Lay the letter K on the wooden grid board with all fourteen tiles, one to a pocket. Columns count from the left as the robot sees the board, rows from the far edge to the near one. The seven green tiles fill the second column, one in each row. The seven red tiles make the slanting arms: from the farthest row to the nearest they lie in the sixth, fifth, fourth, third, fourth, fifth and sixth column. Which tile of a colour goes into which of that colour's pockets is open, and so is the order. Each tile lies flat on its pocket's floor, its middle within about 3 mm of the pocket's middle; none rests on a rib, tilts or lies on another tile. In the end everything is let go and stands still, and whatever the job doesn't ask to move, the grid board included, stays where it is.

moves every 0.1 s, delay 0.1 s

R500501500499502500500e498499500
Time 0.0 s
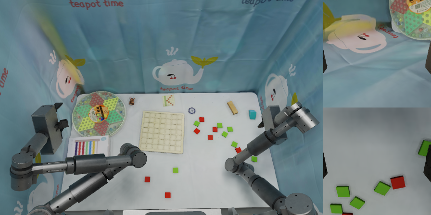C563 R617765349501600503501503400078e576763313 L399712353498564577503577436078e475714309

R498502501498506498500e493498499
R499505502496512496500e487496498
R500506502493517494500e482494497
R500506501492520491500e479492496
R500505500493521488500e476492494
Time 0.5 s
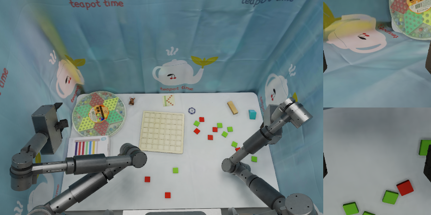C563 R619768349511599492473495404078e571761312 L399712353498564577503577436078e475714309

R500503499494520486500e475491493
R500500499494518485500e476491493
R500496500495516484500e479491493
R500494500497513485500e482492493
R499495501499508489500e486494494
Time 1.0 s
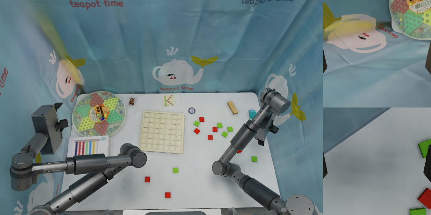C563 R621768348534591475439501421078e560758309 L399712353498564577503577436078e475714309

R498496502500504493500e491496496
R497498501e496498498
R497499501
R497499501
R498499501
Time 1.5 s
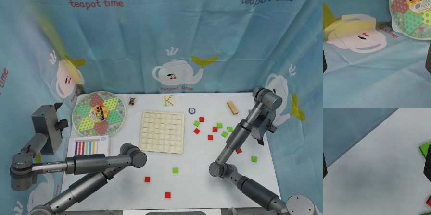C563 R620767348537589474437503422078e558757308 L399712353498564577503577436078e475714309

R498500502
R498500501
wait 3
R500502498500502501500e500500501
R499506493500508501500e501500501
R497512486500516502500e501501500
R495516480499522503500e501501500
R494518476499527502500e501501500
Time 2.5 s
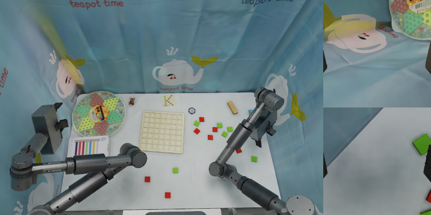C563 R618772342526590465419501442078e558757308 L399712353498564577503577436078e475714309

R492519474498530501500e501501499
R490518473496531501500e502502499
R489516474495531500500e502502500
R490514476495529499500e502501500
R491511480495524499500e501501500
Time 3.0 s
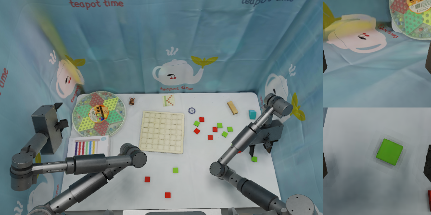C563 R613781328502587451400500495078e559757308 L399712353498564577503577436078e475714309

R492508485495518500500e502501500
R495504491497511500500e501501500
R498501496499504500500e500500500
hold
hold
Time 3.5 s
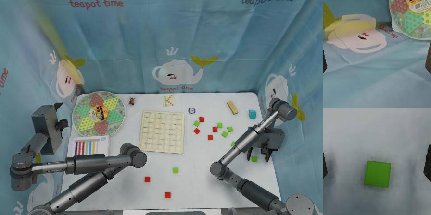C563 R612782325496585448400500509078e559759306 L399712353498564577503577436078e475714309

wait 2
R500507500e502505496
R498518498e506513489
R498520496500501500500e506515487
R499511497e503508493
R500503499
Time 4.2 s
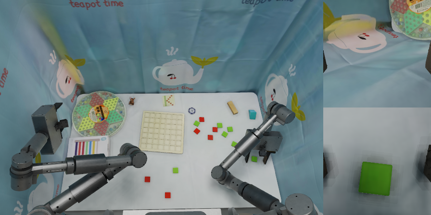C563 R611788324495585447401500510078e561762304 L399712353498564577503577436078e475714309

hold
hold
hold
R500500500500500500460
R500500500500500500460
R500500500500500500460
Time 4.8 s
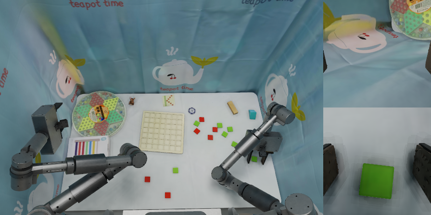C563 R611788324495585447401500510036e561762303 L399712353498564577503577436078e475714309

R500500500500500500472
R500500500500500500487
R500500500500500500492
R500500500500500500492
R500500500500500500492
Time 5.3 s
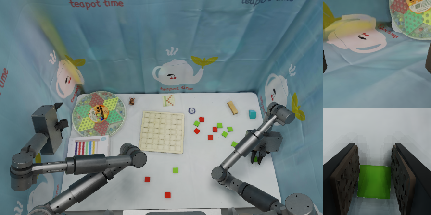C563 R612787324497585448400502509024e560762303 L399712353498564577503577436078e475714309

R501480500503496494490
R501460501506493487490
R500473501504495492490
R500493500e505505499
Re507506499
hold
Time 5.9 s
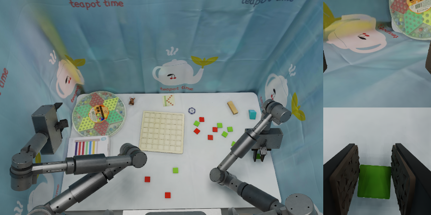C563 R611778324507587452401510503024e559762302 L399712353498564577503577436078e475714309

hold
hold
R500500505501497500490e500501499
R500500517503488500490e499500499
R499499534506476499490e498500498
R495497550509466499490e498501498
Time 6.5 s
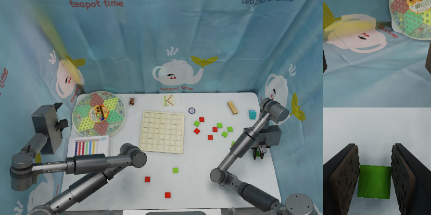C563 R612778332516589458402511485024e559762302 L399712353498564577503577436078e475714309

R487493566510456499490e498501498
R474490579510448497490e498501498
R456486587510442495490e498502497
R438484587509438493490e498502497
R418484582507436490490e499502497
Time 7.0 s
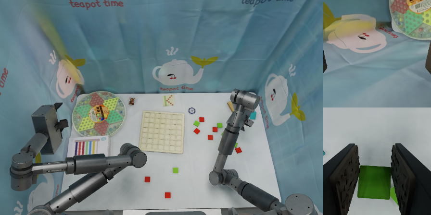C563 R588772378542590513472526408024e558763300 L399712353498564577503577436078e475714309

R398486572506435488490e499503497
R384491557505437487490e500503498
R378499539504440485490e500503498
R378507521503443485490e501503498
R386514505502449485490e501503499
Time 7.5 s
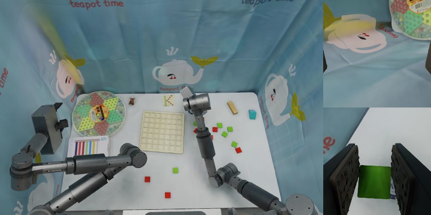C563 R532770400522579556571526435024e558764299 L399712353498564577503577436078e475714309

R398520493502455486490e502503499
R416522486502463488490e502503499
R434523484501470490490e502502500
R454519486500479493490e501502500
R475512491500488496490e501501500
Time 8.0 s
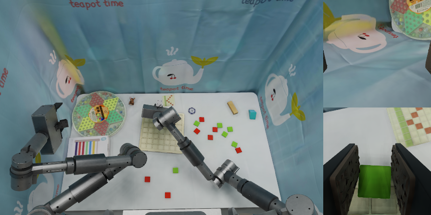C563 R489781394497576565599509494024e558765299 L399712353498564577503577436078e475714309

R491505496500496498490e501501500
R499502499
hold
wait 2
R503497501e503501501
R508492504501500500490e506501505
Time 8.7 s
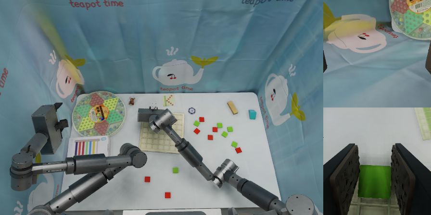C563 R488781394497576565600508496024e559765300 L399712353498564577503577436078e475714309

R509491505e507501505
R505496502e503501502
R501499501
hold
hold
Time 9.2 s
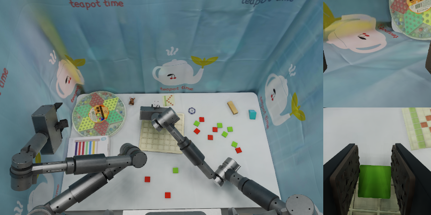C563 R491779395497575566600508496024e559766299 L399712353498564577503577436078e475714309

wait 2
R497504490e499503494
R491510473499501500490e496507485
R489512470498502500490e495507483
R494506486e497503492
R498501496
hold
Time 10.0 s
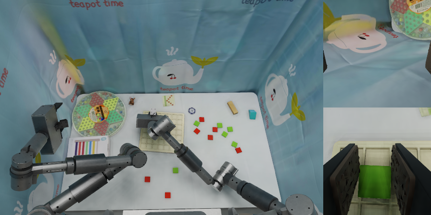C563 R487782386497576565600508495024e559767297 L399712353498564577503577436078e475714309

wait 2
R499504500e504502501
R497511498500499501490e509504505
R497514498e511504505
R499507499e505502503
hold
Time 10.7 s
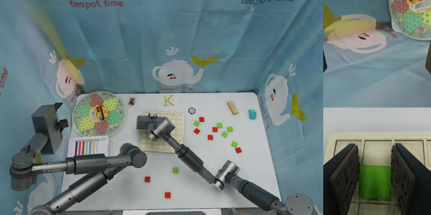C563 R486786385497576565600508496024e561768298 L399712353498564577503577436078e475714309

hold
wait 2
Re503499505
R499500499e508497514
Re509496516
Re505497509
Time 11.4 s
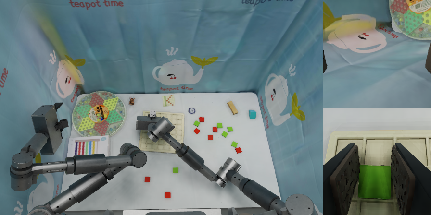C563 R486786385496576565600509496024e563768301 L399712353498564577503577436078e475714309

hold
hold
hold
hold
hold
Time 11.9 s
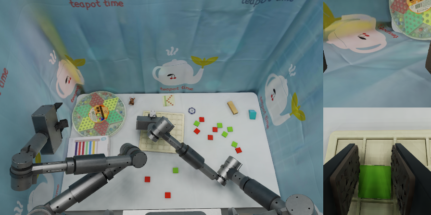C563 R486786385496576565600509496024e564767302 L399712353498564577503577436078e475714309

hold
hold
hold
R501500499e502499503
R502499498e505499506
R502498498e505499507
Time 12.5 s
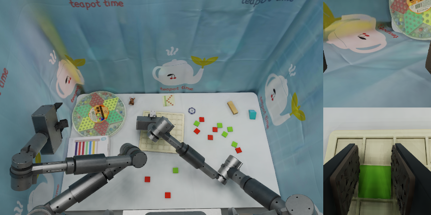C563 R486786385496576565600509496024e565767303 L399712353498564577503577436078e475714309

R501498499e503499504
hold
hold
hold
hold
R500500499500500500514
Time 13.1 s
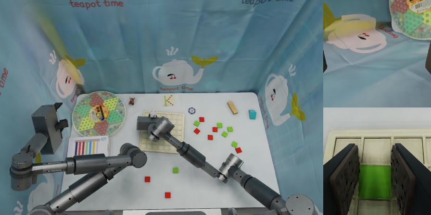C563 R487785384497576565600508495028e566767305 L399712353498564577503577436078e475714309

R500500500500500499512
hold
hold
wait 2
R504481498500502500500
R507460497500504501500
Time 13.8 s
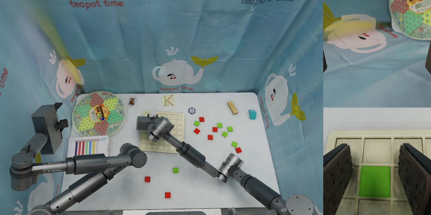C563 R488780384498576565599508493036e565766306 L399712353498564577503577436078e475714309

R504471498
R501492500
hold
hold
hold
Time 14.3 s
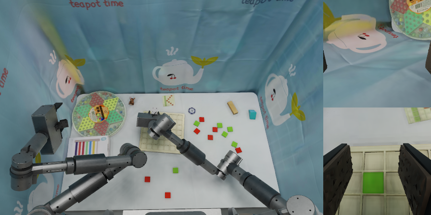C563 R489775384498576565599509492036e563763307 L399712353498564577503577436078e475714309

R503499501500502501500e499500499
R515494505499509504500e499500498
R531489509498518508500e498501497
R547487512497526511500e498501495
R564488512496534513500e497502494
R578491508495542515500e497502493
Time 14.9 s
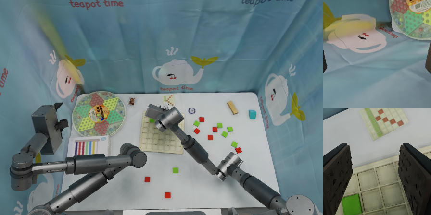C563 R513769389514580558581525447036e563764305 L399712353498564577503577436078e475714309

R589497500494548516500e497502493
R596504490493553516500e498502493
R598512477491556515500e498502493
R596518464490558513500e498502493
R589523450488560510500e499503493
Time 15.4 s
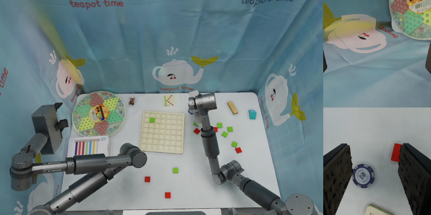C563 R564774378532593518486523404036e562765302 L399712353498564577503577436078e475714309

R577524441487559507500e500502494
R563523436487556505500e500503494
R548520436486551503500e501503495
R535515441486545501500e501502496
R523511451488536500500e501502497
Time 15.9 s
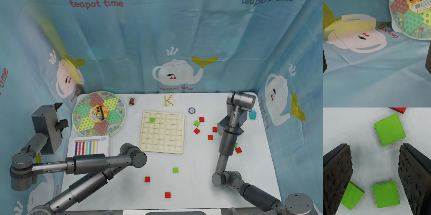C563 R591784348521593471414503449036e562766299 L399712353498564577503577436078e475714309

R513507464491526500500e500502497
R507503479495515499500e500501498
R503501492498505499500e500500499
hold
hold
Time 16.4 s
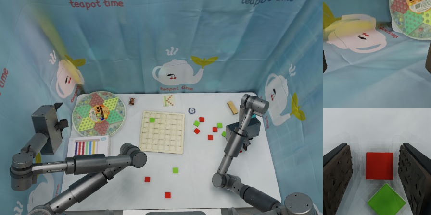C563 R595786338513590458404501472036e562767298 L399712353498564577503577436078e475714309

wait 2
R499503500e499500499
R497510499500501501500e498502495
R497511499e499502494
R499506499e499501497
hold
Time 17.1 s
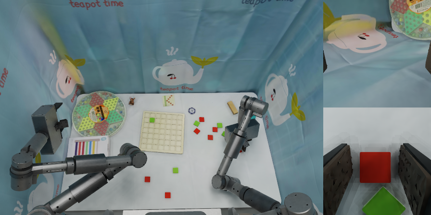C563 R594789338512590458404500473036e561767297 L399712353498564577503577436078e475714309

hold
hold
hold
R500500500500501500483
R500500500500501500483
R500500500500500500494
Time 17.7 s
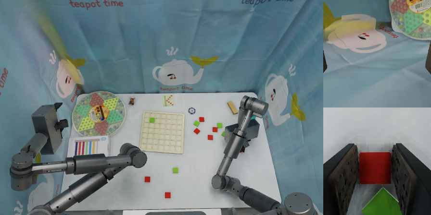C563 R594789338511590458404500473024e561767296 L399712353498564577503577436078e475714309

R500500500500500500495
R500500500500500500495
R500500500500500500495
R494480501505497495505
R487460501511494490500
R490473501508496493500
R497493501
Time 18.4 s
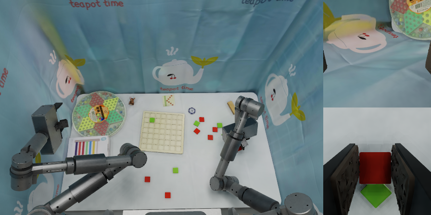C563 R591779338521592468406511468024e559766295 L399712353498564577503577436078e475714309

hold
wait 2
R497500502500499501500e500500500
R490499509502495501500e500499501
R479498517503490502500e499499502
R468496524504485503500e499497504
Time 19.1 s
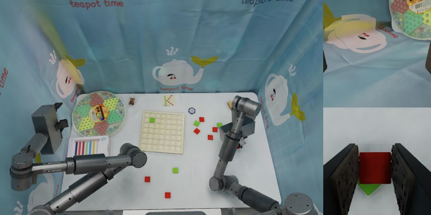C563 R586779341522593471408510462024e558766296 L399712353498564577503577436078e475714309

R458495528505481504500e498496505
R448495528505478504500e498496506
R440495524504476504500e499495507
R436495518503474504500e499495508
R433497512502473504500e498494509
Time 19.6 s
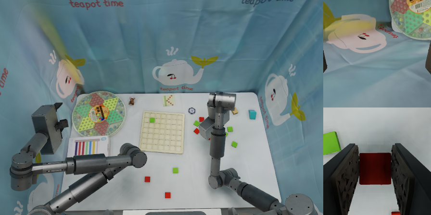C563 R558777354523597488431507428024e557763299 L399712353498564577503577436078e475714309

R434500504500474503500e498494509
R438503495498475502500e499494509
R443506489496476501500e499494509
R451508484495479500500e499493509
R459509481494482499500e499494509
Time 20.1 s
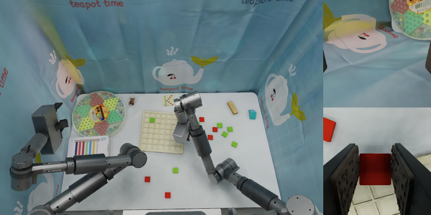C563 R526779351523597493468501405024e557761303 L399712353498564577503577436078e475714309

R468511480494484498500e500494508
R476510482494487498500e500495507
R483508485495491498500e499496505
R489507489496494498500e500497504
R494504493498496499500e500498503
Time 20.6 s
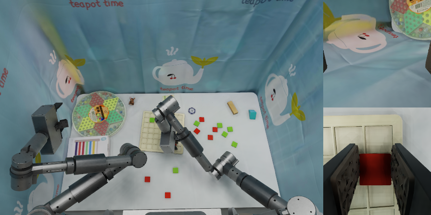C563 R514784342528595489489492401024e556758307 L399712353498564577503577436078e475714309

R498501498e500500501
hold
hold
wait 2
R499503500e498502496
R499510499e496505489
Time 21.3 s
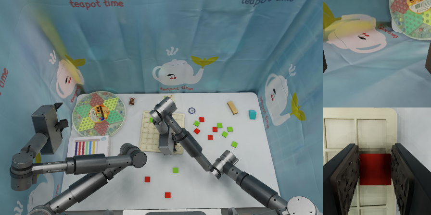C563 R513785342529595490490492401024e556758306 L399712353498564577503577436078e475714309

R500510499e496506488
R500505499e498503494
hold
hold
hold
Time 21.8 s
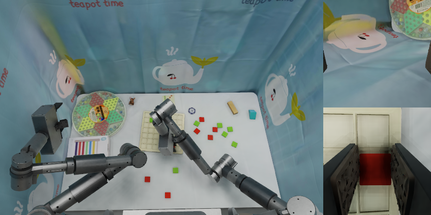C563 R513787341529595489490492401024e555760303 L399712353498564577503577436078e475714309

hold
Re499501498
R500501499e496501494
Re496501494
Re498501496
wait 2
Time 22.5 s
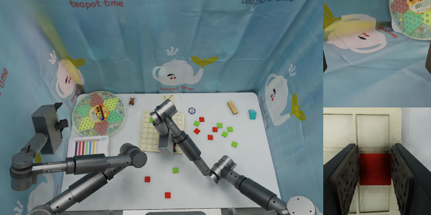C563 R513787341529595490490492401024e554760302 L399712353498564577503577436078e475714309

hold
hold
hold
hold
hold
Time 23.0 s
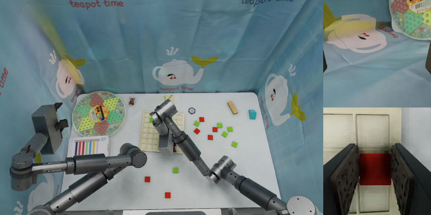C563 R514787341529595490490492401024e554760302 L399712353498564577503577436078e475714309

R501500500e500500500
R503499501e500500499
R504499501e500500499
R502499500e500500500
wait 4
R500500501e502499504
R501500502500500499500e506498509
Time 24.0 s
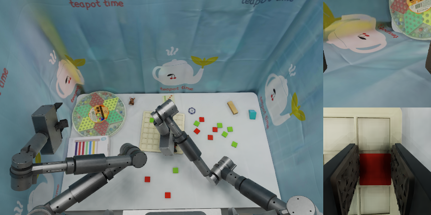C563 R514787341529595489490492401024e554760302 L399712353498564577503577436078e475714309

R501500502e506498510
Re504499505
hold
hold
hold
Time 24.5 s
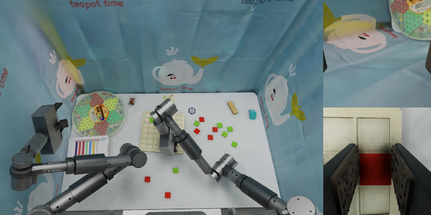C563 R514787341529595489491491401024e556760304 L399712353498564577503577436078e475714309

hold
R500500500500500500514
R500500500500500500512
hold
hold
hold
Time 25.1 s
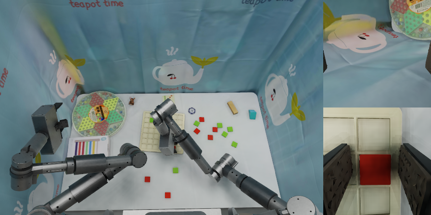C563 R515785342528596491491493401036e557760305 L399712353498564577503577436078e475714309

hold
R506480503506498505500
R513460505513497510500
R509474503509498507500
R503494501
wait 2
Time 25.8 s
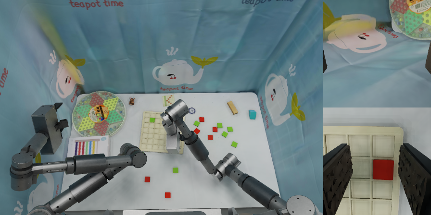C563 R518777344521598501493503400036e560761306 L399712353498564577503577436078e475714309

hold
R498507506501501499500e503500503
R494520517505502497500e508501508
R494523519506503497500e510501508
R498511509503501499500e505500504
R500502502
hold
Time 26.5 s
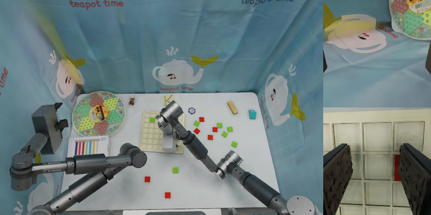C563 R516784349524597506491509401036e563762308 L399712353498564577503577436078e475714309

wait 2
R501503500e503501502
R501509499e508502505
R502510498500500499500e509502505
R502506499e504501503
hold
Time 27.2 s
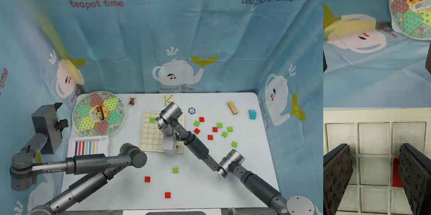C563 R516786348524597506492509401036e565762310 L399712353498564577503577436078e475714309

hold
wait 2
R500500501e500499502
R500499502e502498504
R500499502e502497505
Re501499503
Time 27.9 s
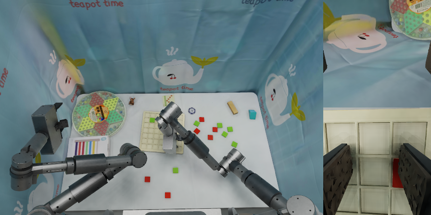C563 R516787348524597506491508401036e565762310 L399712353498564577503577436078e475714309

hold
hold
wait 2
R500493500
R500486500
R500490501
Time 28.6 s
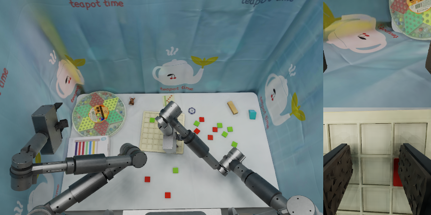C563 R516783349525597506491509401036e565761311 L399712353498564577503577436078e475714309

R500497500
hold
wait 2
R490493491e490496498
R472479471e473488492
R469476467e471487490
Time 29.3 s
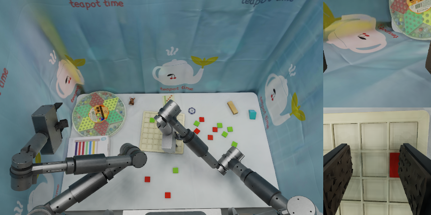C563 R512779344525597506490509401036e562759311 L399712353498564577503577436078e475714309

R485488483e485493495
R497497497
R500500500
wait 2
R506501505e506501504
R524505517498501502500e522506512
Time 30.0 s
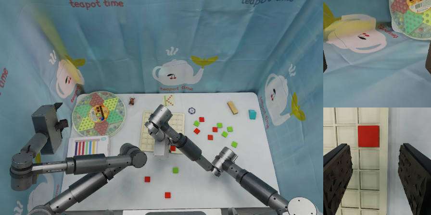C563 R509776341524597506491508401036e563758312 L399712353498564577503577436078e475714309

R548510529497502503500e543512520
R568515534496502502500e562515523
R582518531496501501500e575516521
R589518523497500500500e582514514
R585516513497499498500e578511506
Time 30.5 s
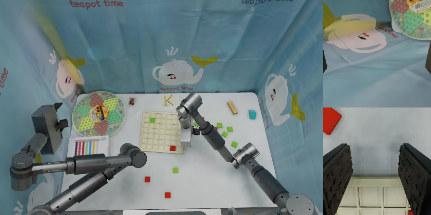C563 R543783355521598500490502401036e586763319 L399712353498564577503577436078e475714309

R569512505498499497500e563506500
R543507501e539503498
R518503500e516501498
R504501500
hold
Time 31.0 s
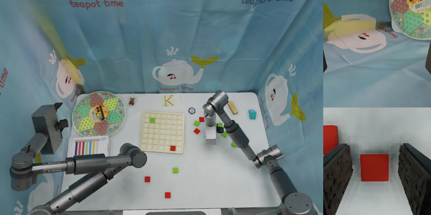C563 R563786356524597498491501400036e608766320 L399712353498564577503577436078e475714309

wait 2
R499503500e499501499
R498509501e499503497
R498511502e499503497
R499506501e499502498
hold
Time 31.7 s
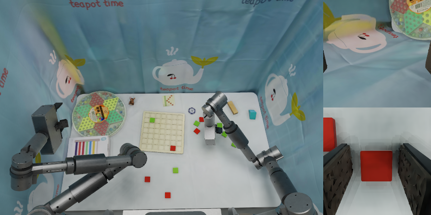C563 R562789356524597499491501400036e607766319 L399712353498564577503577436078e475714309

hold
hold
hold
R500500500499500500483
R500500500499500500483
R500500500500499500494
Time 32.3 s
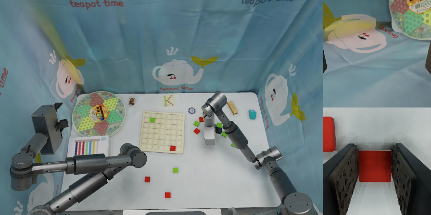C563 R562789357524597498491500400024e607766319 L399712353498564577503577436078e475714309

R500500500500500500495
R500500500500500500495
R500500500500500500495
R493480499499500500505
R486460498499500501500
R489472500
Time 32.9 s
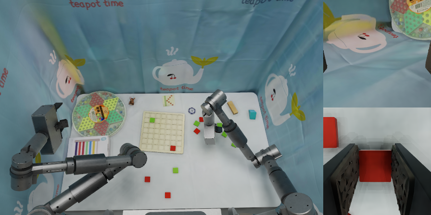C563 R559780356523597497491499400024e604764321 L399712353498564577503577436078e475714309

R497494501
hold
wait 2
R488500501500500502500e491500500
R458502504499501505500e468499498
R424505502498502508500e442496494
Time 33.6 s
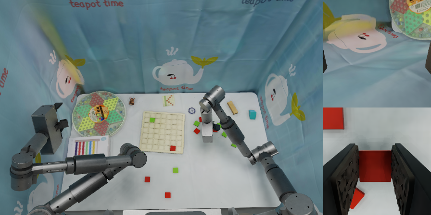C563 R551780357519598496490498400024e594761322 L399712353498564577503577436078e475714309

R403507494497501509500e428493488
R402509484497499508500e429490481
R415509477497498505500e439490479
R445506480497498502500e461492484
R478502491e484496493
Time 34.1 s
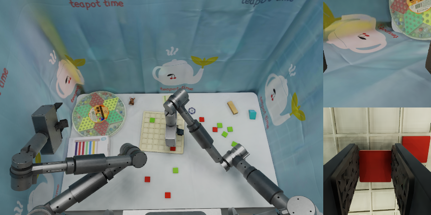C563 R508785349508599491492492401024e567758315 L399712353498564577503577436078e475714309

R496500498
hold
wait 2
R499503500e499503496
R499508499e496507489
R499510498e495508487
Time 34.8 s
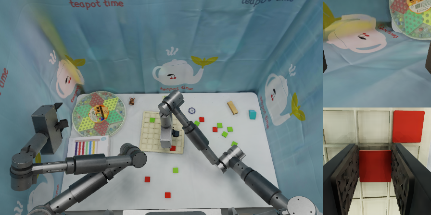C563 R507786349509599491491492401024e563758313 L399712353498564577503577436078e475714309

R500505499e498504493
hold
hold
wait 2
R499500500e498501497
R499501500e494502492
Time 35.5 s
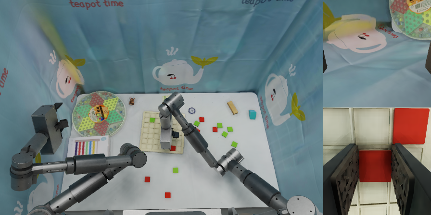C563 R507787349509599491491491401024e562759310 L399712353498564577503577436078e475714309

Re493502491
Re496501495
hold
hold
hold
hold
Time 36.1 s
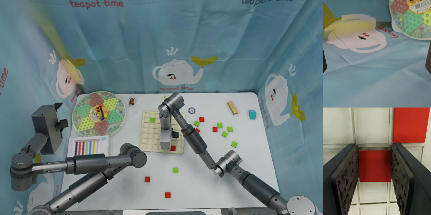C563 R507788349509599491491491401024e560760309 L399712353498564577503577436078e475714309

hold
hold
hold
Re499501498
R500501501e496501494
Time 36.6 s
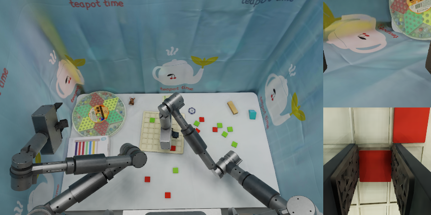C563 R507788349509599491491491401024e560760308 L399712353498564577503577436078e475714309

Re495501494
Re498501496
hold
hold
hold
hold
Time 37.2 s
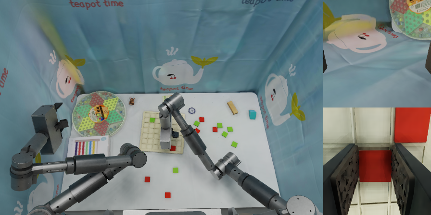C563 R507788349509599491491491401024e559760307 L399712353498564577503577436078e475714309

hold
hold
R501500500e499501498
R503499501e497501495
R503499501e496501495
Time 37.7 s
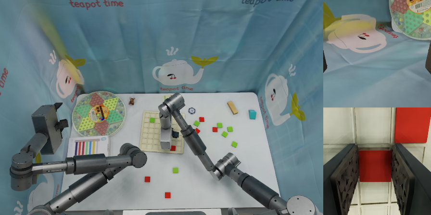C563 R507788350509599491492492401024e558760306 L399712353498564577503577436078e475714309

Re498500497
hold
hold
hold
hold
R500500500500500500514
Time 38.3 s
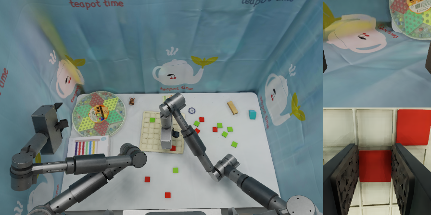C563 R507788350508599491491492401024e557760305 L399712353498564577503577436078e475714309

R500500500500500500511
hold
hold
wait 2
R504480500499502500500
R508460500499504500500
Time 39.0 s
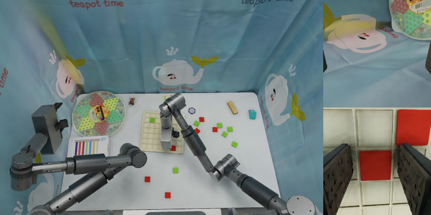C563 R508785349509599489491490401035e557759306 L399712353498564577503577436078e475714309

R505473501
R501493501
hold
hold
R503499502500503500500e500500500
R511495508501509501500e500500500
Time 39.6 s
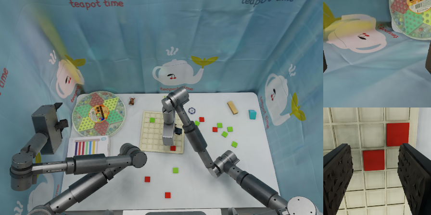C563 R510778350508599489487491401035e556756308 L399712353498564577503577436078e475714309

R522492517501518501500e501501499
R536491523500528501500e502501499
R550492525500536502500e504502499
R562496522498542501500e505504498
R572502516495546499500e505503499
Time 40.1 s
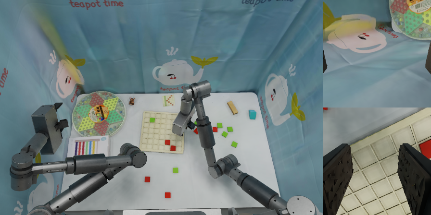C563 R535774362499599486430489430035e558757308 L399712353498564577503577436078e475714309

R581508507492550498500e506503500
R584514495488551497500e507504500
R581519483486550496500e507504500
R572520473485546495500e507505499
R562519467484542495500e507505500
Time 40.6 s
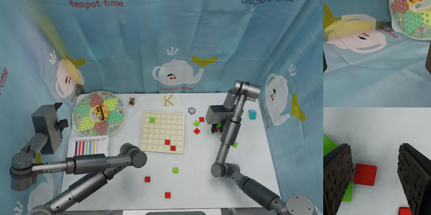C563 R574781357488595472401490508035e561759308 L399712353498564577503577436078e475714309

R548516466485535495500e506504500
R533512472488525496500e504503499
R519507482493514498500e503502500
R507502493498505499500e501501500
hold
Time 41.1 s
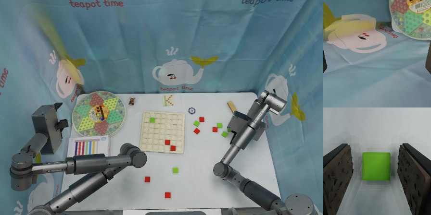C563 R590786345480590462411500546035e563761307 L399712353498564577503577436078e475714309

hold
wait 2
R500503501e498499500
R499508501e494497499
R499509501e493497498
R499505500e497498499
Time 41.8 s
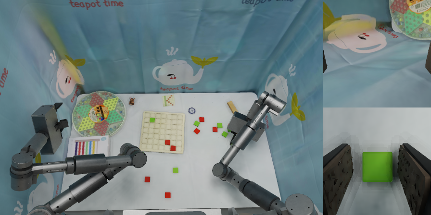C563 R589789345480590462412500547035e562760307 L399712353498564577503577436078e475714309

hold
hold
hold
hold
R500500500500500501484
R500500500500500501484
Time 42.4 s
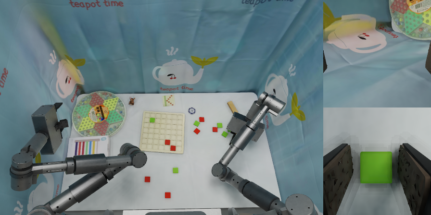C563 R589789345480590462412500547024e561760307 L399712353498564577503577436078e475714309

R500500500500500500494
R500500500500499500495
R500500500500499500495
R500500500500500500495
R500480500500500500505
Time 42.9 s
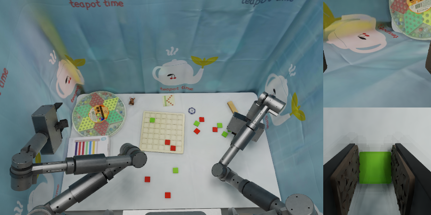C563 R589787345480590462411500546024e561759308 L399712353498564577503577436078e475714309

R500460500
R500472502
R501494501e497494504
R500500500e496496501
hold
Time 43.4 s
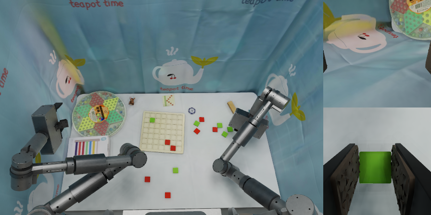C563 R589779345480590462411500546024e562757311 L399712353498564577503577436078e475714309

hold
hold
R500499502501498500500e500500501
R497498508504493501500e500499501
R493496516508486501500e499499501
R489493524511478501500e499499500
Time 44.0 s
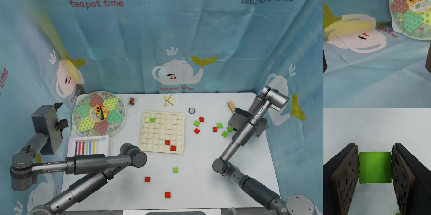C563 R588778349483592465407496536024e561757311 L399712353498564577503577436078e475714309

R483490531515471500500e499499501
R477487535517466500500e499500500
R469484538517460500500e499499501
R461482540518455499500e499499501
R452481539518451497500e499500501
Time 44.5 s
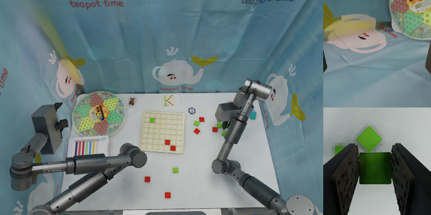C563 R573771368498599489406495466024e561756311 L399712353498564577503577436078e475714309

R443481535517448496500e499500501
R436482529516446495500e500500501
R431485521515445493500e501501502
R427489512513445492500e501501502
R424495503511445490500e502500503
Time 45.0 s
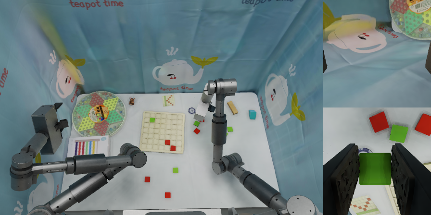C563 R534762381502597523493523403024e561757312 L399712353498564577503577436078e475714309

R425503495509446489500e502500503
R429510487507449488500e502501503
R435516481506452488500e503500504
R442521477504455488500e503500504
R451525475502459488500e503500504
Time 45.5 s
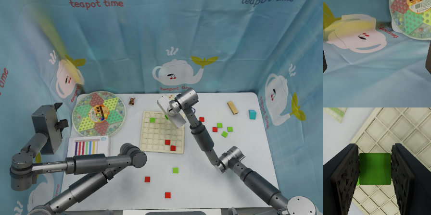C563 R502769374496594533572526435024e563757313 L399712353498564577503577436078e475714309

R460526474501463489500e503500504
R469526476501469490500e503500503
R476525479500474492500e503500503
R482521483499479493500e502500503
R489515488500486495500e501499502
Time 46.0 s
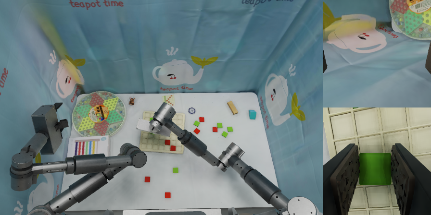C563 R486782362494595531598511485024e564757315 L399712353498564577503577436078e475714309

R494509493500492497500e501500501
R498504498500497499500e501500501
R499500500
hold
hold
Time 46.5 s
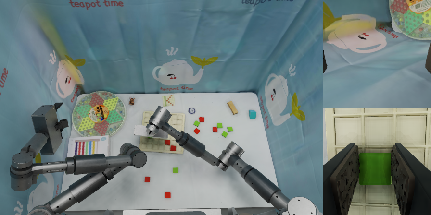C563 R484784360494595530599508492024e564757315 L399712353498564577503577436078e475714309

hold
R500503500e499502498
R500510501e498505493
R500512501499501499500e498506492
R500506500e498502497
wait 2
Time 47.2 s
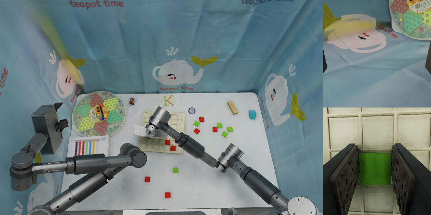C563 R484787361495595530599508490024e564759313 L399712353498564577503577436078e475714309

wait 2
R501499500e500502498
R503498501e499504495
R503499501e499504494
Re500503496
hold
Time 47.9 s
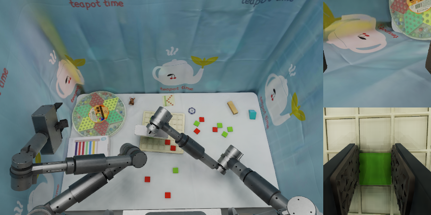C563 R485787361495595530599508491024e563759312 L399712353498564577503577436078e475714309

hold
hold
hold
R500500501500500500514
R500500500500500500511
hold
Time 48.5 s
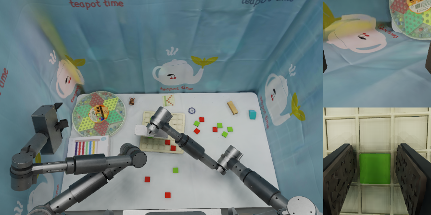C563 R485787361495595530599508491036e563759312 L399712353498564577503577436078e475714309

hold
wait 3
R503480498
R506460496501501500500
R503472498
R500493499e496499498
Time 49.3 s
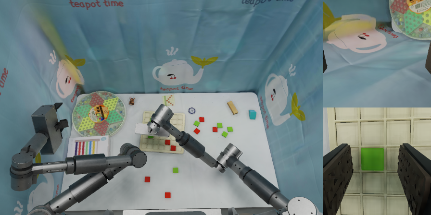C563 R486777360495595531599508490035e562757314 L399712353498564577503577436078e475714309

Re497501496
hold
hold
hold
R517503509502505499500e509503504
R559509530506517496500e535511512
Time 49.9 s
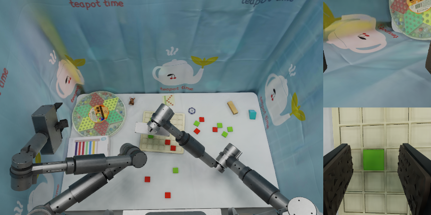C563 R489777360497595532599508488035e567758315 L399712353498564577503577436078e475714309

R606516544510528492500e563519517
R631520540512533490500e580522514
R624520524512529489500e578518506
R585513509508518492500e555511501
R536505503503507496500e524504500
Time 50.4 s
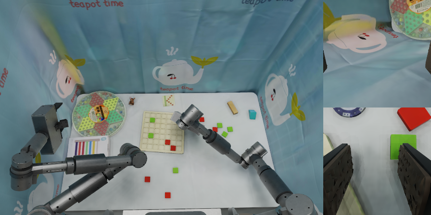C563 R545785376530585543582500443035e593765320 L399712353498564577503577436078e475714309

R507501501
hold
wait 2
R499503501e499504495
R499508502500497500500e498510488
R499510501500496501500e499511487
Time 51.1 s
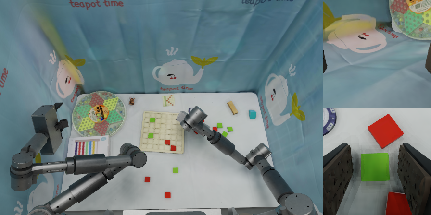C563 R545787377529585544583500445035e597767318 L399712353498564577503577436078e475714309

R500505500e500506493
hold
hold
hold
hold
R500500500500500500484
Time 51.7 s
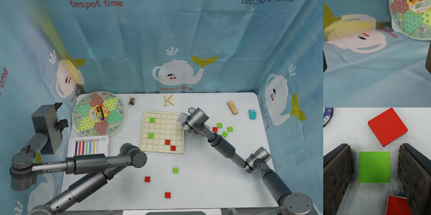C563 R546788377529585544584500445035e597769316 L399712353498564577503577436078e475714309

R500500500500500500484
R500500500500500500494
R500500500500500500495
R500500500500500500495
R500500500500500500495
R493480499500498500505
R486460498499496500500
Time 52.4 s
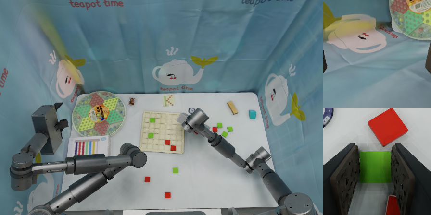C563 R544783377528585544585500447024e596768317 L399712353498564577503577436078e475714309

R489472499
R496492500
hold
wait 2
R483502501499497502500e492499499
R441506501497487504500e470494499
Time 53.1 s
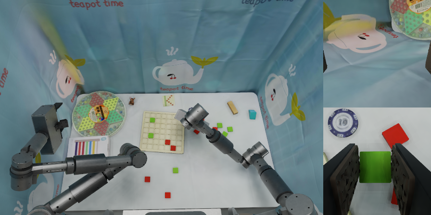C563 R535779377523586545588501452024e585763319 L399712353498564577503577436078e475714309

R396510494494476506500e449489496
R374511481493471508500e439485491
R384510472494473507500e445485488
R425506476497483504500e465490490
R469502488499493502500e486496495
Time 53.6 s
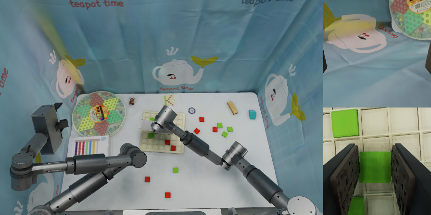C563 R486784368497591540599508490024e568759316 L399712353498564577503577436078e475714309

R494501497
hold
hold
hold
R500503500e499502498
R500508499e499506493
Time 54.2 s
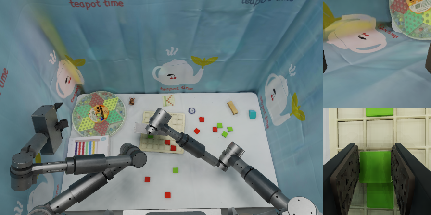C563 R485784367496591540599508491024e565758315 L399712353498564577503577436078e475714309

R500510499e499507492
R500505500e499503496
hold
hold
hold
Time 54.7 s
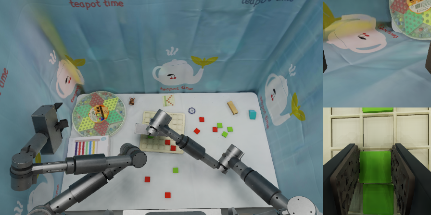C563 R485787367496591540599509491024e565760312 L399712353498564577503577436078e475714309

hold
R501500500e498501497
R503499501e495504490
R503498502e494505489
Re496502494
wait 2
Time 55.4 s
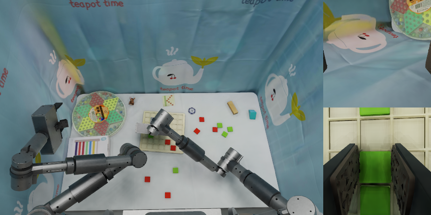C563 R486786368496591540599509491024e563761310 L399712353498564577503577436078e475714309

hold
hold
R500500500500500499514
R500500500500500500511
hold
hold
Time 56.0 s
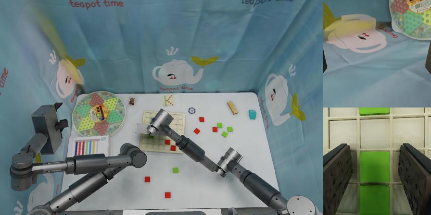C563 R486786368496591540599508491035e562760310 L399712353498564577503577436078e475714309

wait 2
R503480497500501500500
R506460494500503500500
R503472497
R500492500
hold
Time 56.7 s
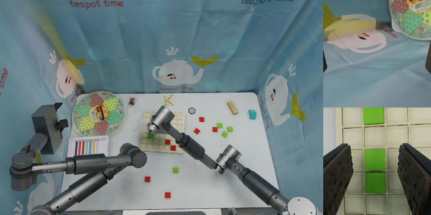C563 R487776366497591540599509489035e562758312 L399712353498564577503577436078e475714309

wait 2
R508500504499504500500e501501500
R532500515498515501500e507505499
R565502528498529502500e514512497
R596506532497541503500e520517494
R616512525495549502500e524519492
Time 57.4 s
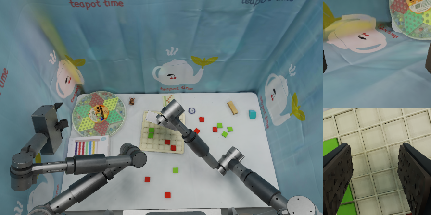C563 R512777376509593536587510451035e566762311 L399712353498564577503577436078e475714309

R627517513494553500500e525518492
R626519497494553499500e525518491
R615518484494550497500e524516490
R590515478495539497500e519512492
R553509484497523498500e512508494
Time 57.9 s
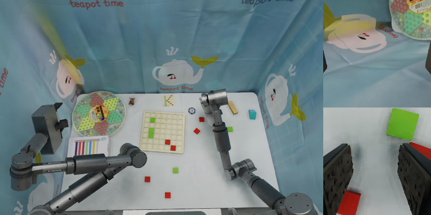C563 R574785375533594506513501401035e577769307 L399712353498564577503577436078e475714309

R519503493499509499500e504503498
R503501499
hold
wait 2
R500502500500502500500e503500501
R499508501500505500500e510501503
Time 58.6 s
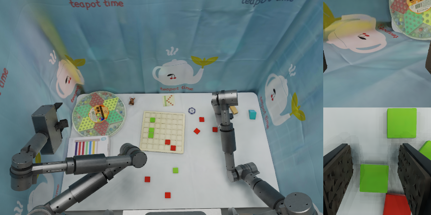C563 R578787373534594502504500400035e580771306 L399712353498564577503577436078e475714309

R499510501500505500500e511501504
R501505500e506501502
hold
hold
hold
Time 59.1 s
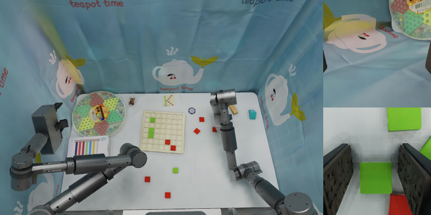C563 R578789373534594500500500400035e583771307 L399712353498564577503577436078e475714309

hold
R500500500500500500484
R500500500500500500484
R500500500500500500494
R500500500500500500495
R500500500500500500495
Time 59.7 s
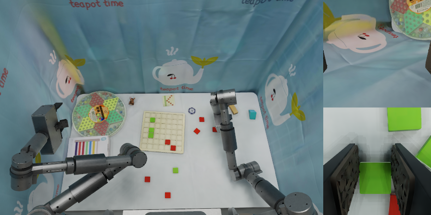C563 R578789373534594500500500400024e582771307 L399712353498564577503577436078e475714309

R500500500500499500495
R496480501507497500505
R492460502515495499500
R484451502518493499500
R478450502517493499500
R487472501509496500500
R497494501
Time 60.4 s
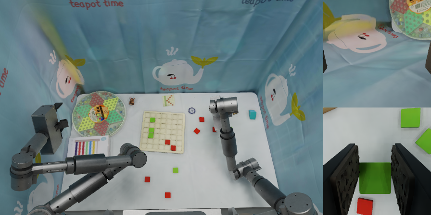C563 R571768374533590528510526404024e581770308 L399712353498564577503577436078e475714309

hold
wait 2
R490501505500494499500e497499500
R461504516499479496500e489496501
R423509525498462494500e479492502
R389513526498448492500e472488501
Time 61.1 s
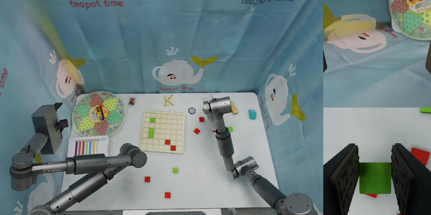C563 R549771382526589538550521416024e575768308 L399712353498564577503577436078e475714309

R370518515498442491500e468487500
R366523499499443491500e469486498
R378524486500449492500e472487497
R404522480500461494500e478489497
R444513485500477497500e486493498
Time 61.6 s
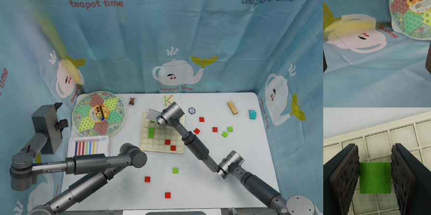C563 R489783378498588548599510487024e563762308 L399712353498564577503577436078e475714309

R478505493500491498500e494497499
R496501499
hold
hold
hold
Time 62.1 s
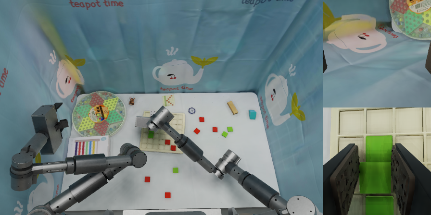C563 R486784378497588548599508491024e560762306 L399712353498564577503577436078e475714309

R500503499e499503495
R499509498e496507486
R499511497e495508484
R500506498e498504492
hold
hold
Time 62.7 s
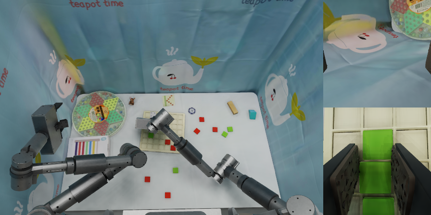C563 R486786377497588548599508491024e559763303 L399712353498564577503577436078e475714309

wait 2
Re497501495
Re493503488
R500501499e492503486
Re496502492
hold
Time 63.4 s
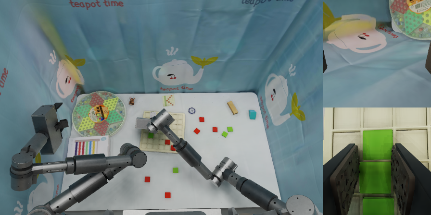C563 R486786377497588548599508491024e557764300 L399712353498564577503577436078e475714309

hold
hold
hold
hold
hold
hold
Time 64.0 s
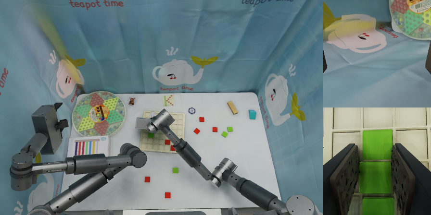C563 R486786377497588548599508491024e556764299 L399712353498564577503577436078e475714309

hold
Re500501499
R500501500e499501498
Re499501498
Re499500499
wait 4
R501500499e500501499
R502499497e501502498
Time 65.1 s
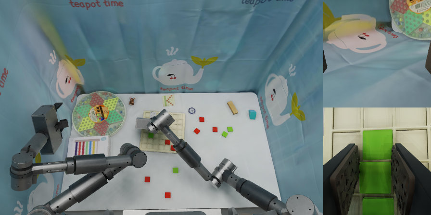C563 R486786377497587548599509491024e556764299 L399712353498564577503577436078e475714309

R503499497e501502498
R502500498e501501499
hold
hold
hold
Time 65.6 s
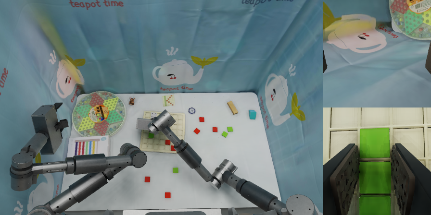C563 R487786377497587548599508491024e557765298 L399712353498564577503577436078e475714309

hold
R500500500500500500514
R500500500500500500511
hold
hold
hold
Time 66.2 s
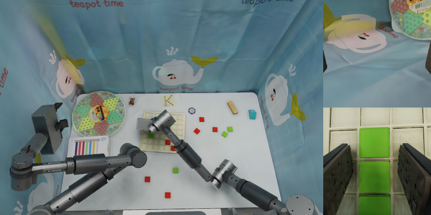C563 R488785376498588548599508490035e556763299 L399712353498564577503577436078e475714309

hold
hold
R504480500499501500500
R508460499499503500500
R504472500
R500493500e501496507
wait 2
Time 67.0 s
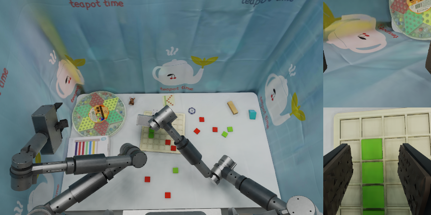C563 R489777376498588547599508488035e555761302 L399712353498564577503577436078e475714309

hold
hold
R506498503500503501500e500500500
R523494510499511503500e501502498
R548491518498520505500e502504496
R573493521496529507500e504506494
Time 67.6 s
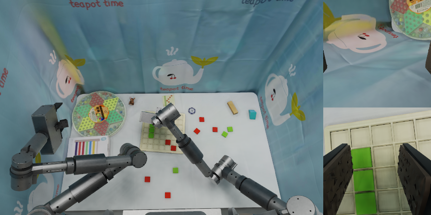C563 R503774381503589545594513467035e556762301 L399712353498564577503577436078e475714309

R596499519494537508500e506508493
R611506510493542507500e506508493
R622515496491546506500e507508492
R621522480489547505500e507508493
R608525467489543503500e507507494
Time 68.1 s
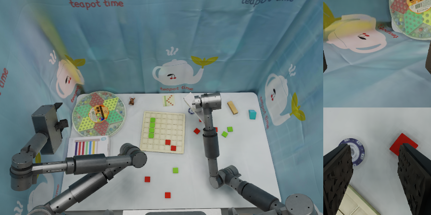C563 R564780380522596520538511408035e559765298 L399712353498564577503577436078e475714309

R592524460489538502500e507507494
R568519462491530501500e505505496
R538512476494518500500e503503498
R514505490498507500500e501501499
R502500498
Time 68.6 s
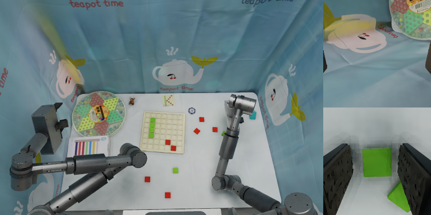C563 R589787368524597500501500400035e562768296 L399712353498564577503577436078e475714309

hold
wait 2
R501503501500499500500e505503500
R501508501500497500500e513509499
R501509500500496500500e515510498
R502505499e508505499
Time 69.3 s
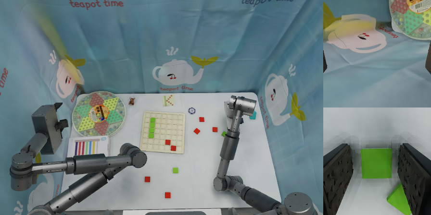C563 R589789368524597501505500400035e564770295 L399712353498564577503577436078e475714309

hold
hold
hold
hold
R500500500500500500484
R500500500500500500484
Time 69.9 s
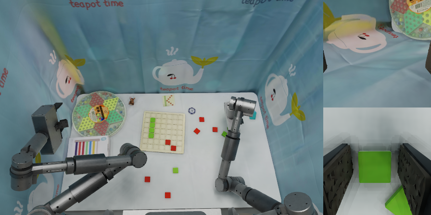C563 R589789367524597501505500400025e565770296 L399712353498564577503577436078e475714309

R500500500500500500494
R500500500500500500495
R500500500500500500495
R500500500500500500495
R496480500500498500505
R492460499500497500500
R495472500
R499493501e508500507
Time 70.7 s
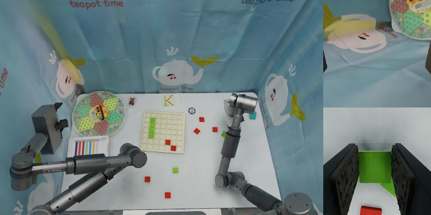C563 R587779367524597502508500400024e566768299 L399712353498564577503577436078e475714309

Re508502503
hold
hold
hold
R494500502500497501500e500500501
R478499508501491501500e498498501
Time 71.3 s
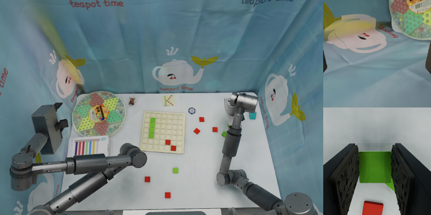C563 R586779368523597502509500400024e567768301 L399712353498564577503577436078e475714309

R457497515502483502500e494497501
R436496518503475503500e491495501
R418495516503469504500e490494501
R406496508502465504500e489493501
R397498497502462504500e488493501
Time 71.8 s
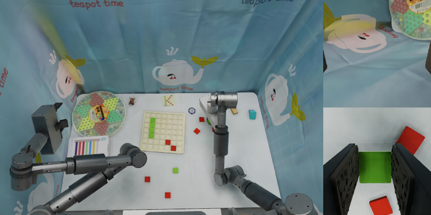C563 R550778375513598515554506416024e563766301 L399712353498564577503577436078e475714309

R394501484501462504500e488493500
R399504472499463503500e488493500
R410507464498466502500e488493500
R420510458497469502500e490493500
R435512456496473501500e491494500
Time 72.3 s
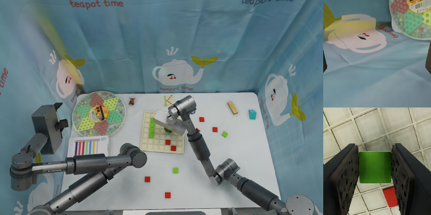C563 R496781357495599515595509471024e557762301 L399712353498564577503577436078e475714309

R451512461496478500500e493495500
R466510469497484500500e495496500
R482506482498491500500e497498500
R494503493499497499500e499499501
hold
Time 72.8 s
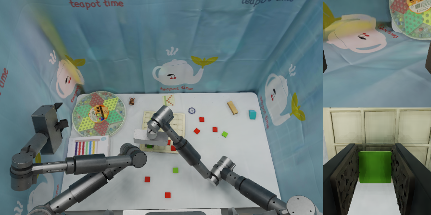C563 R483785346492599510599509491024e554761301 L399712353498564577503577436078e475714309

hold
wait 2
R500503499e501502499
R500509498e502505496
R500510498e502505495
R500505498e501503497
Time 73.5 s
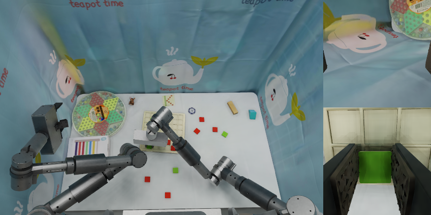C563 R484787346493599510599508491024e555761301 L399712353498564577503577436078e475714309

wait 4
R501500501e501500500
R502501502e501501500
R501501502e501501501
Re501500501
hold
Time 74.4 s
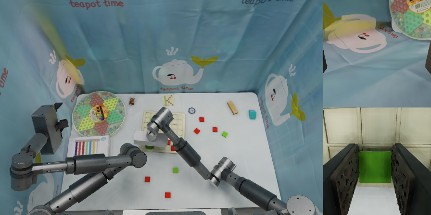C563 R484788346492599510599509491024e555762300 L399712353498564577503577436078e475714309

hold
hold
hold
R501500500e500500499
R503499502e500501499
R503499502e500500499
R502499501e500500500
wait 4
R500500500500500500514
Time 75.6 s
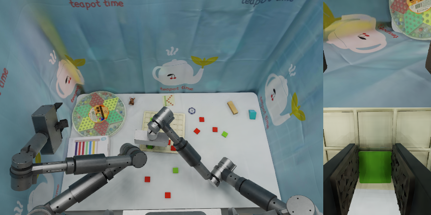C563 R484787346493599510599508491024e555762300 L399712353498564577503577436078e475714309

R500500500500500500511
hold
hold
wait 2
R504480501501502499500
R508460503501503499500
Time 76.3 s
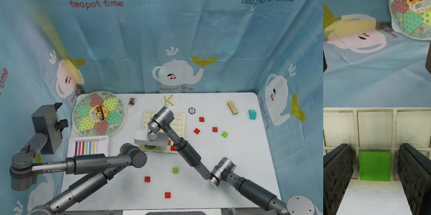C563 R485785346494599510599507490035e555761301 L399712353498564577503577436078e475714309

R504473503
R501492501
hold
hold
R507501505501503499500e505501504
R527503519503511498500e518505513
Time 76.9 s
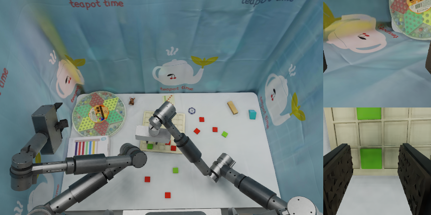C563 R489778349495599513599507484035e559760307 L399712353498564577503577436078e475714309

R552505532505519497500e536510522
R574509537506525495500e552513527
R587513534507527493500e563514526
R592516527508526492500e568513521
R586516518507523492500e565509515
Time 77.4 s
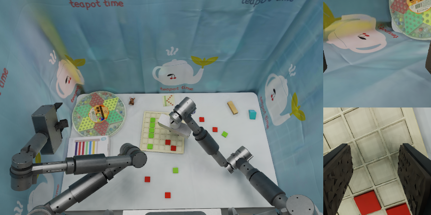C563 R529783365514596523582502443035e580764316 L399712353498564577503577436078e475714309

R571514509506518492500e554506509
R544508503504511494500e534502504
R517503501501504498500e513501502
R503501500
hold
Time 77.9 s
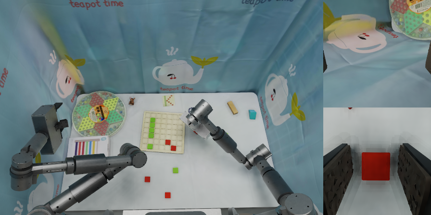C563 R545786366523594525573500432035e596766318 L399712353498564577503577436078e475714309

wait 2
R500503500e500501499
R501508500500501500500e500504496
R501509500500502499500e500504495
R500505499e499502498
hold
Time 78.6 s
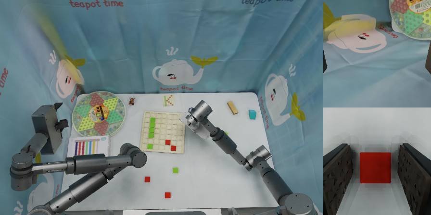C563 R545789366524594524572500431035e596767318 L399712353498564577503577436078e475714309

hold
hold
hold
R500500500500500500484
R500500500500500500484
R500500500500500500494
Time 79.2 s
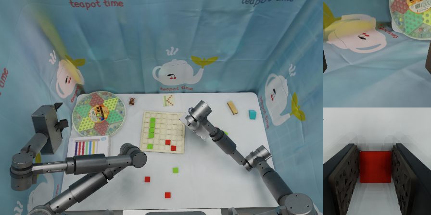C563 R545789366524594524572499431024e596767317 L399712353498564577503577436078e475714309

R500500500500500500495
R500500500500500501495
R500500500500500500495
R493480499500498500505
R486460498499496501500
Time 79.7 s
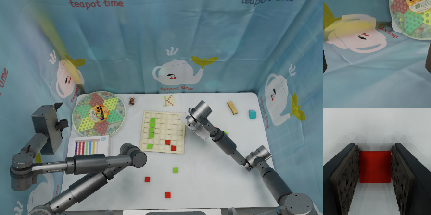C563 R545786366524594524573499431024e595766318 L399712353498564577503577436078e475714309

R491473499
R497492501
hold
hold
R487502501499494501500e496499501
R455506500497480504500e487495502
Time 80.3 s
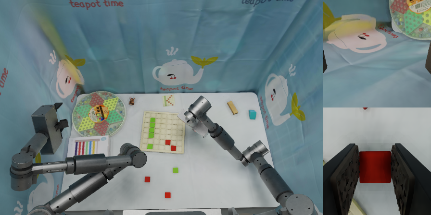C563 R537780366519595525580500440024e588761322 L399712353498564577503577436078e475714309

R423510494495466507500e477490504
R407512486494461508500e472488504
R414509481495465508500e474488503
R443505484497477506500e483492502
R478502492499491503500e494497501
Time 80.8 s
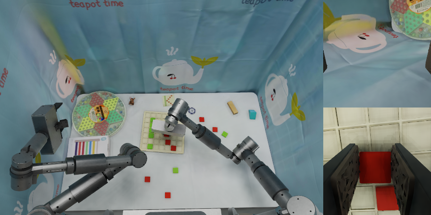C563 R500785359494598521599508490024e580758323 L399712353498564577503577436078e475714309

R496500498
hold
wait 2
R500503500e499502498
R500509500e498506494
R500510499499500499500e498507493
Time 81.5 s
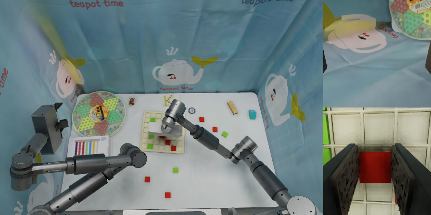C563 R500786359494598521599509491024e579758323 L399712353498564577503577436078e475714309

R500505499e498503496
hold
hold
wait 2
R501500500e499503497
R503499502e495507491
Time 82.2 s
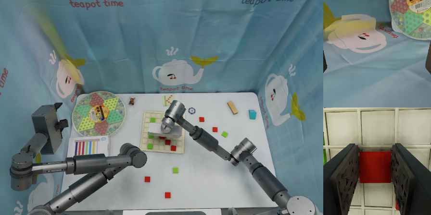C563 R499787359494598520599508491024e578759321 L399712353498564577503577436078e475714309

R503499502e494507490
Re497504494
hold
hold
hold
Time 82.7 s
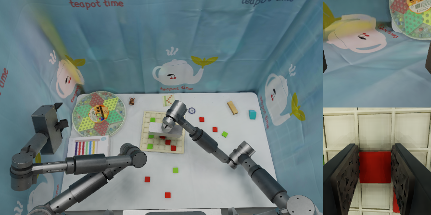C563 R500787359494598520599508491024e577761319 L399712353498564577503577436078e475714309

hold
R501500500500500500514
R501500500500500500511
hold
hold
hold
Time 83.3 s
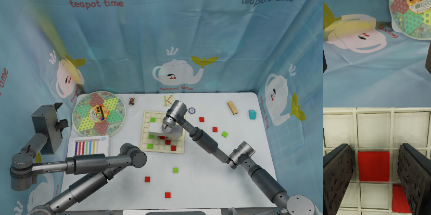C563 R500787359494598520599508491035e576761319 L399712353498564577503577436078e475714309

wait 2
R503480497500502500500
R505460494500504500500
R502472497
R500492500e494499498
Re496502496
hold
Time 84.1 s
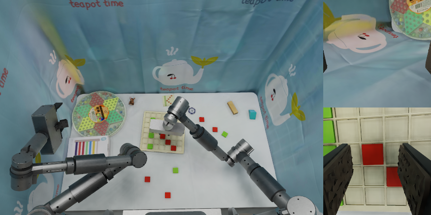C563 R502777358495598520599508487035e574758320 L399712353498564577503577436078e475714309

hold
hold
R504500503500503500500e500501499
R517501510500512499500e502504497
R535503518500524498500e505507495
R551506523501534498500e509511492
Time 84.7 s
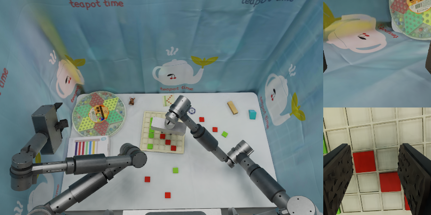C563 R509778362500598521595506469035e575760318 L399712353498564577503577436078e475714309

R563509523501541497500e510513490
R575511520500547496500e511514489
R580512512500550495500e512514489
R580513503500550494500e512513488
R573512495499545493500e510512489
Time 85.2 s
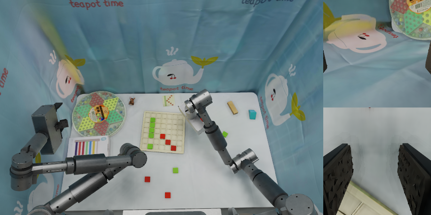C563 R552784370526596509529501404035e580767313 L399712353498564577503577436078e475714309

R563510491499539493500e509510490
R547508490500530494500e507508492
R528505492500518497500e505505494
R510502496500506499500e502502498
R502500499
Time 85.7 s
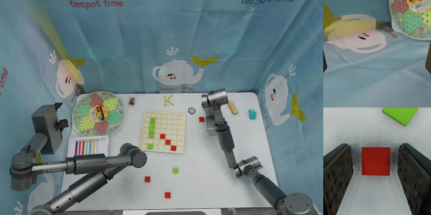C563 R569786367534594498492500400035e583770310 L399712353498564577503577436078e475714309

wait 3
R501503500e500501499
R501508500499501500500e498503495
R501509500e498503495
R501505500e499502497
hold
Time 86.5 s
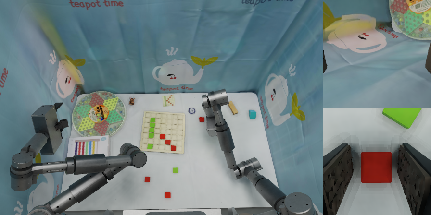C563 R570789367534594497491500400035e583771309 L399712353498564577503577436078e475714309

hold
hold
hold
R500500500500501500484
R500500500500501500484
R500500500500500500494
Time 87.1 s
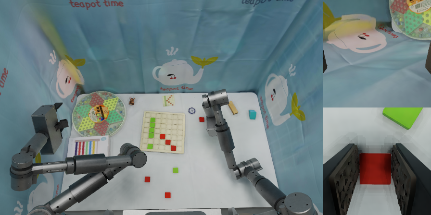C563 R570789367534594496490500400024e583771309 L399712353498564577503577436078e475714309

R500500500500500500495
R499500499500500500495
R500500500500500500495
R500480501508498501505
R500460501515495502500
R499474500510496501500
R500494500
hold
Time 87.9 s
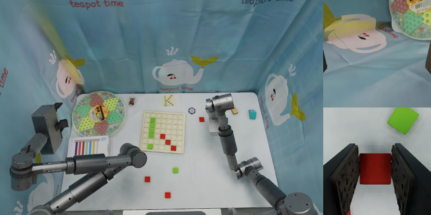C563 R569779367532594510495513401024e584771309 L399712353498564577503577436078e475714309

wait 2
R494500503500496500500e499499501
R478500509499485501500e495496504
R456501515498472501500e491492508
R436502518497462502500e487488511
R420503515496454502500e484485513
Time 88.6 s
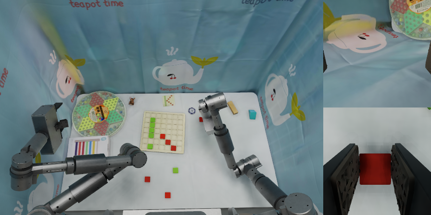C563 R553780373525595518532510406024e581768312 L399712353498564577503577436078e475714309

R411504508496450502500e483484513
R409505500496450502500e482483513
R412506492496452502500e483482512
R421506485497457502500e484483510
R435506483497465502500e486486508
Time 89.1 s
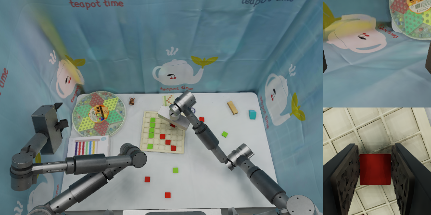C563 R503784371499597523596507472024e572759318 L399712353498564577503577436078e475714309

R454504485497475502500e490489506
R472502490499485501500e494493504
R490501496500495500500e498497501
hold
hold
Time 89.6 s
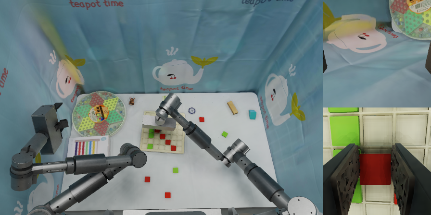C563 R493785367494598520599508491024e569756319 L399712353498564577503577436078e475714309

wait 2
R499503500e500502498
R499509500e499505495
R499510499e499506494
R500506499e499503496
hold
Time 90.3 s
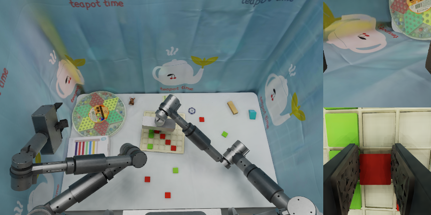C563 R493787367494598521599508491024e569758318 L399712353498564577503577436078e475714309

hold
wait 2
R501499501e498501498
R503498502e494503493
R504499502e493504491
Re497502495
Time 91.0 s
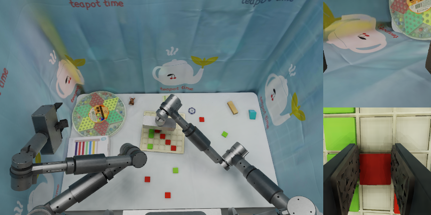C563 R494787368494598521599508491024e568758316 L399712353498564577503577436078e475714309

hold
hold
hold
hold
R500500500500500500514
R500500500500500500511
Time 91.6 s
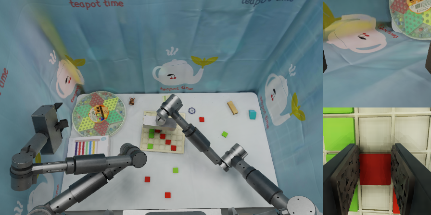C563 R494787368494598521599508491032e567759315 L399712353498564577503577436078e475714309

hold
hold
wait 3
R503480497500502500500
R505460493500504500500
R502471496
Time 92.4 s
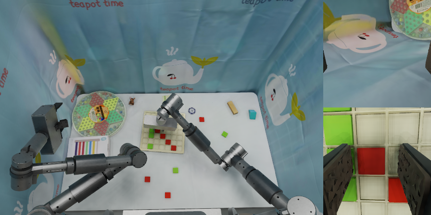C563 R495778366494598520599508488035e566757316 L399712353498564577503577436078e475714309

R500492499
hold
hold
R504500502499502500500e500500500
R514501506499509499500e502502499
R527501510499519499500e504505498
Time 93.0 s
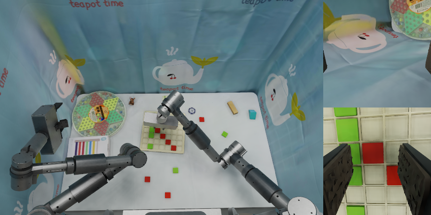C563 R499777367497598520597507478035e566757316 L399712353498564577503577436078e475714309

R540502513499527500500e507508496
R552504514499535500500e509511494
R562506513498541499500e510512492
R571508509498546498500e511513492
R576509502498550497500e512514491
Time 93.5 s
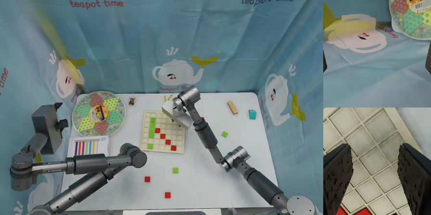C563 R531780373513598514556504417035e570762313 L399712353498564577503577436078e475714309

R579511495497551496500e512514490
R578511489497551495500e512513490
R573511482497550494500e512512490
R565510478497546493500e512512490
R556508476497541493500e510510491
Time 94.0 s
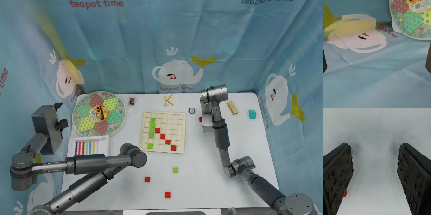C563 R566784367525596492475499403035e576767309 L399712353498564577503577436078e475714309

R545507477498534494500e509509492
R531505482498524495500e507506494
R518503489499514497500e504503497
R507501496500506499500e501501498
hold
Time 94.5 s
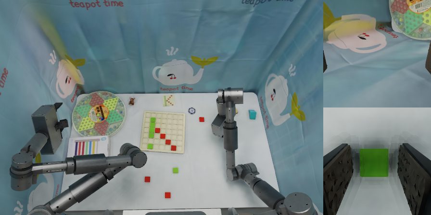C563 R581786360527594480440500420035e579770306 L399712353498564577503577436078e475714309

hold
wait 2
R500503500e502501499
R501508501500499500500e506503498
R501510501e507504498
R501505500e504502499
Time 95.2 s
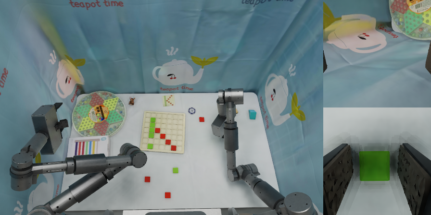C563 R581789360527594480440500420035e580771306 L399712353498564577503577436078e475714309

hold
hold
hold
hold
R500500500500500500484
R500500500500500500484
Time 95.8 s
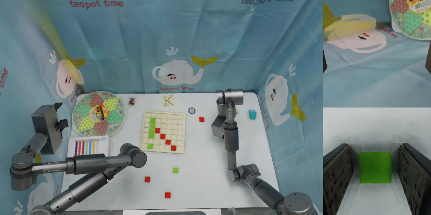C563 R581789360527594480440500420024e581771306 L399712353498564577503577436078e475714309

R500500500500499500494
R500500500500500500495
R500500500500500500495
R500500501500500500495
R496480500500498500505
R492460499500496500500
R494472501
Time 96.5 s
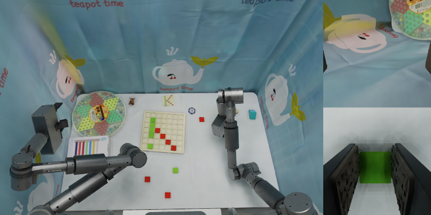C563 R579780359527594480443500418024e581770308 L399712353498564577503577436078e475714309

R499494502
hold
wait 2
R496500502500496501500e499499501
R485500508501487502500e496498501
R469501515502476503500e492496502
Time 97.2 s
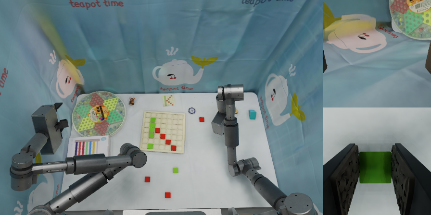C563 R577779361528595484450500413024e579767311 L399712353498564577503577436078e475714309

R452501519502465505500e488495502
R437501520502456506500e485493502
R423501517503451505500e483492502
R413501510503447505500e482491502
R409502501501446505500e482491502
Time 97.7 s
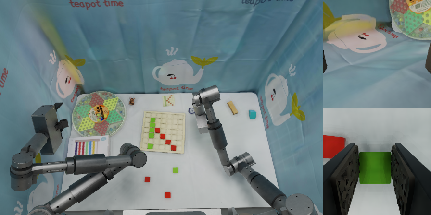C563 R542780370521597509531502405024e573764312 L399712353498564577503577436078e475714309

R405503491501446504500e482490502
R410504482502450503500e484491501
R419506475501454503500e485492500
R431507472500460502500e487493500
R444506472501467501500e489494500
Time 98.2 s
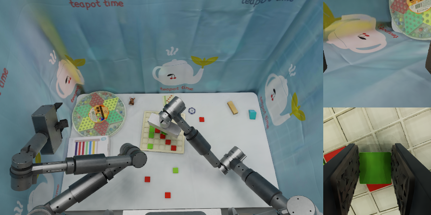C563 R493783359498598521596507473024e564760312 L399712353498564577503577436078e475714309

R459505477501475501500e492495500
R477503485500486501500e496497500
R492501494500496500500e498499500
hold
hold
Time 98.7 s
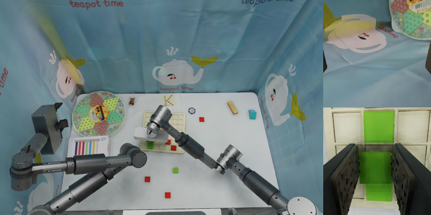C563 R484785353494598520599508491024e562759311 L399712353498564577503577436078e475714309

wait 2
R500503500e499503496
R500508500e496508487
R500509499499499501500e495509485
R500504499e498505493
hold
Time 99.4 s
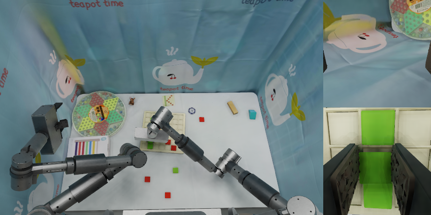C563 R485787353493598520599509491024e561761308 L399712353498564577503577436078e475714309

hold
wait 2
Re497501496
Re493503490
R500501500e493503489
Re495502493
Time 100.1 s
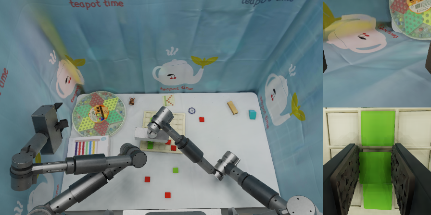C563 R485787353493598520599509491024e559761306 L399712353498564577503577436078e475714309

hold
hold
hold
hold
hold
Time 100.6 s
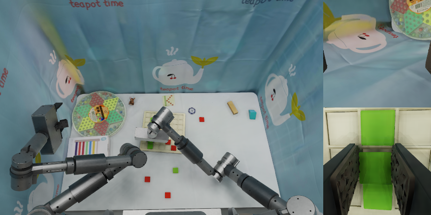C563 R485787353493598520599509491024e559762305 L399712353498564577503577436078e475714309

hold
hold
hold
R501500500e499500499
R503499502e498501497
R504500502e498501497
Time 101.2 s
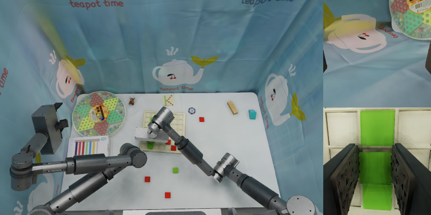C563 R485787354493598520599509491024e558762304 L399712353498564577503577436078e475714309

Re499500498
hold
hold
hold
hold
R500499500500500499514
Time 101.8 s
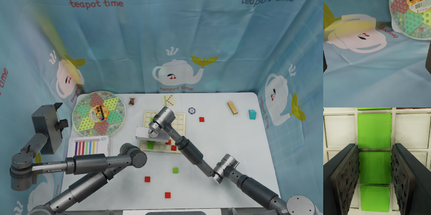C563 R486787354493598520599509491024e558762304 L399712353498564577503577436078e475714309

R500499500500500499511
hold
hold
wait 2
R499480497501498500500
R499460493501496501500
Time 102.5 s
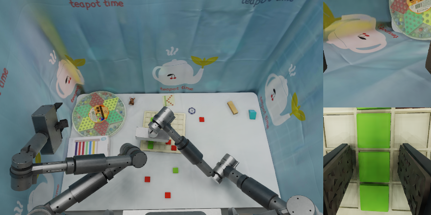C563 R486782353493598520599508493035e557761304 L399712353498564577503577436078e475714309

R498472496
R499493499
hold
hold
hold
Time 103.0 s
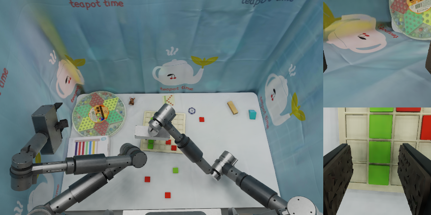C563 R485777352492598521599509495035e558759307 L399712353498564577503577436078e475714309

hold
R500498504502497500500e503500503
R498494511507488502500e514502511
R496490516512477504500e529506519
R497491514516469504500e542508524
R499496505518464502500e551508525
R502504493517462499500e554507522
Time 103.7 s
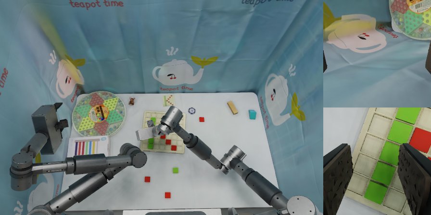C563 R483773356471589536586508550035e573761315 L399712353498564577503577436078e475714309

R505511482513464497500e550505517
R507515478509471497500e543503513
R506512485505483498500e526501507
R503506494502493498500e510500503
hold
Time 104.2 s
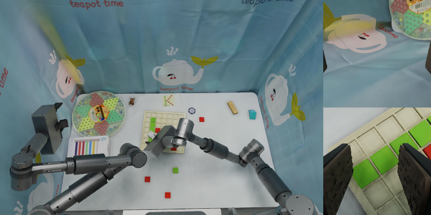C563 R485778349462586534563498577035e589763321 L399712353498564577503577436078e475714309

hold
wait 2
R493505474499490499500e500502498
R482517415497466496500e498506494
R483524370495448494500e497508491
R495519391495458496500e497507493
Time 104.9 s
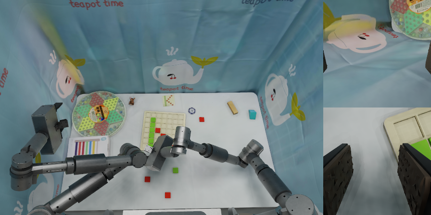C563 R480784318456589512523498597035e589764320 L399712353498564577503577436078e475714309

R501507452497483499500e499503497
R500501491
hold
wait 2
R500503500500499500500e499503496
R499509499501498499500e499511487
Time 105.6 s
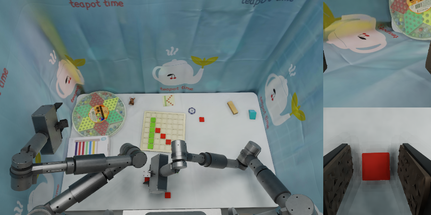C563 R480787305456590503506500600035e589767317 L399712353498564577503577436078e475714309

R499510499e498513484
R500505499e500507491
hold
hold
hold
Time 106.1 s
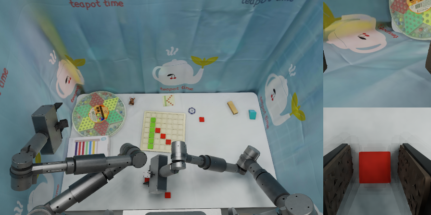C563 R480789305457590503506500600035e588769314 L399712353498564577503577436078e475714309

hold
R500500500500499500484
R500500500500499500484
R500500500500500500494
R500500500500500500495
R500500500500500500495
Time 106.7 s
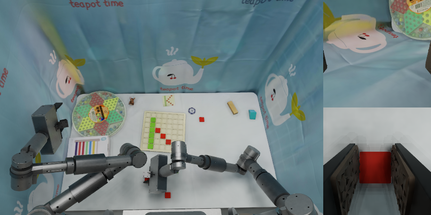C563 R480789305457590503505499600024e587768315 L399712353498564577503577436078e475714309

R500500500500500500495
R502480506499500500505
R504460513
R506457527498500498500e479486508
R510463537497501496500e479485507
R506480522498501497500
R501494505
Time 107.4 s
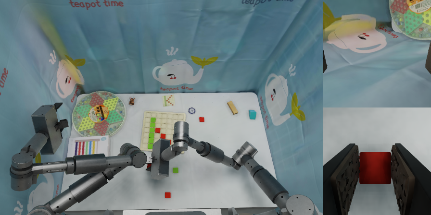C563 R483771318460592500507503600024e581763318 L399712353498564577503577436078e475714309

hold
hold
hold
R500502507e502499502
R503508528499500498500e506495507
R508514552498500496500e510491513
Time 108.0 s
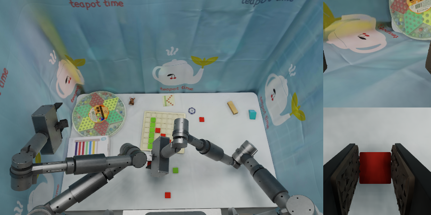C563 R484773322462592499505504600024e582761321 L399712353498564577503577436078e475714309

R514518572498501495500e514486517
R521519582498502495500e516483520
R527518583497503496500e517482519
R530515576497503497500e516483517
R527511560498502499500e513486513
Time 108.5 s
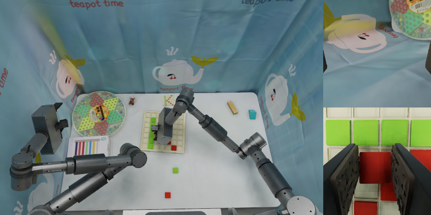C563 R496784365469595495508507599024e589754329 L399712353498564577503577436078e475714309

R518505535e509492507
R507501513e503496503
R501500502
hold
hold
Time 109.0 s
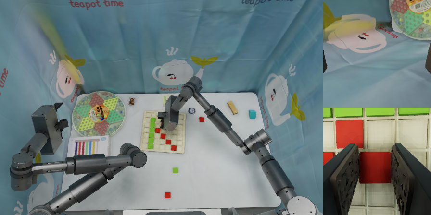C563 R499785371469595495509508599024e593751332 L399712353498564577503577436078e475714309

hold
R501503501e503498502
R502508502e510495505
R503510503499500500500e512494506
R502505502e505497503
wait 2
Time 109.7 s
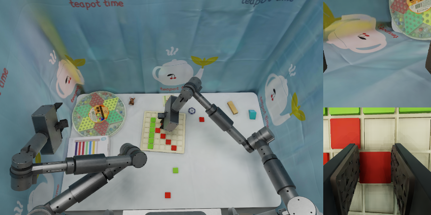C563 R499786372468595494508509599024e596749334 L399712353498564577503577436078e475714309

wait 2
R501500500e502499501
R502500500e506496504
R502501500e507495504
Re504497502
hold
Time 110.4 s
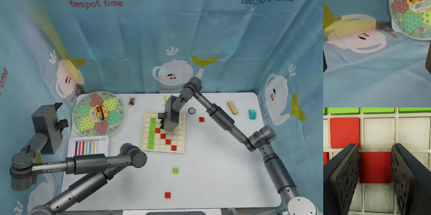C563 R500787372468595494508509599024e597748335 L399712353498564577503577436078e475714309

hold
hold
hold
Re501499501
R501501501e502498502
R502502502e503497502
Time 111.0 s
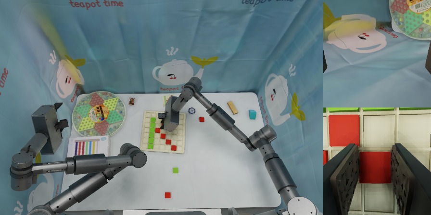C563 R500787372468595494508509599024e597748335 L399712353498564577503577436078e475714309

Re501498501
hold
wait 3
R499500501e499498501
R499500503e500494504
R499499503e500493505
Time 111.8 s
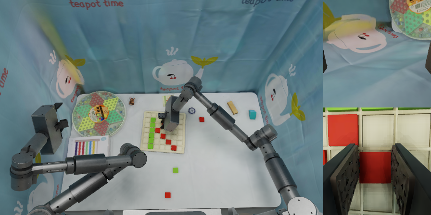C563 R500787372468595494508509599024e598747335 L399712353498564577503577436078e475714309

R499500502e499496503
hold
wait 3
R499499500e498499500
R498499500500501499500e497499500
R498499500e497499500
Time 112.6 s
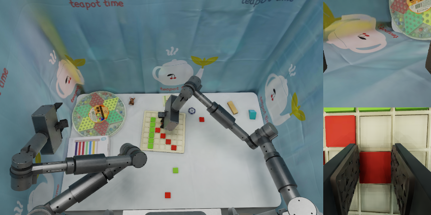C563 R500787374469595495509509599024e598746336 L399712353498564577503577436078e475714309

Re499500500
hold
hold
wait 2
R500499500500500500514
R500500500500500500511
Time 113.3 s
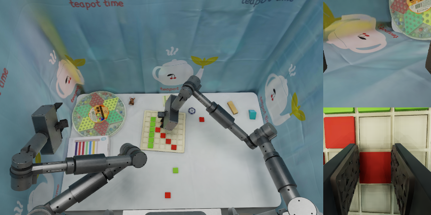C563 R500787374470595495509509599034e597746336 L399712353498564577503577436078e475714309

hold
hold
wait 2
R500480500
R500460500
R498449499
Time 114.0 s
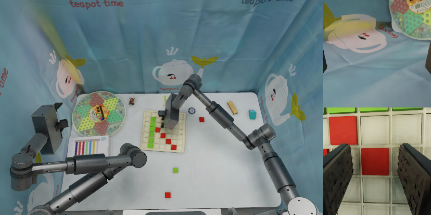C563 R500776374470595495510509599035e588747333 L399712353498564577503577436078e475714309

R498446499501499501500
R497467499
R498492495
Re502500501
Re506499504
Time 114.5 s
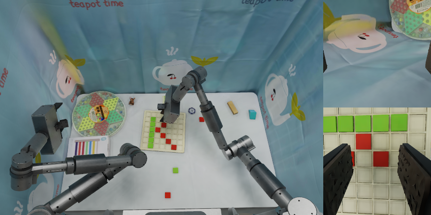C563 R500765374469595495509508599035e572750325 L399712353498564577503577436078e475714309

Re507499504
Re507499504
R510505504500499501500e506505499
R536517513501498503500e524517497
R568530521502497504500e546531492
R592540520503497503500e560537485
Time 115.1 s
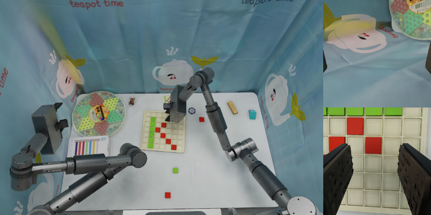C563 R514772378466594496504506600035e581756323 L399712353498564577503577436078e475714309

R599542513504497501500e564537478
R587537504505497499500e556530476
R556523499503498499500e536518482
R524511498e515507492
R505502500
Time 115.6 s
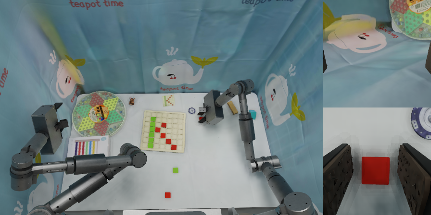C563 R550786382466594500499500600035e603769315 L399712353498564577503577436078e475714309

hold
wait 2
R500502500e498502498
R501507501500502500500e495504494
R501508501e495505493
R501505500e498503496
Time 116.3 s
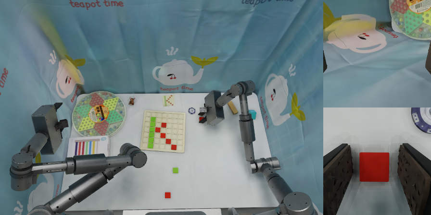C563 R550788382466594500501500600035e603770314 L399712353498564577503577436078e475714309

hold
hold
hold
hold
R500499500500500500484
R500500500500500500484
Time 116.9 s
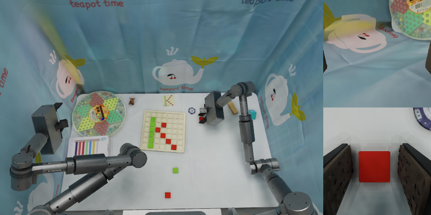C563 R550789382466594500501500600024e602770314 L399712353498564577503577436078e475714309

R500500500500500500494
R500500500500500500495
R500500500500500500495
R500500500500500500495
R493480500500501499505
R486460501499502498500
R489471502
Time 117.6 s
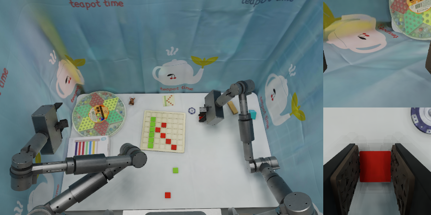C563 R548781382467594500502501600024e601768315 L399712353498564577503577436078e475714309

R497492502
hold
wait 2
R491501503499500499500e492497503
R467505509497502498500e474489509
R443509512495504495500e457480512
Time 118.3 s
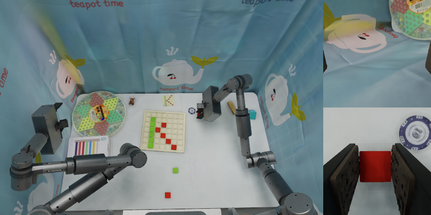C563 R541780384469595499504503600024e593763320 L399712353498564577503577436078e475714309

R431511508494504492500e447474512
R436510502496502491500e450475507
R459508498498501494500e468484502
R482502498e487494500
R496500500
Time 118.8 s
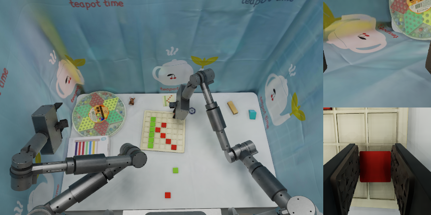C563 R516784385479598494509508599024e575754323 L399712353498564577503577436078e475714309

hold
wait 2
R501503500e502501500
R501508502501500499500e505502501
R500510503e505502501
R500505502e503501500
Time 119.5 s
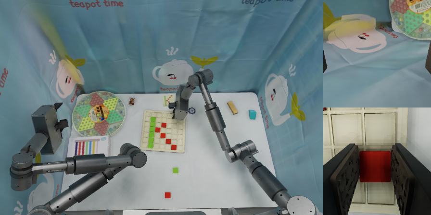C563 R516787386480598495509507599024e575754324 L399712353498564577503577436078e475714309

hold
hold
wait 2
R500500501e501499501
R498499503e502497504
R498498504500499500500e502496504
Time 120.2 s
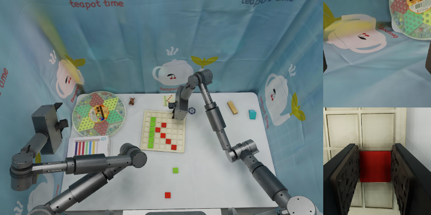C563 R515787387480598494509508599024e576754324 L399712353498564577503577436078e475714309

R499499502e501498502
hold
hold
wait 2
R500500500500500500514
R500500500500500500511
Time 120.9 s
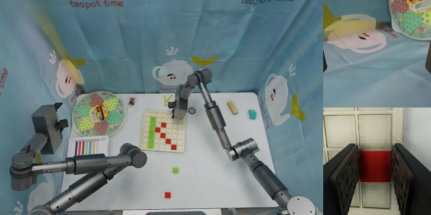C563 R515787387480598494509508599034e577753325 L399712353498564577503577436078e475714309

hold
hold
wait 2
R503480497500498501500
R506460493499496501500
R504473496
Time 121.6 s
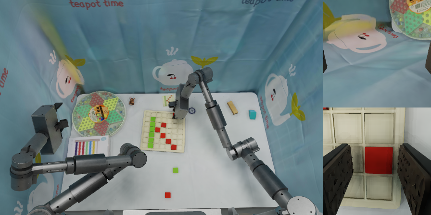C563 R517779386480598493506509599035e577752326 L399712353498564577503577436078e475714309

R501492500
hold
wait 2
R499501490499495502500e502505497
R497503468495484506500e506513493
R496504444491472511500e511520488
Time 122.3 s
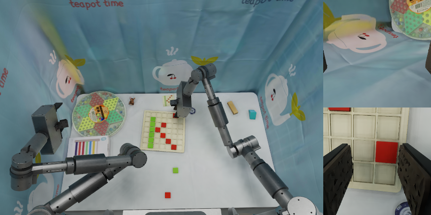C563 R516777376475596484487513598035e579753325 L399712353498564577503577436078e475714309

R500502433490467513500e513523486
R504499438491469513500e511521486
R504499459494480509500e507513490
R503500483498492504500e504506495
R501500497
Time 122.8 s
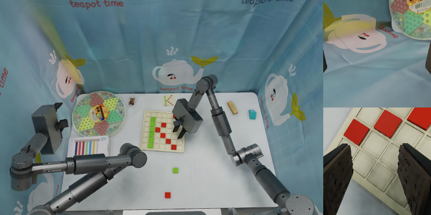C563 R517777355470588464450518585035e582760321 L399712353498564577503577436078e475714309

hold
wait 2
R498501495500496501500e500500500
R493503480501485503500e501501499
R488507463501472506500e503503499
R488511448500463508500e504504498
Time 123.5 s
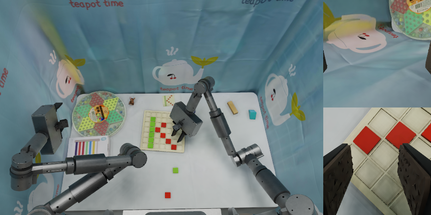C563 R515778346475587459430513571035e583761320 L399712353498564577503577436078e475714309

R493513439498458509500e505505498
R499513438495458510500e506505498
R504513444493463509500e505504499
R507511456493471507500e505503499
R506506473495483504500e503502500
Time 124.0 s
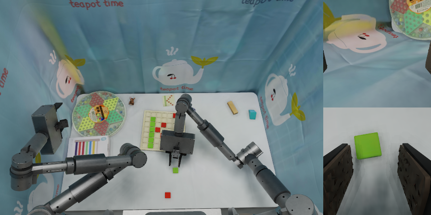C563 R514785316497580440400501506035e585763320 L399712353498564577503577436078e475714309

R503502490498494501500e501501500
hold
hold
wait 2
R500503500e499501498
R499509500500499500500e496504494
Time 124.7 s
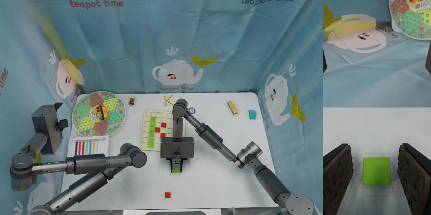C563 R515786313499579438400500501035e586764319 L399712353498564577503577436078e475714309

R499510501e495504494
R499505500e497502497
hold
hold
hold
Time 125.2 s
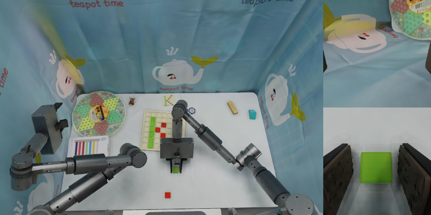C563 R515788314500579438400500500035e585765318 L399712353498564577503577436078e475714309

hold
R500500500500500500484
R500500500500500500484
R500500500500500500494
R500500500500500500495
R500500500500500500495
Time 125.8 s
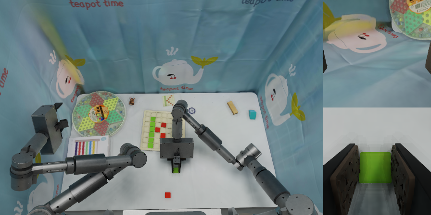C563 R515787313498579439400498501024e586765317 L399712353498564577503577436078e475714309

R500500500500500500495
R499480500503504506505
R499460500505509512500
R500473501503506508500
R501494501
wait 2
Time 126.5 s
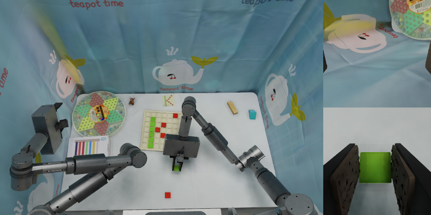C563 R515778314487580442401489508024e591764320 L399712353498564577503577436078e475714309

R505496506498501500500e504498504
R519483524492505501500e516490515
R536465544487509503500e530480526
R548448557485511506500e538471532
R552439557485511509500e540468530
R547442548488510509500e535470524
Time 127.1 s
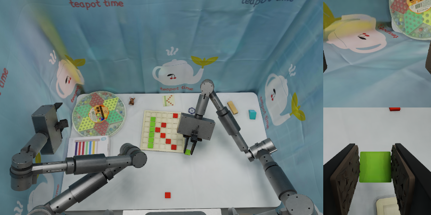C563 R533758335471564429404485525024e600757327 L399712353498564577503577436078e475714309

R531460530493507507500e523480514
R513483512497503503500e510492506
R503497503
hold
hold
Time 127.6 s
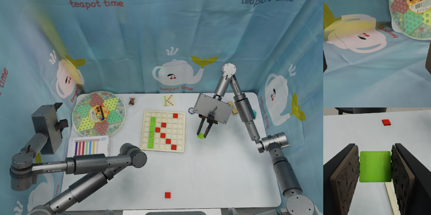C563 R541748343463557427407482532024e608751333 L399712353498564577503577436078e475714309

hold
R497501501501501500500e499500500
R489504504501504498500e495501499
R480508510500509495500e489502499
R470512515500514493500e484503498
R463515519501518491500e480504497
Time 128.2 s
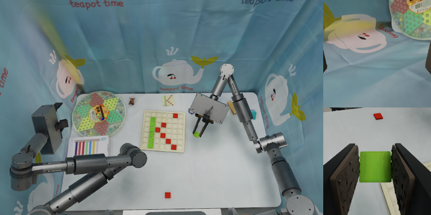C563 R531752348457561434412489547024e602751332 L399712353498564577503577436078e475714309

R458518524501521489500e476504496
R455520528501524489500e474504495
R455523530501525489500e472504493
R455525533500527489500e470504492
R457525535500528489500e469503491
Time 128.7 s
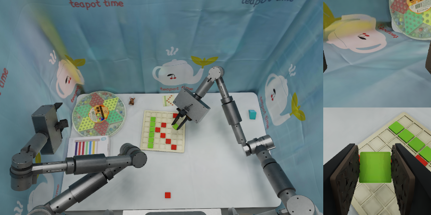C563 R507765365445573459444505583024e589753328 L399712353498564577503577436078e475714309

R461526535500527489500e469502490
R466526533501526490500e470501490
R471525531501525491500e473501489
R476523529501523492500e474500489
R481521525501520492500e476499490
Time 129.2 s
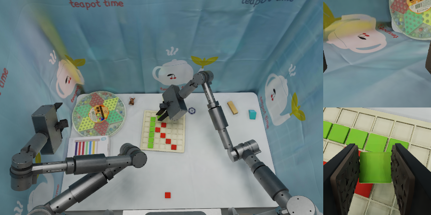C563 R493777381445582484485509598024e576754324 L399712353498564577503577436078e475714309

R485518520501517494500e480499491
R489514516501514495500e484500492
R493510511501510496500e489500494
R495505506501505498500e494500496
R498502502e498500498
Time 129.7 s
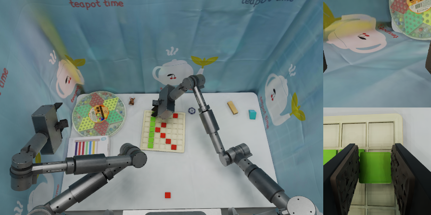C563 R487784389451587497509508599024e569754320 L399712353498564577503577436078e475714309

hold
hold
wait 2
R500504500e502502500
R499510500e505504500
R499510500e506503501
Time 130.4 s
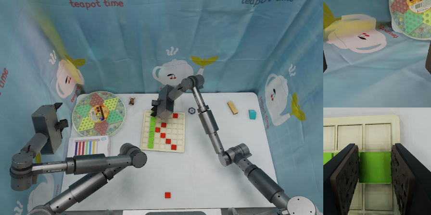C563 R486786388451587498509508599024e569754320 L399712353498564577503577436078e475714309

R500506500e504502500
hold
hold
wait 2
R500500501e501499502
R499499504e502497504
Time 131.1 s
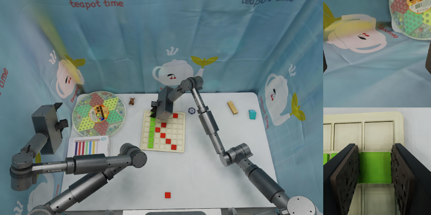C563 R486786388450587497509508599024e570755320 L399712353498564577503577436078e475714309

R498498504e502496505
R499499502e501498503
hold
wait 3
R500500501e502499502
R500500502e506498505
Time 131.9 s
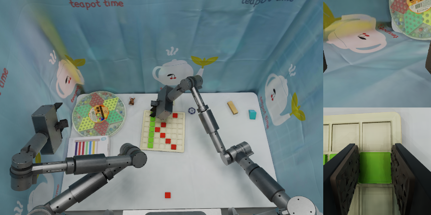C563 R486786389450587497509508599024e571754322 L399712353498564577503577436078e475714309

Re507498505
Re504499503
hold
hold
hold
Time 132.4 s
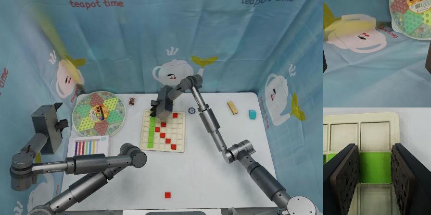C563 R486786390450587497509508599024e572753323 L399712353498564577503577436078e475714309

hold
R500500500500500501514
R500500500500500501511
hold
hold
hold
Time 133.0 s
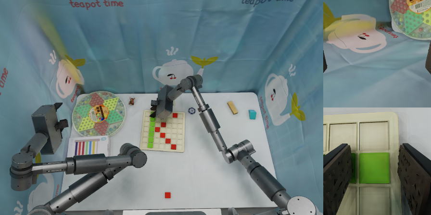C563 R486785389450587497508508599035e572752323 L399712353498564577503577436078e475714309

hold
R500480496500498500500
R501460492500496500500
R500471496
R500492500
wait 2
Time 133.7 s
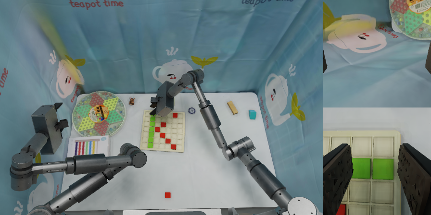C563 R486776388450586496505508600035e572751325 L399712353498564577503577436078e475714309

hold
R499499493501497500500e501501499
R494497476503489500500e502505497
R489497452506478500500e504510495
R488498428507467499500e506514493
R491503404508458498500e508517491
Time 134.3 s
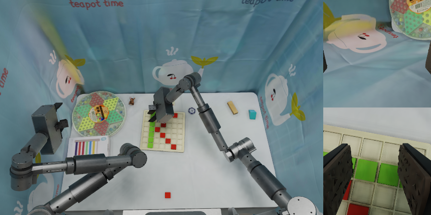C563 R483775369453587487474500597035e574754323 L399712353498564577503577436078e475714309

R499509386507452498500e510520489
R513516377505449498500e511520487
R528519377502448497500e512519487
R541519386500450497500e511517489
R547518403498455497500e510514490
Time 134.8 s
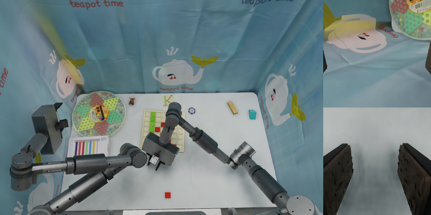C563 R493782306482591462406496535035e578763318 L399712353498564577503577436078e475714309

R542514429498465497500e508511492
R527508460498480497500e504506496
R511503485499493499500e502502498
R502500497
hold
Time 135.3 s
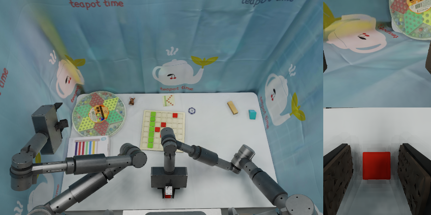C563 R505786286499590456400500501035e581767314 L399712353498564577503577436078e475714309

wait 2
R500503500e499503497
R499508499e498508490
R499509498e497508488
R499505498e498504493
hold
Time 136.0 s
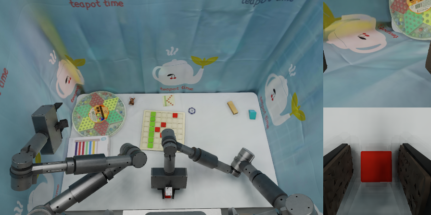C563 R505789285499590456400500502035e581769312 L399712353498564577503577436078e475714309

hold
hold
hold
R500500500500499500484
R500500500500499500484
R500500500500500500494
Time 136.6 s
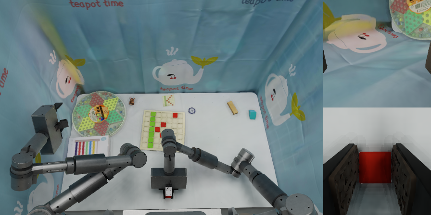C563 R505789285499590456400500501024e580768312 L399712353498564577503577436078e475714309

R500500500500500500495
R500500500500500500495
R500500500500500500495
R500480507500502500505
R500460514500504499500
R500458527501510499500
R501462538501515499500e489487509
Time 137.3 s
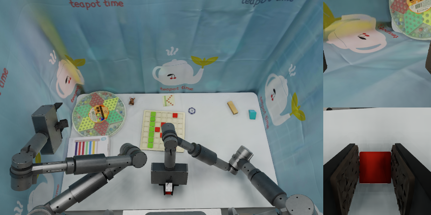C563 R505776291497590456400501509024e577766314 L399712353498564577503577436078e475714309

R501480525500509499500e493495502
R500495506
hold
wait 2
R496501508500505500500e502500501
R488504529501519498500e505498504
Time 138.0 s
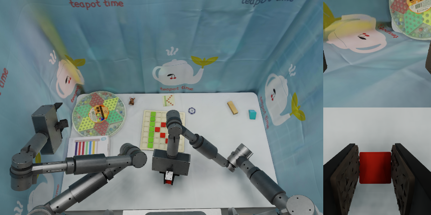C563 R504772301492590457403503524024e576762317 L399712353498564577503577436078e475714309

R481508558502535496500e508496508
R481512584502547495500e511494511
R489515603502554494500e513492513
R502517615502556494500e514491514
R516518614501554494500e515491513
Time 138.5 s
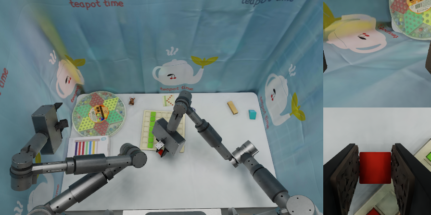C563 R498780351471593479463509592024e581759322 L399712353498564577503577436078e475714309

R526516599501547495500e513492511
R528513578501536496500e511493509
R520508546501521498500e507496505
R508503517501508499500e503499502
R501501503
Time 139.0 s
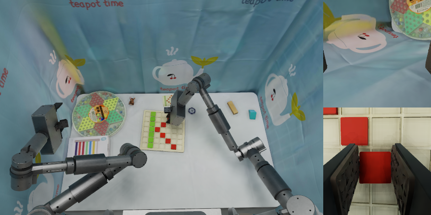C563 R508784379470595495508507599024e586756326 L399712353498564577503577436078e475714309

hold
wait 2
R500503501e503499502
R500509503499500500500e509497506
R500510504e510495507
R501505503e506497504
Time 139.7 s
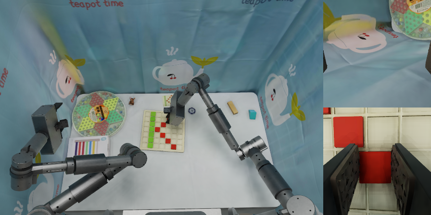C563 R507787380469595494508509599024e587755327 L399712353498564577503577436078e475714309

hold
hold
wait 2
R500500501e501498502
R500500504499499500500e502496504
R500500505e501495504
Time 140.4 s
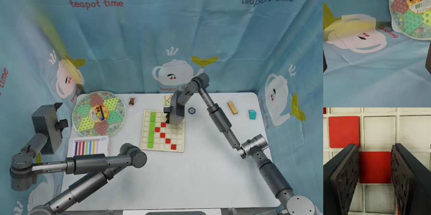C563 R507787381469595493507509599024e589754328 L399712353498564577503577436078e475714309

R501500503e501498502
hold
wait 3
R499499500e503499501
Re506496504
R499500500e507496505
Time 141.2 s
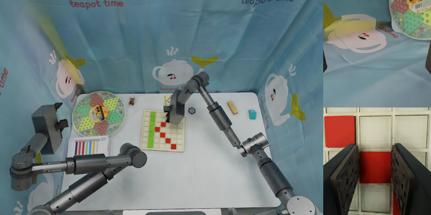C563 R507787381470595493507509599024e589753330 L399712353498564577503577436078e475714309

Re505498503
hold
hold
hold
hold
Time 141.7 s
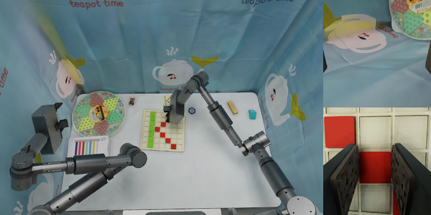C563 R507787381470595493507509599024e590752330 L399712353498564577503577436078e475714309

hold
hold
R500500500500501500514
R500500500500501500511
hold
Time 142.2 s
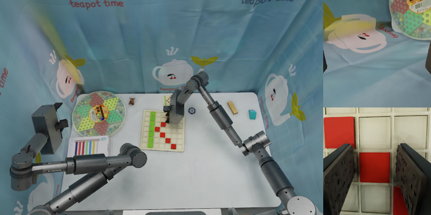C563 R507787381470595493508509599036e591752331 L399712353498564577503577436078e475714309

hold
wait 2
R507480499502501501500
R514460498503502501500
R527457497508506503500
R537462495512510504500
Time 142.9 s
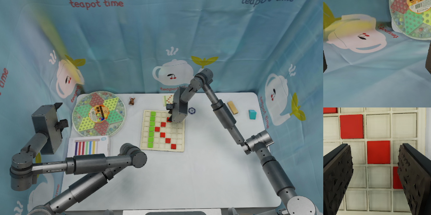C563 R514772380466594504514501599035e595752331 L399712353498564577503577436078e475714309

R526483496507506502500e517514490
R508499499e500507494
hold
hold
hold
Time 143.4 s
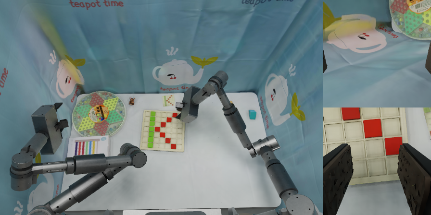C563 R519769380466594509518497598035e601755329 L399712353498564577503577436078e475714309

R509482496501500505540
R518464492502500509540
R521460491502500510524
R521460491502500511500
R521460491502500511500
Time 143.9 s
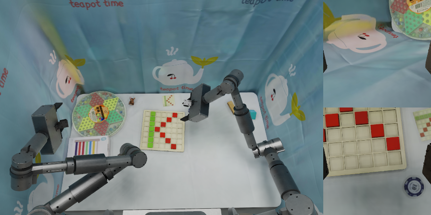C563 R527753376452587511517497598077e606756328 L399712353498564577503577436078e475714309

R521459491502500511500
R513476495501500506500
R504494499
hold
hold
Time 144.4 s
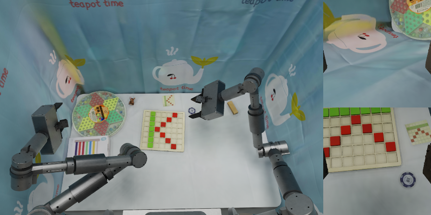C563 R533742374444582513517497598077e609756328 L399712353498564577503577436078e475714309

hold
hold
hold
hold
hold
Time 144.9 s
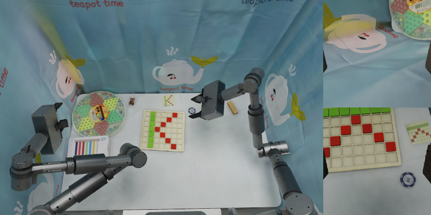C563 R533742374444582513518497598077e609756328 L399712353498564577503577436078e475714309

hold
hold
hold
hold
hold
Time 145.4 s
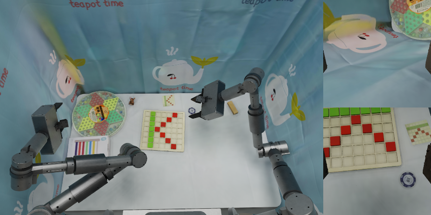C563 R533742374444582513518497598077e609756328 L399712353498564577503577436078e475714309

done
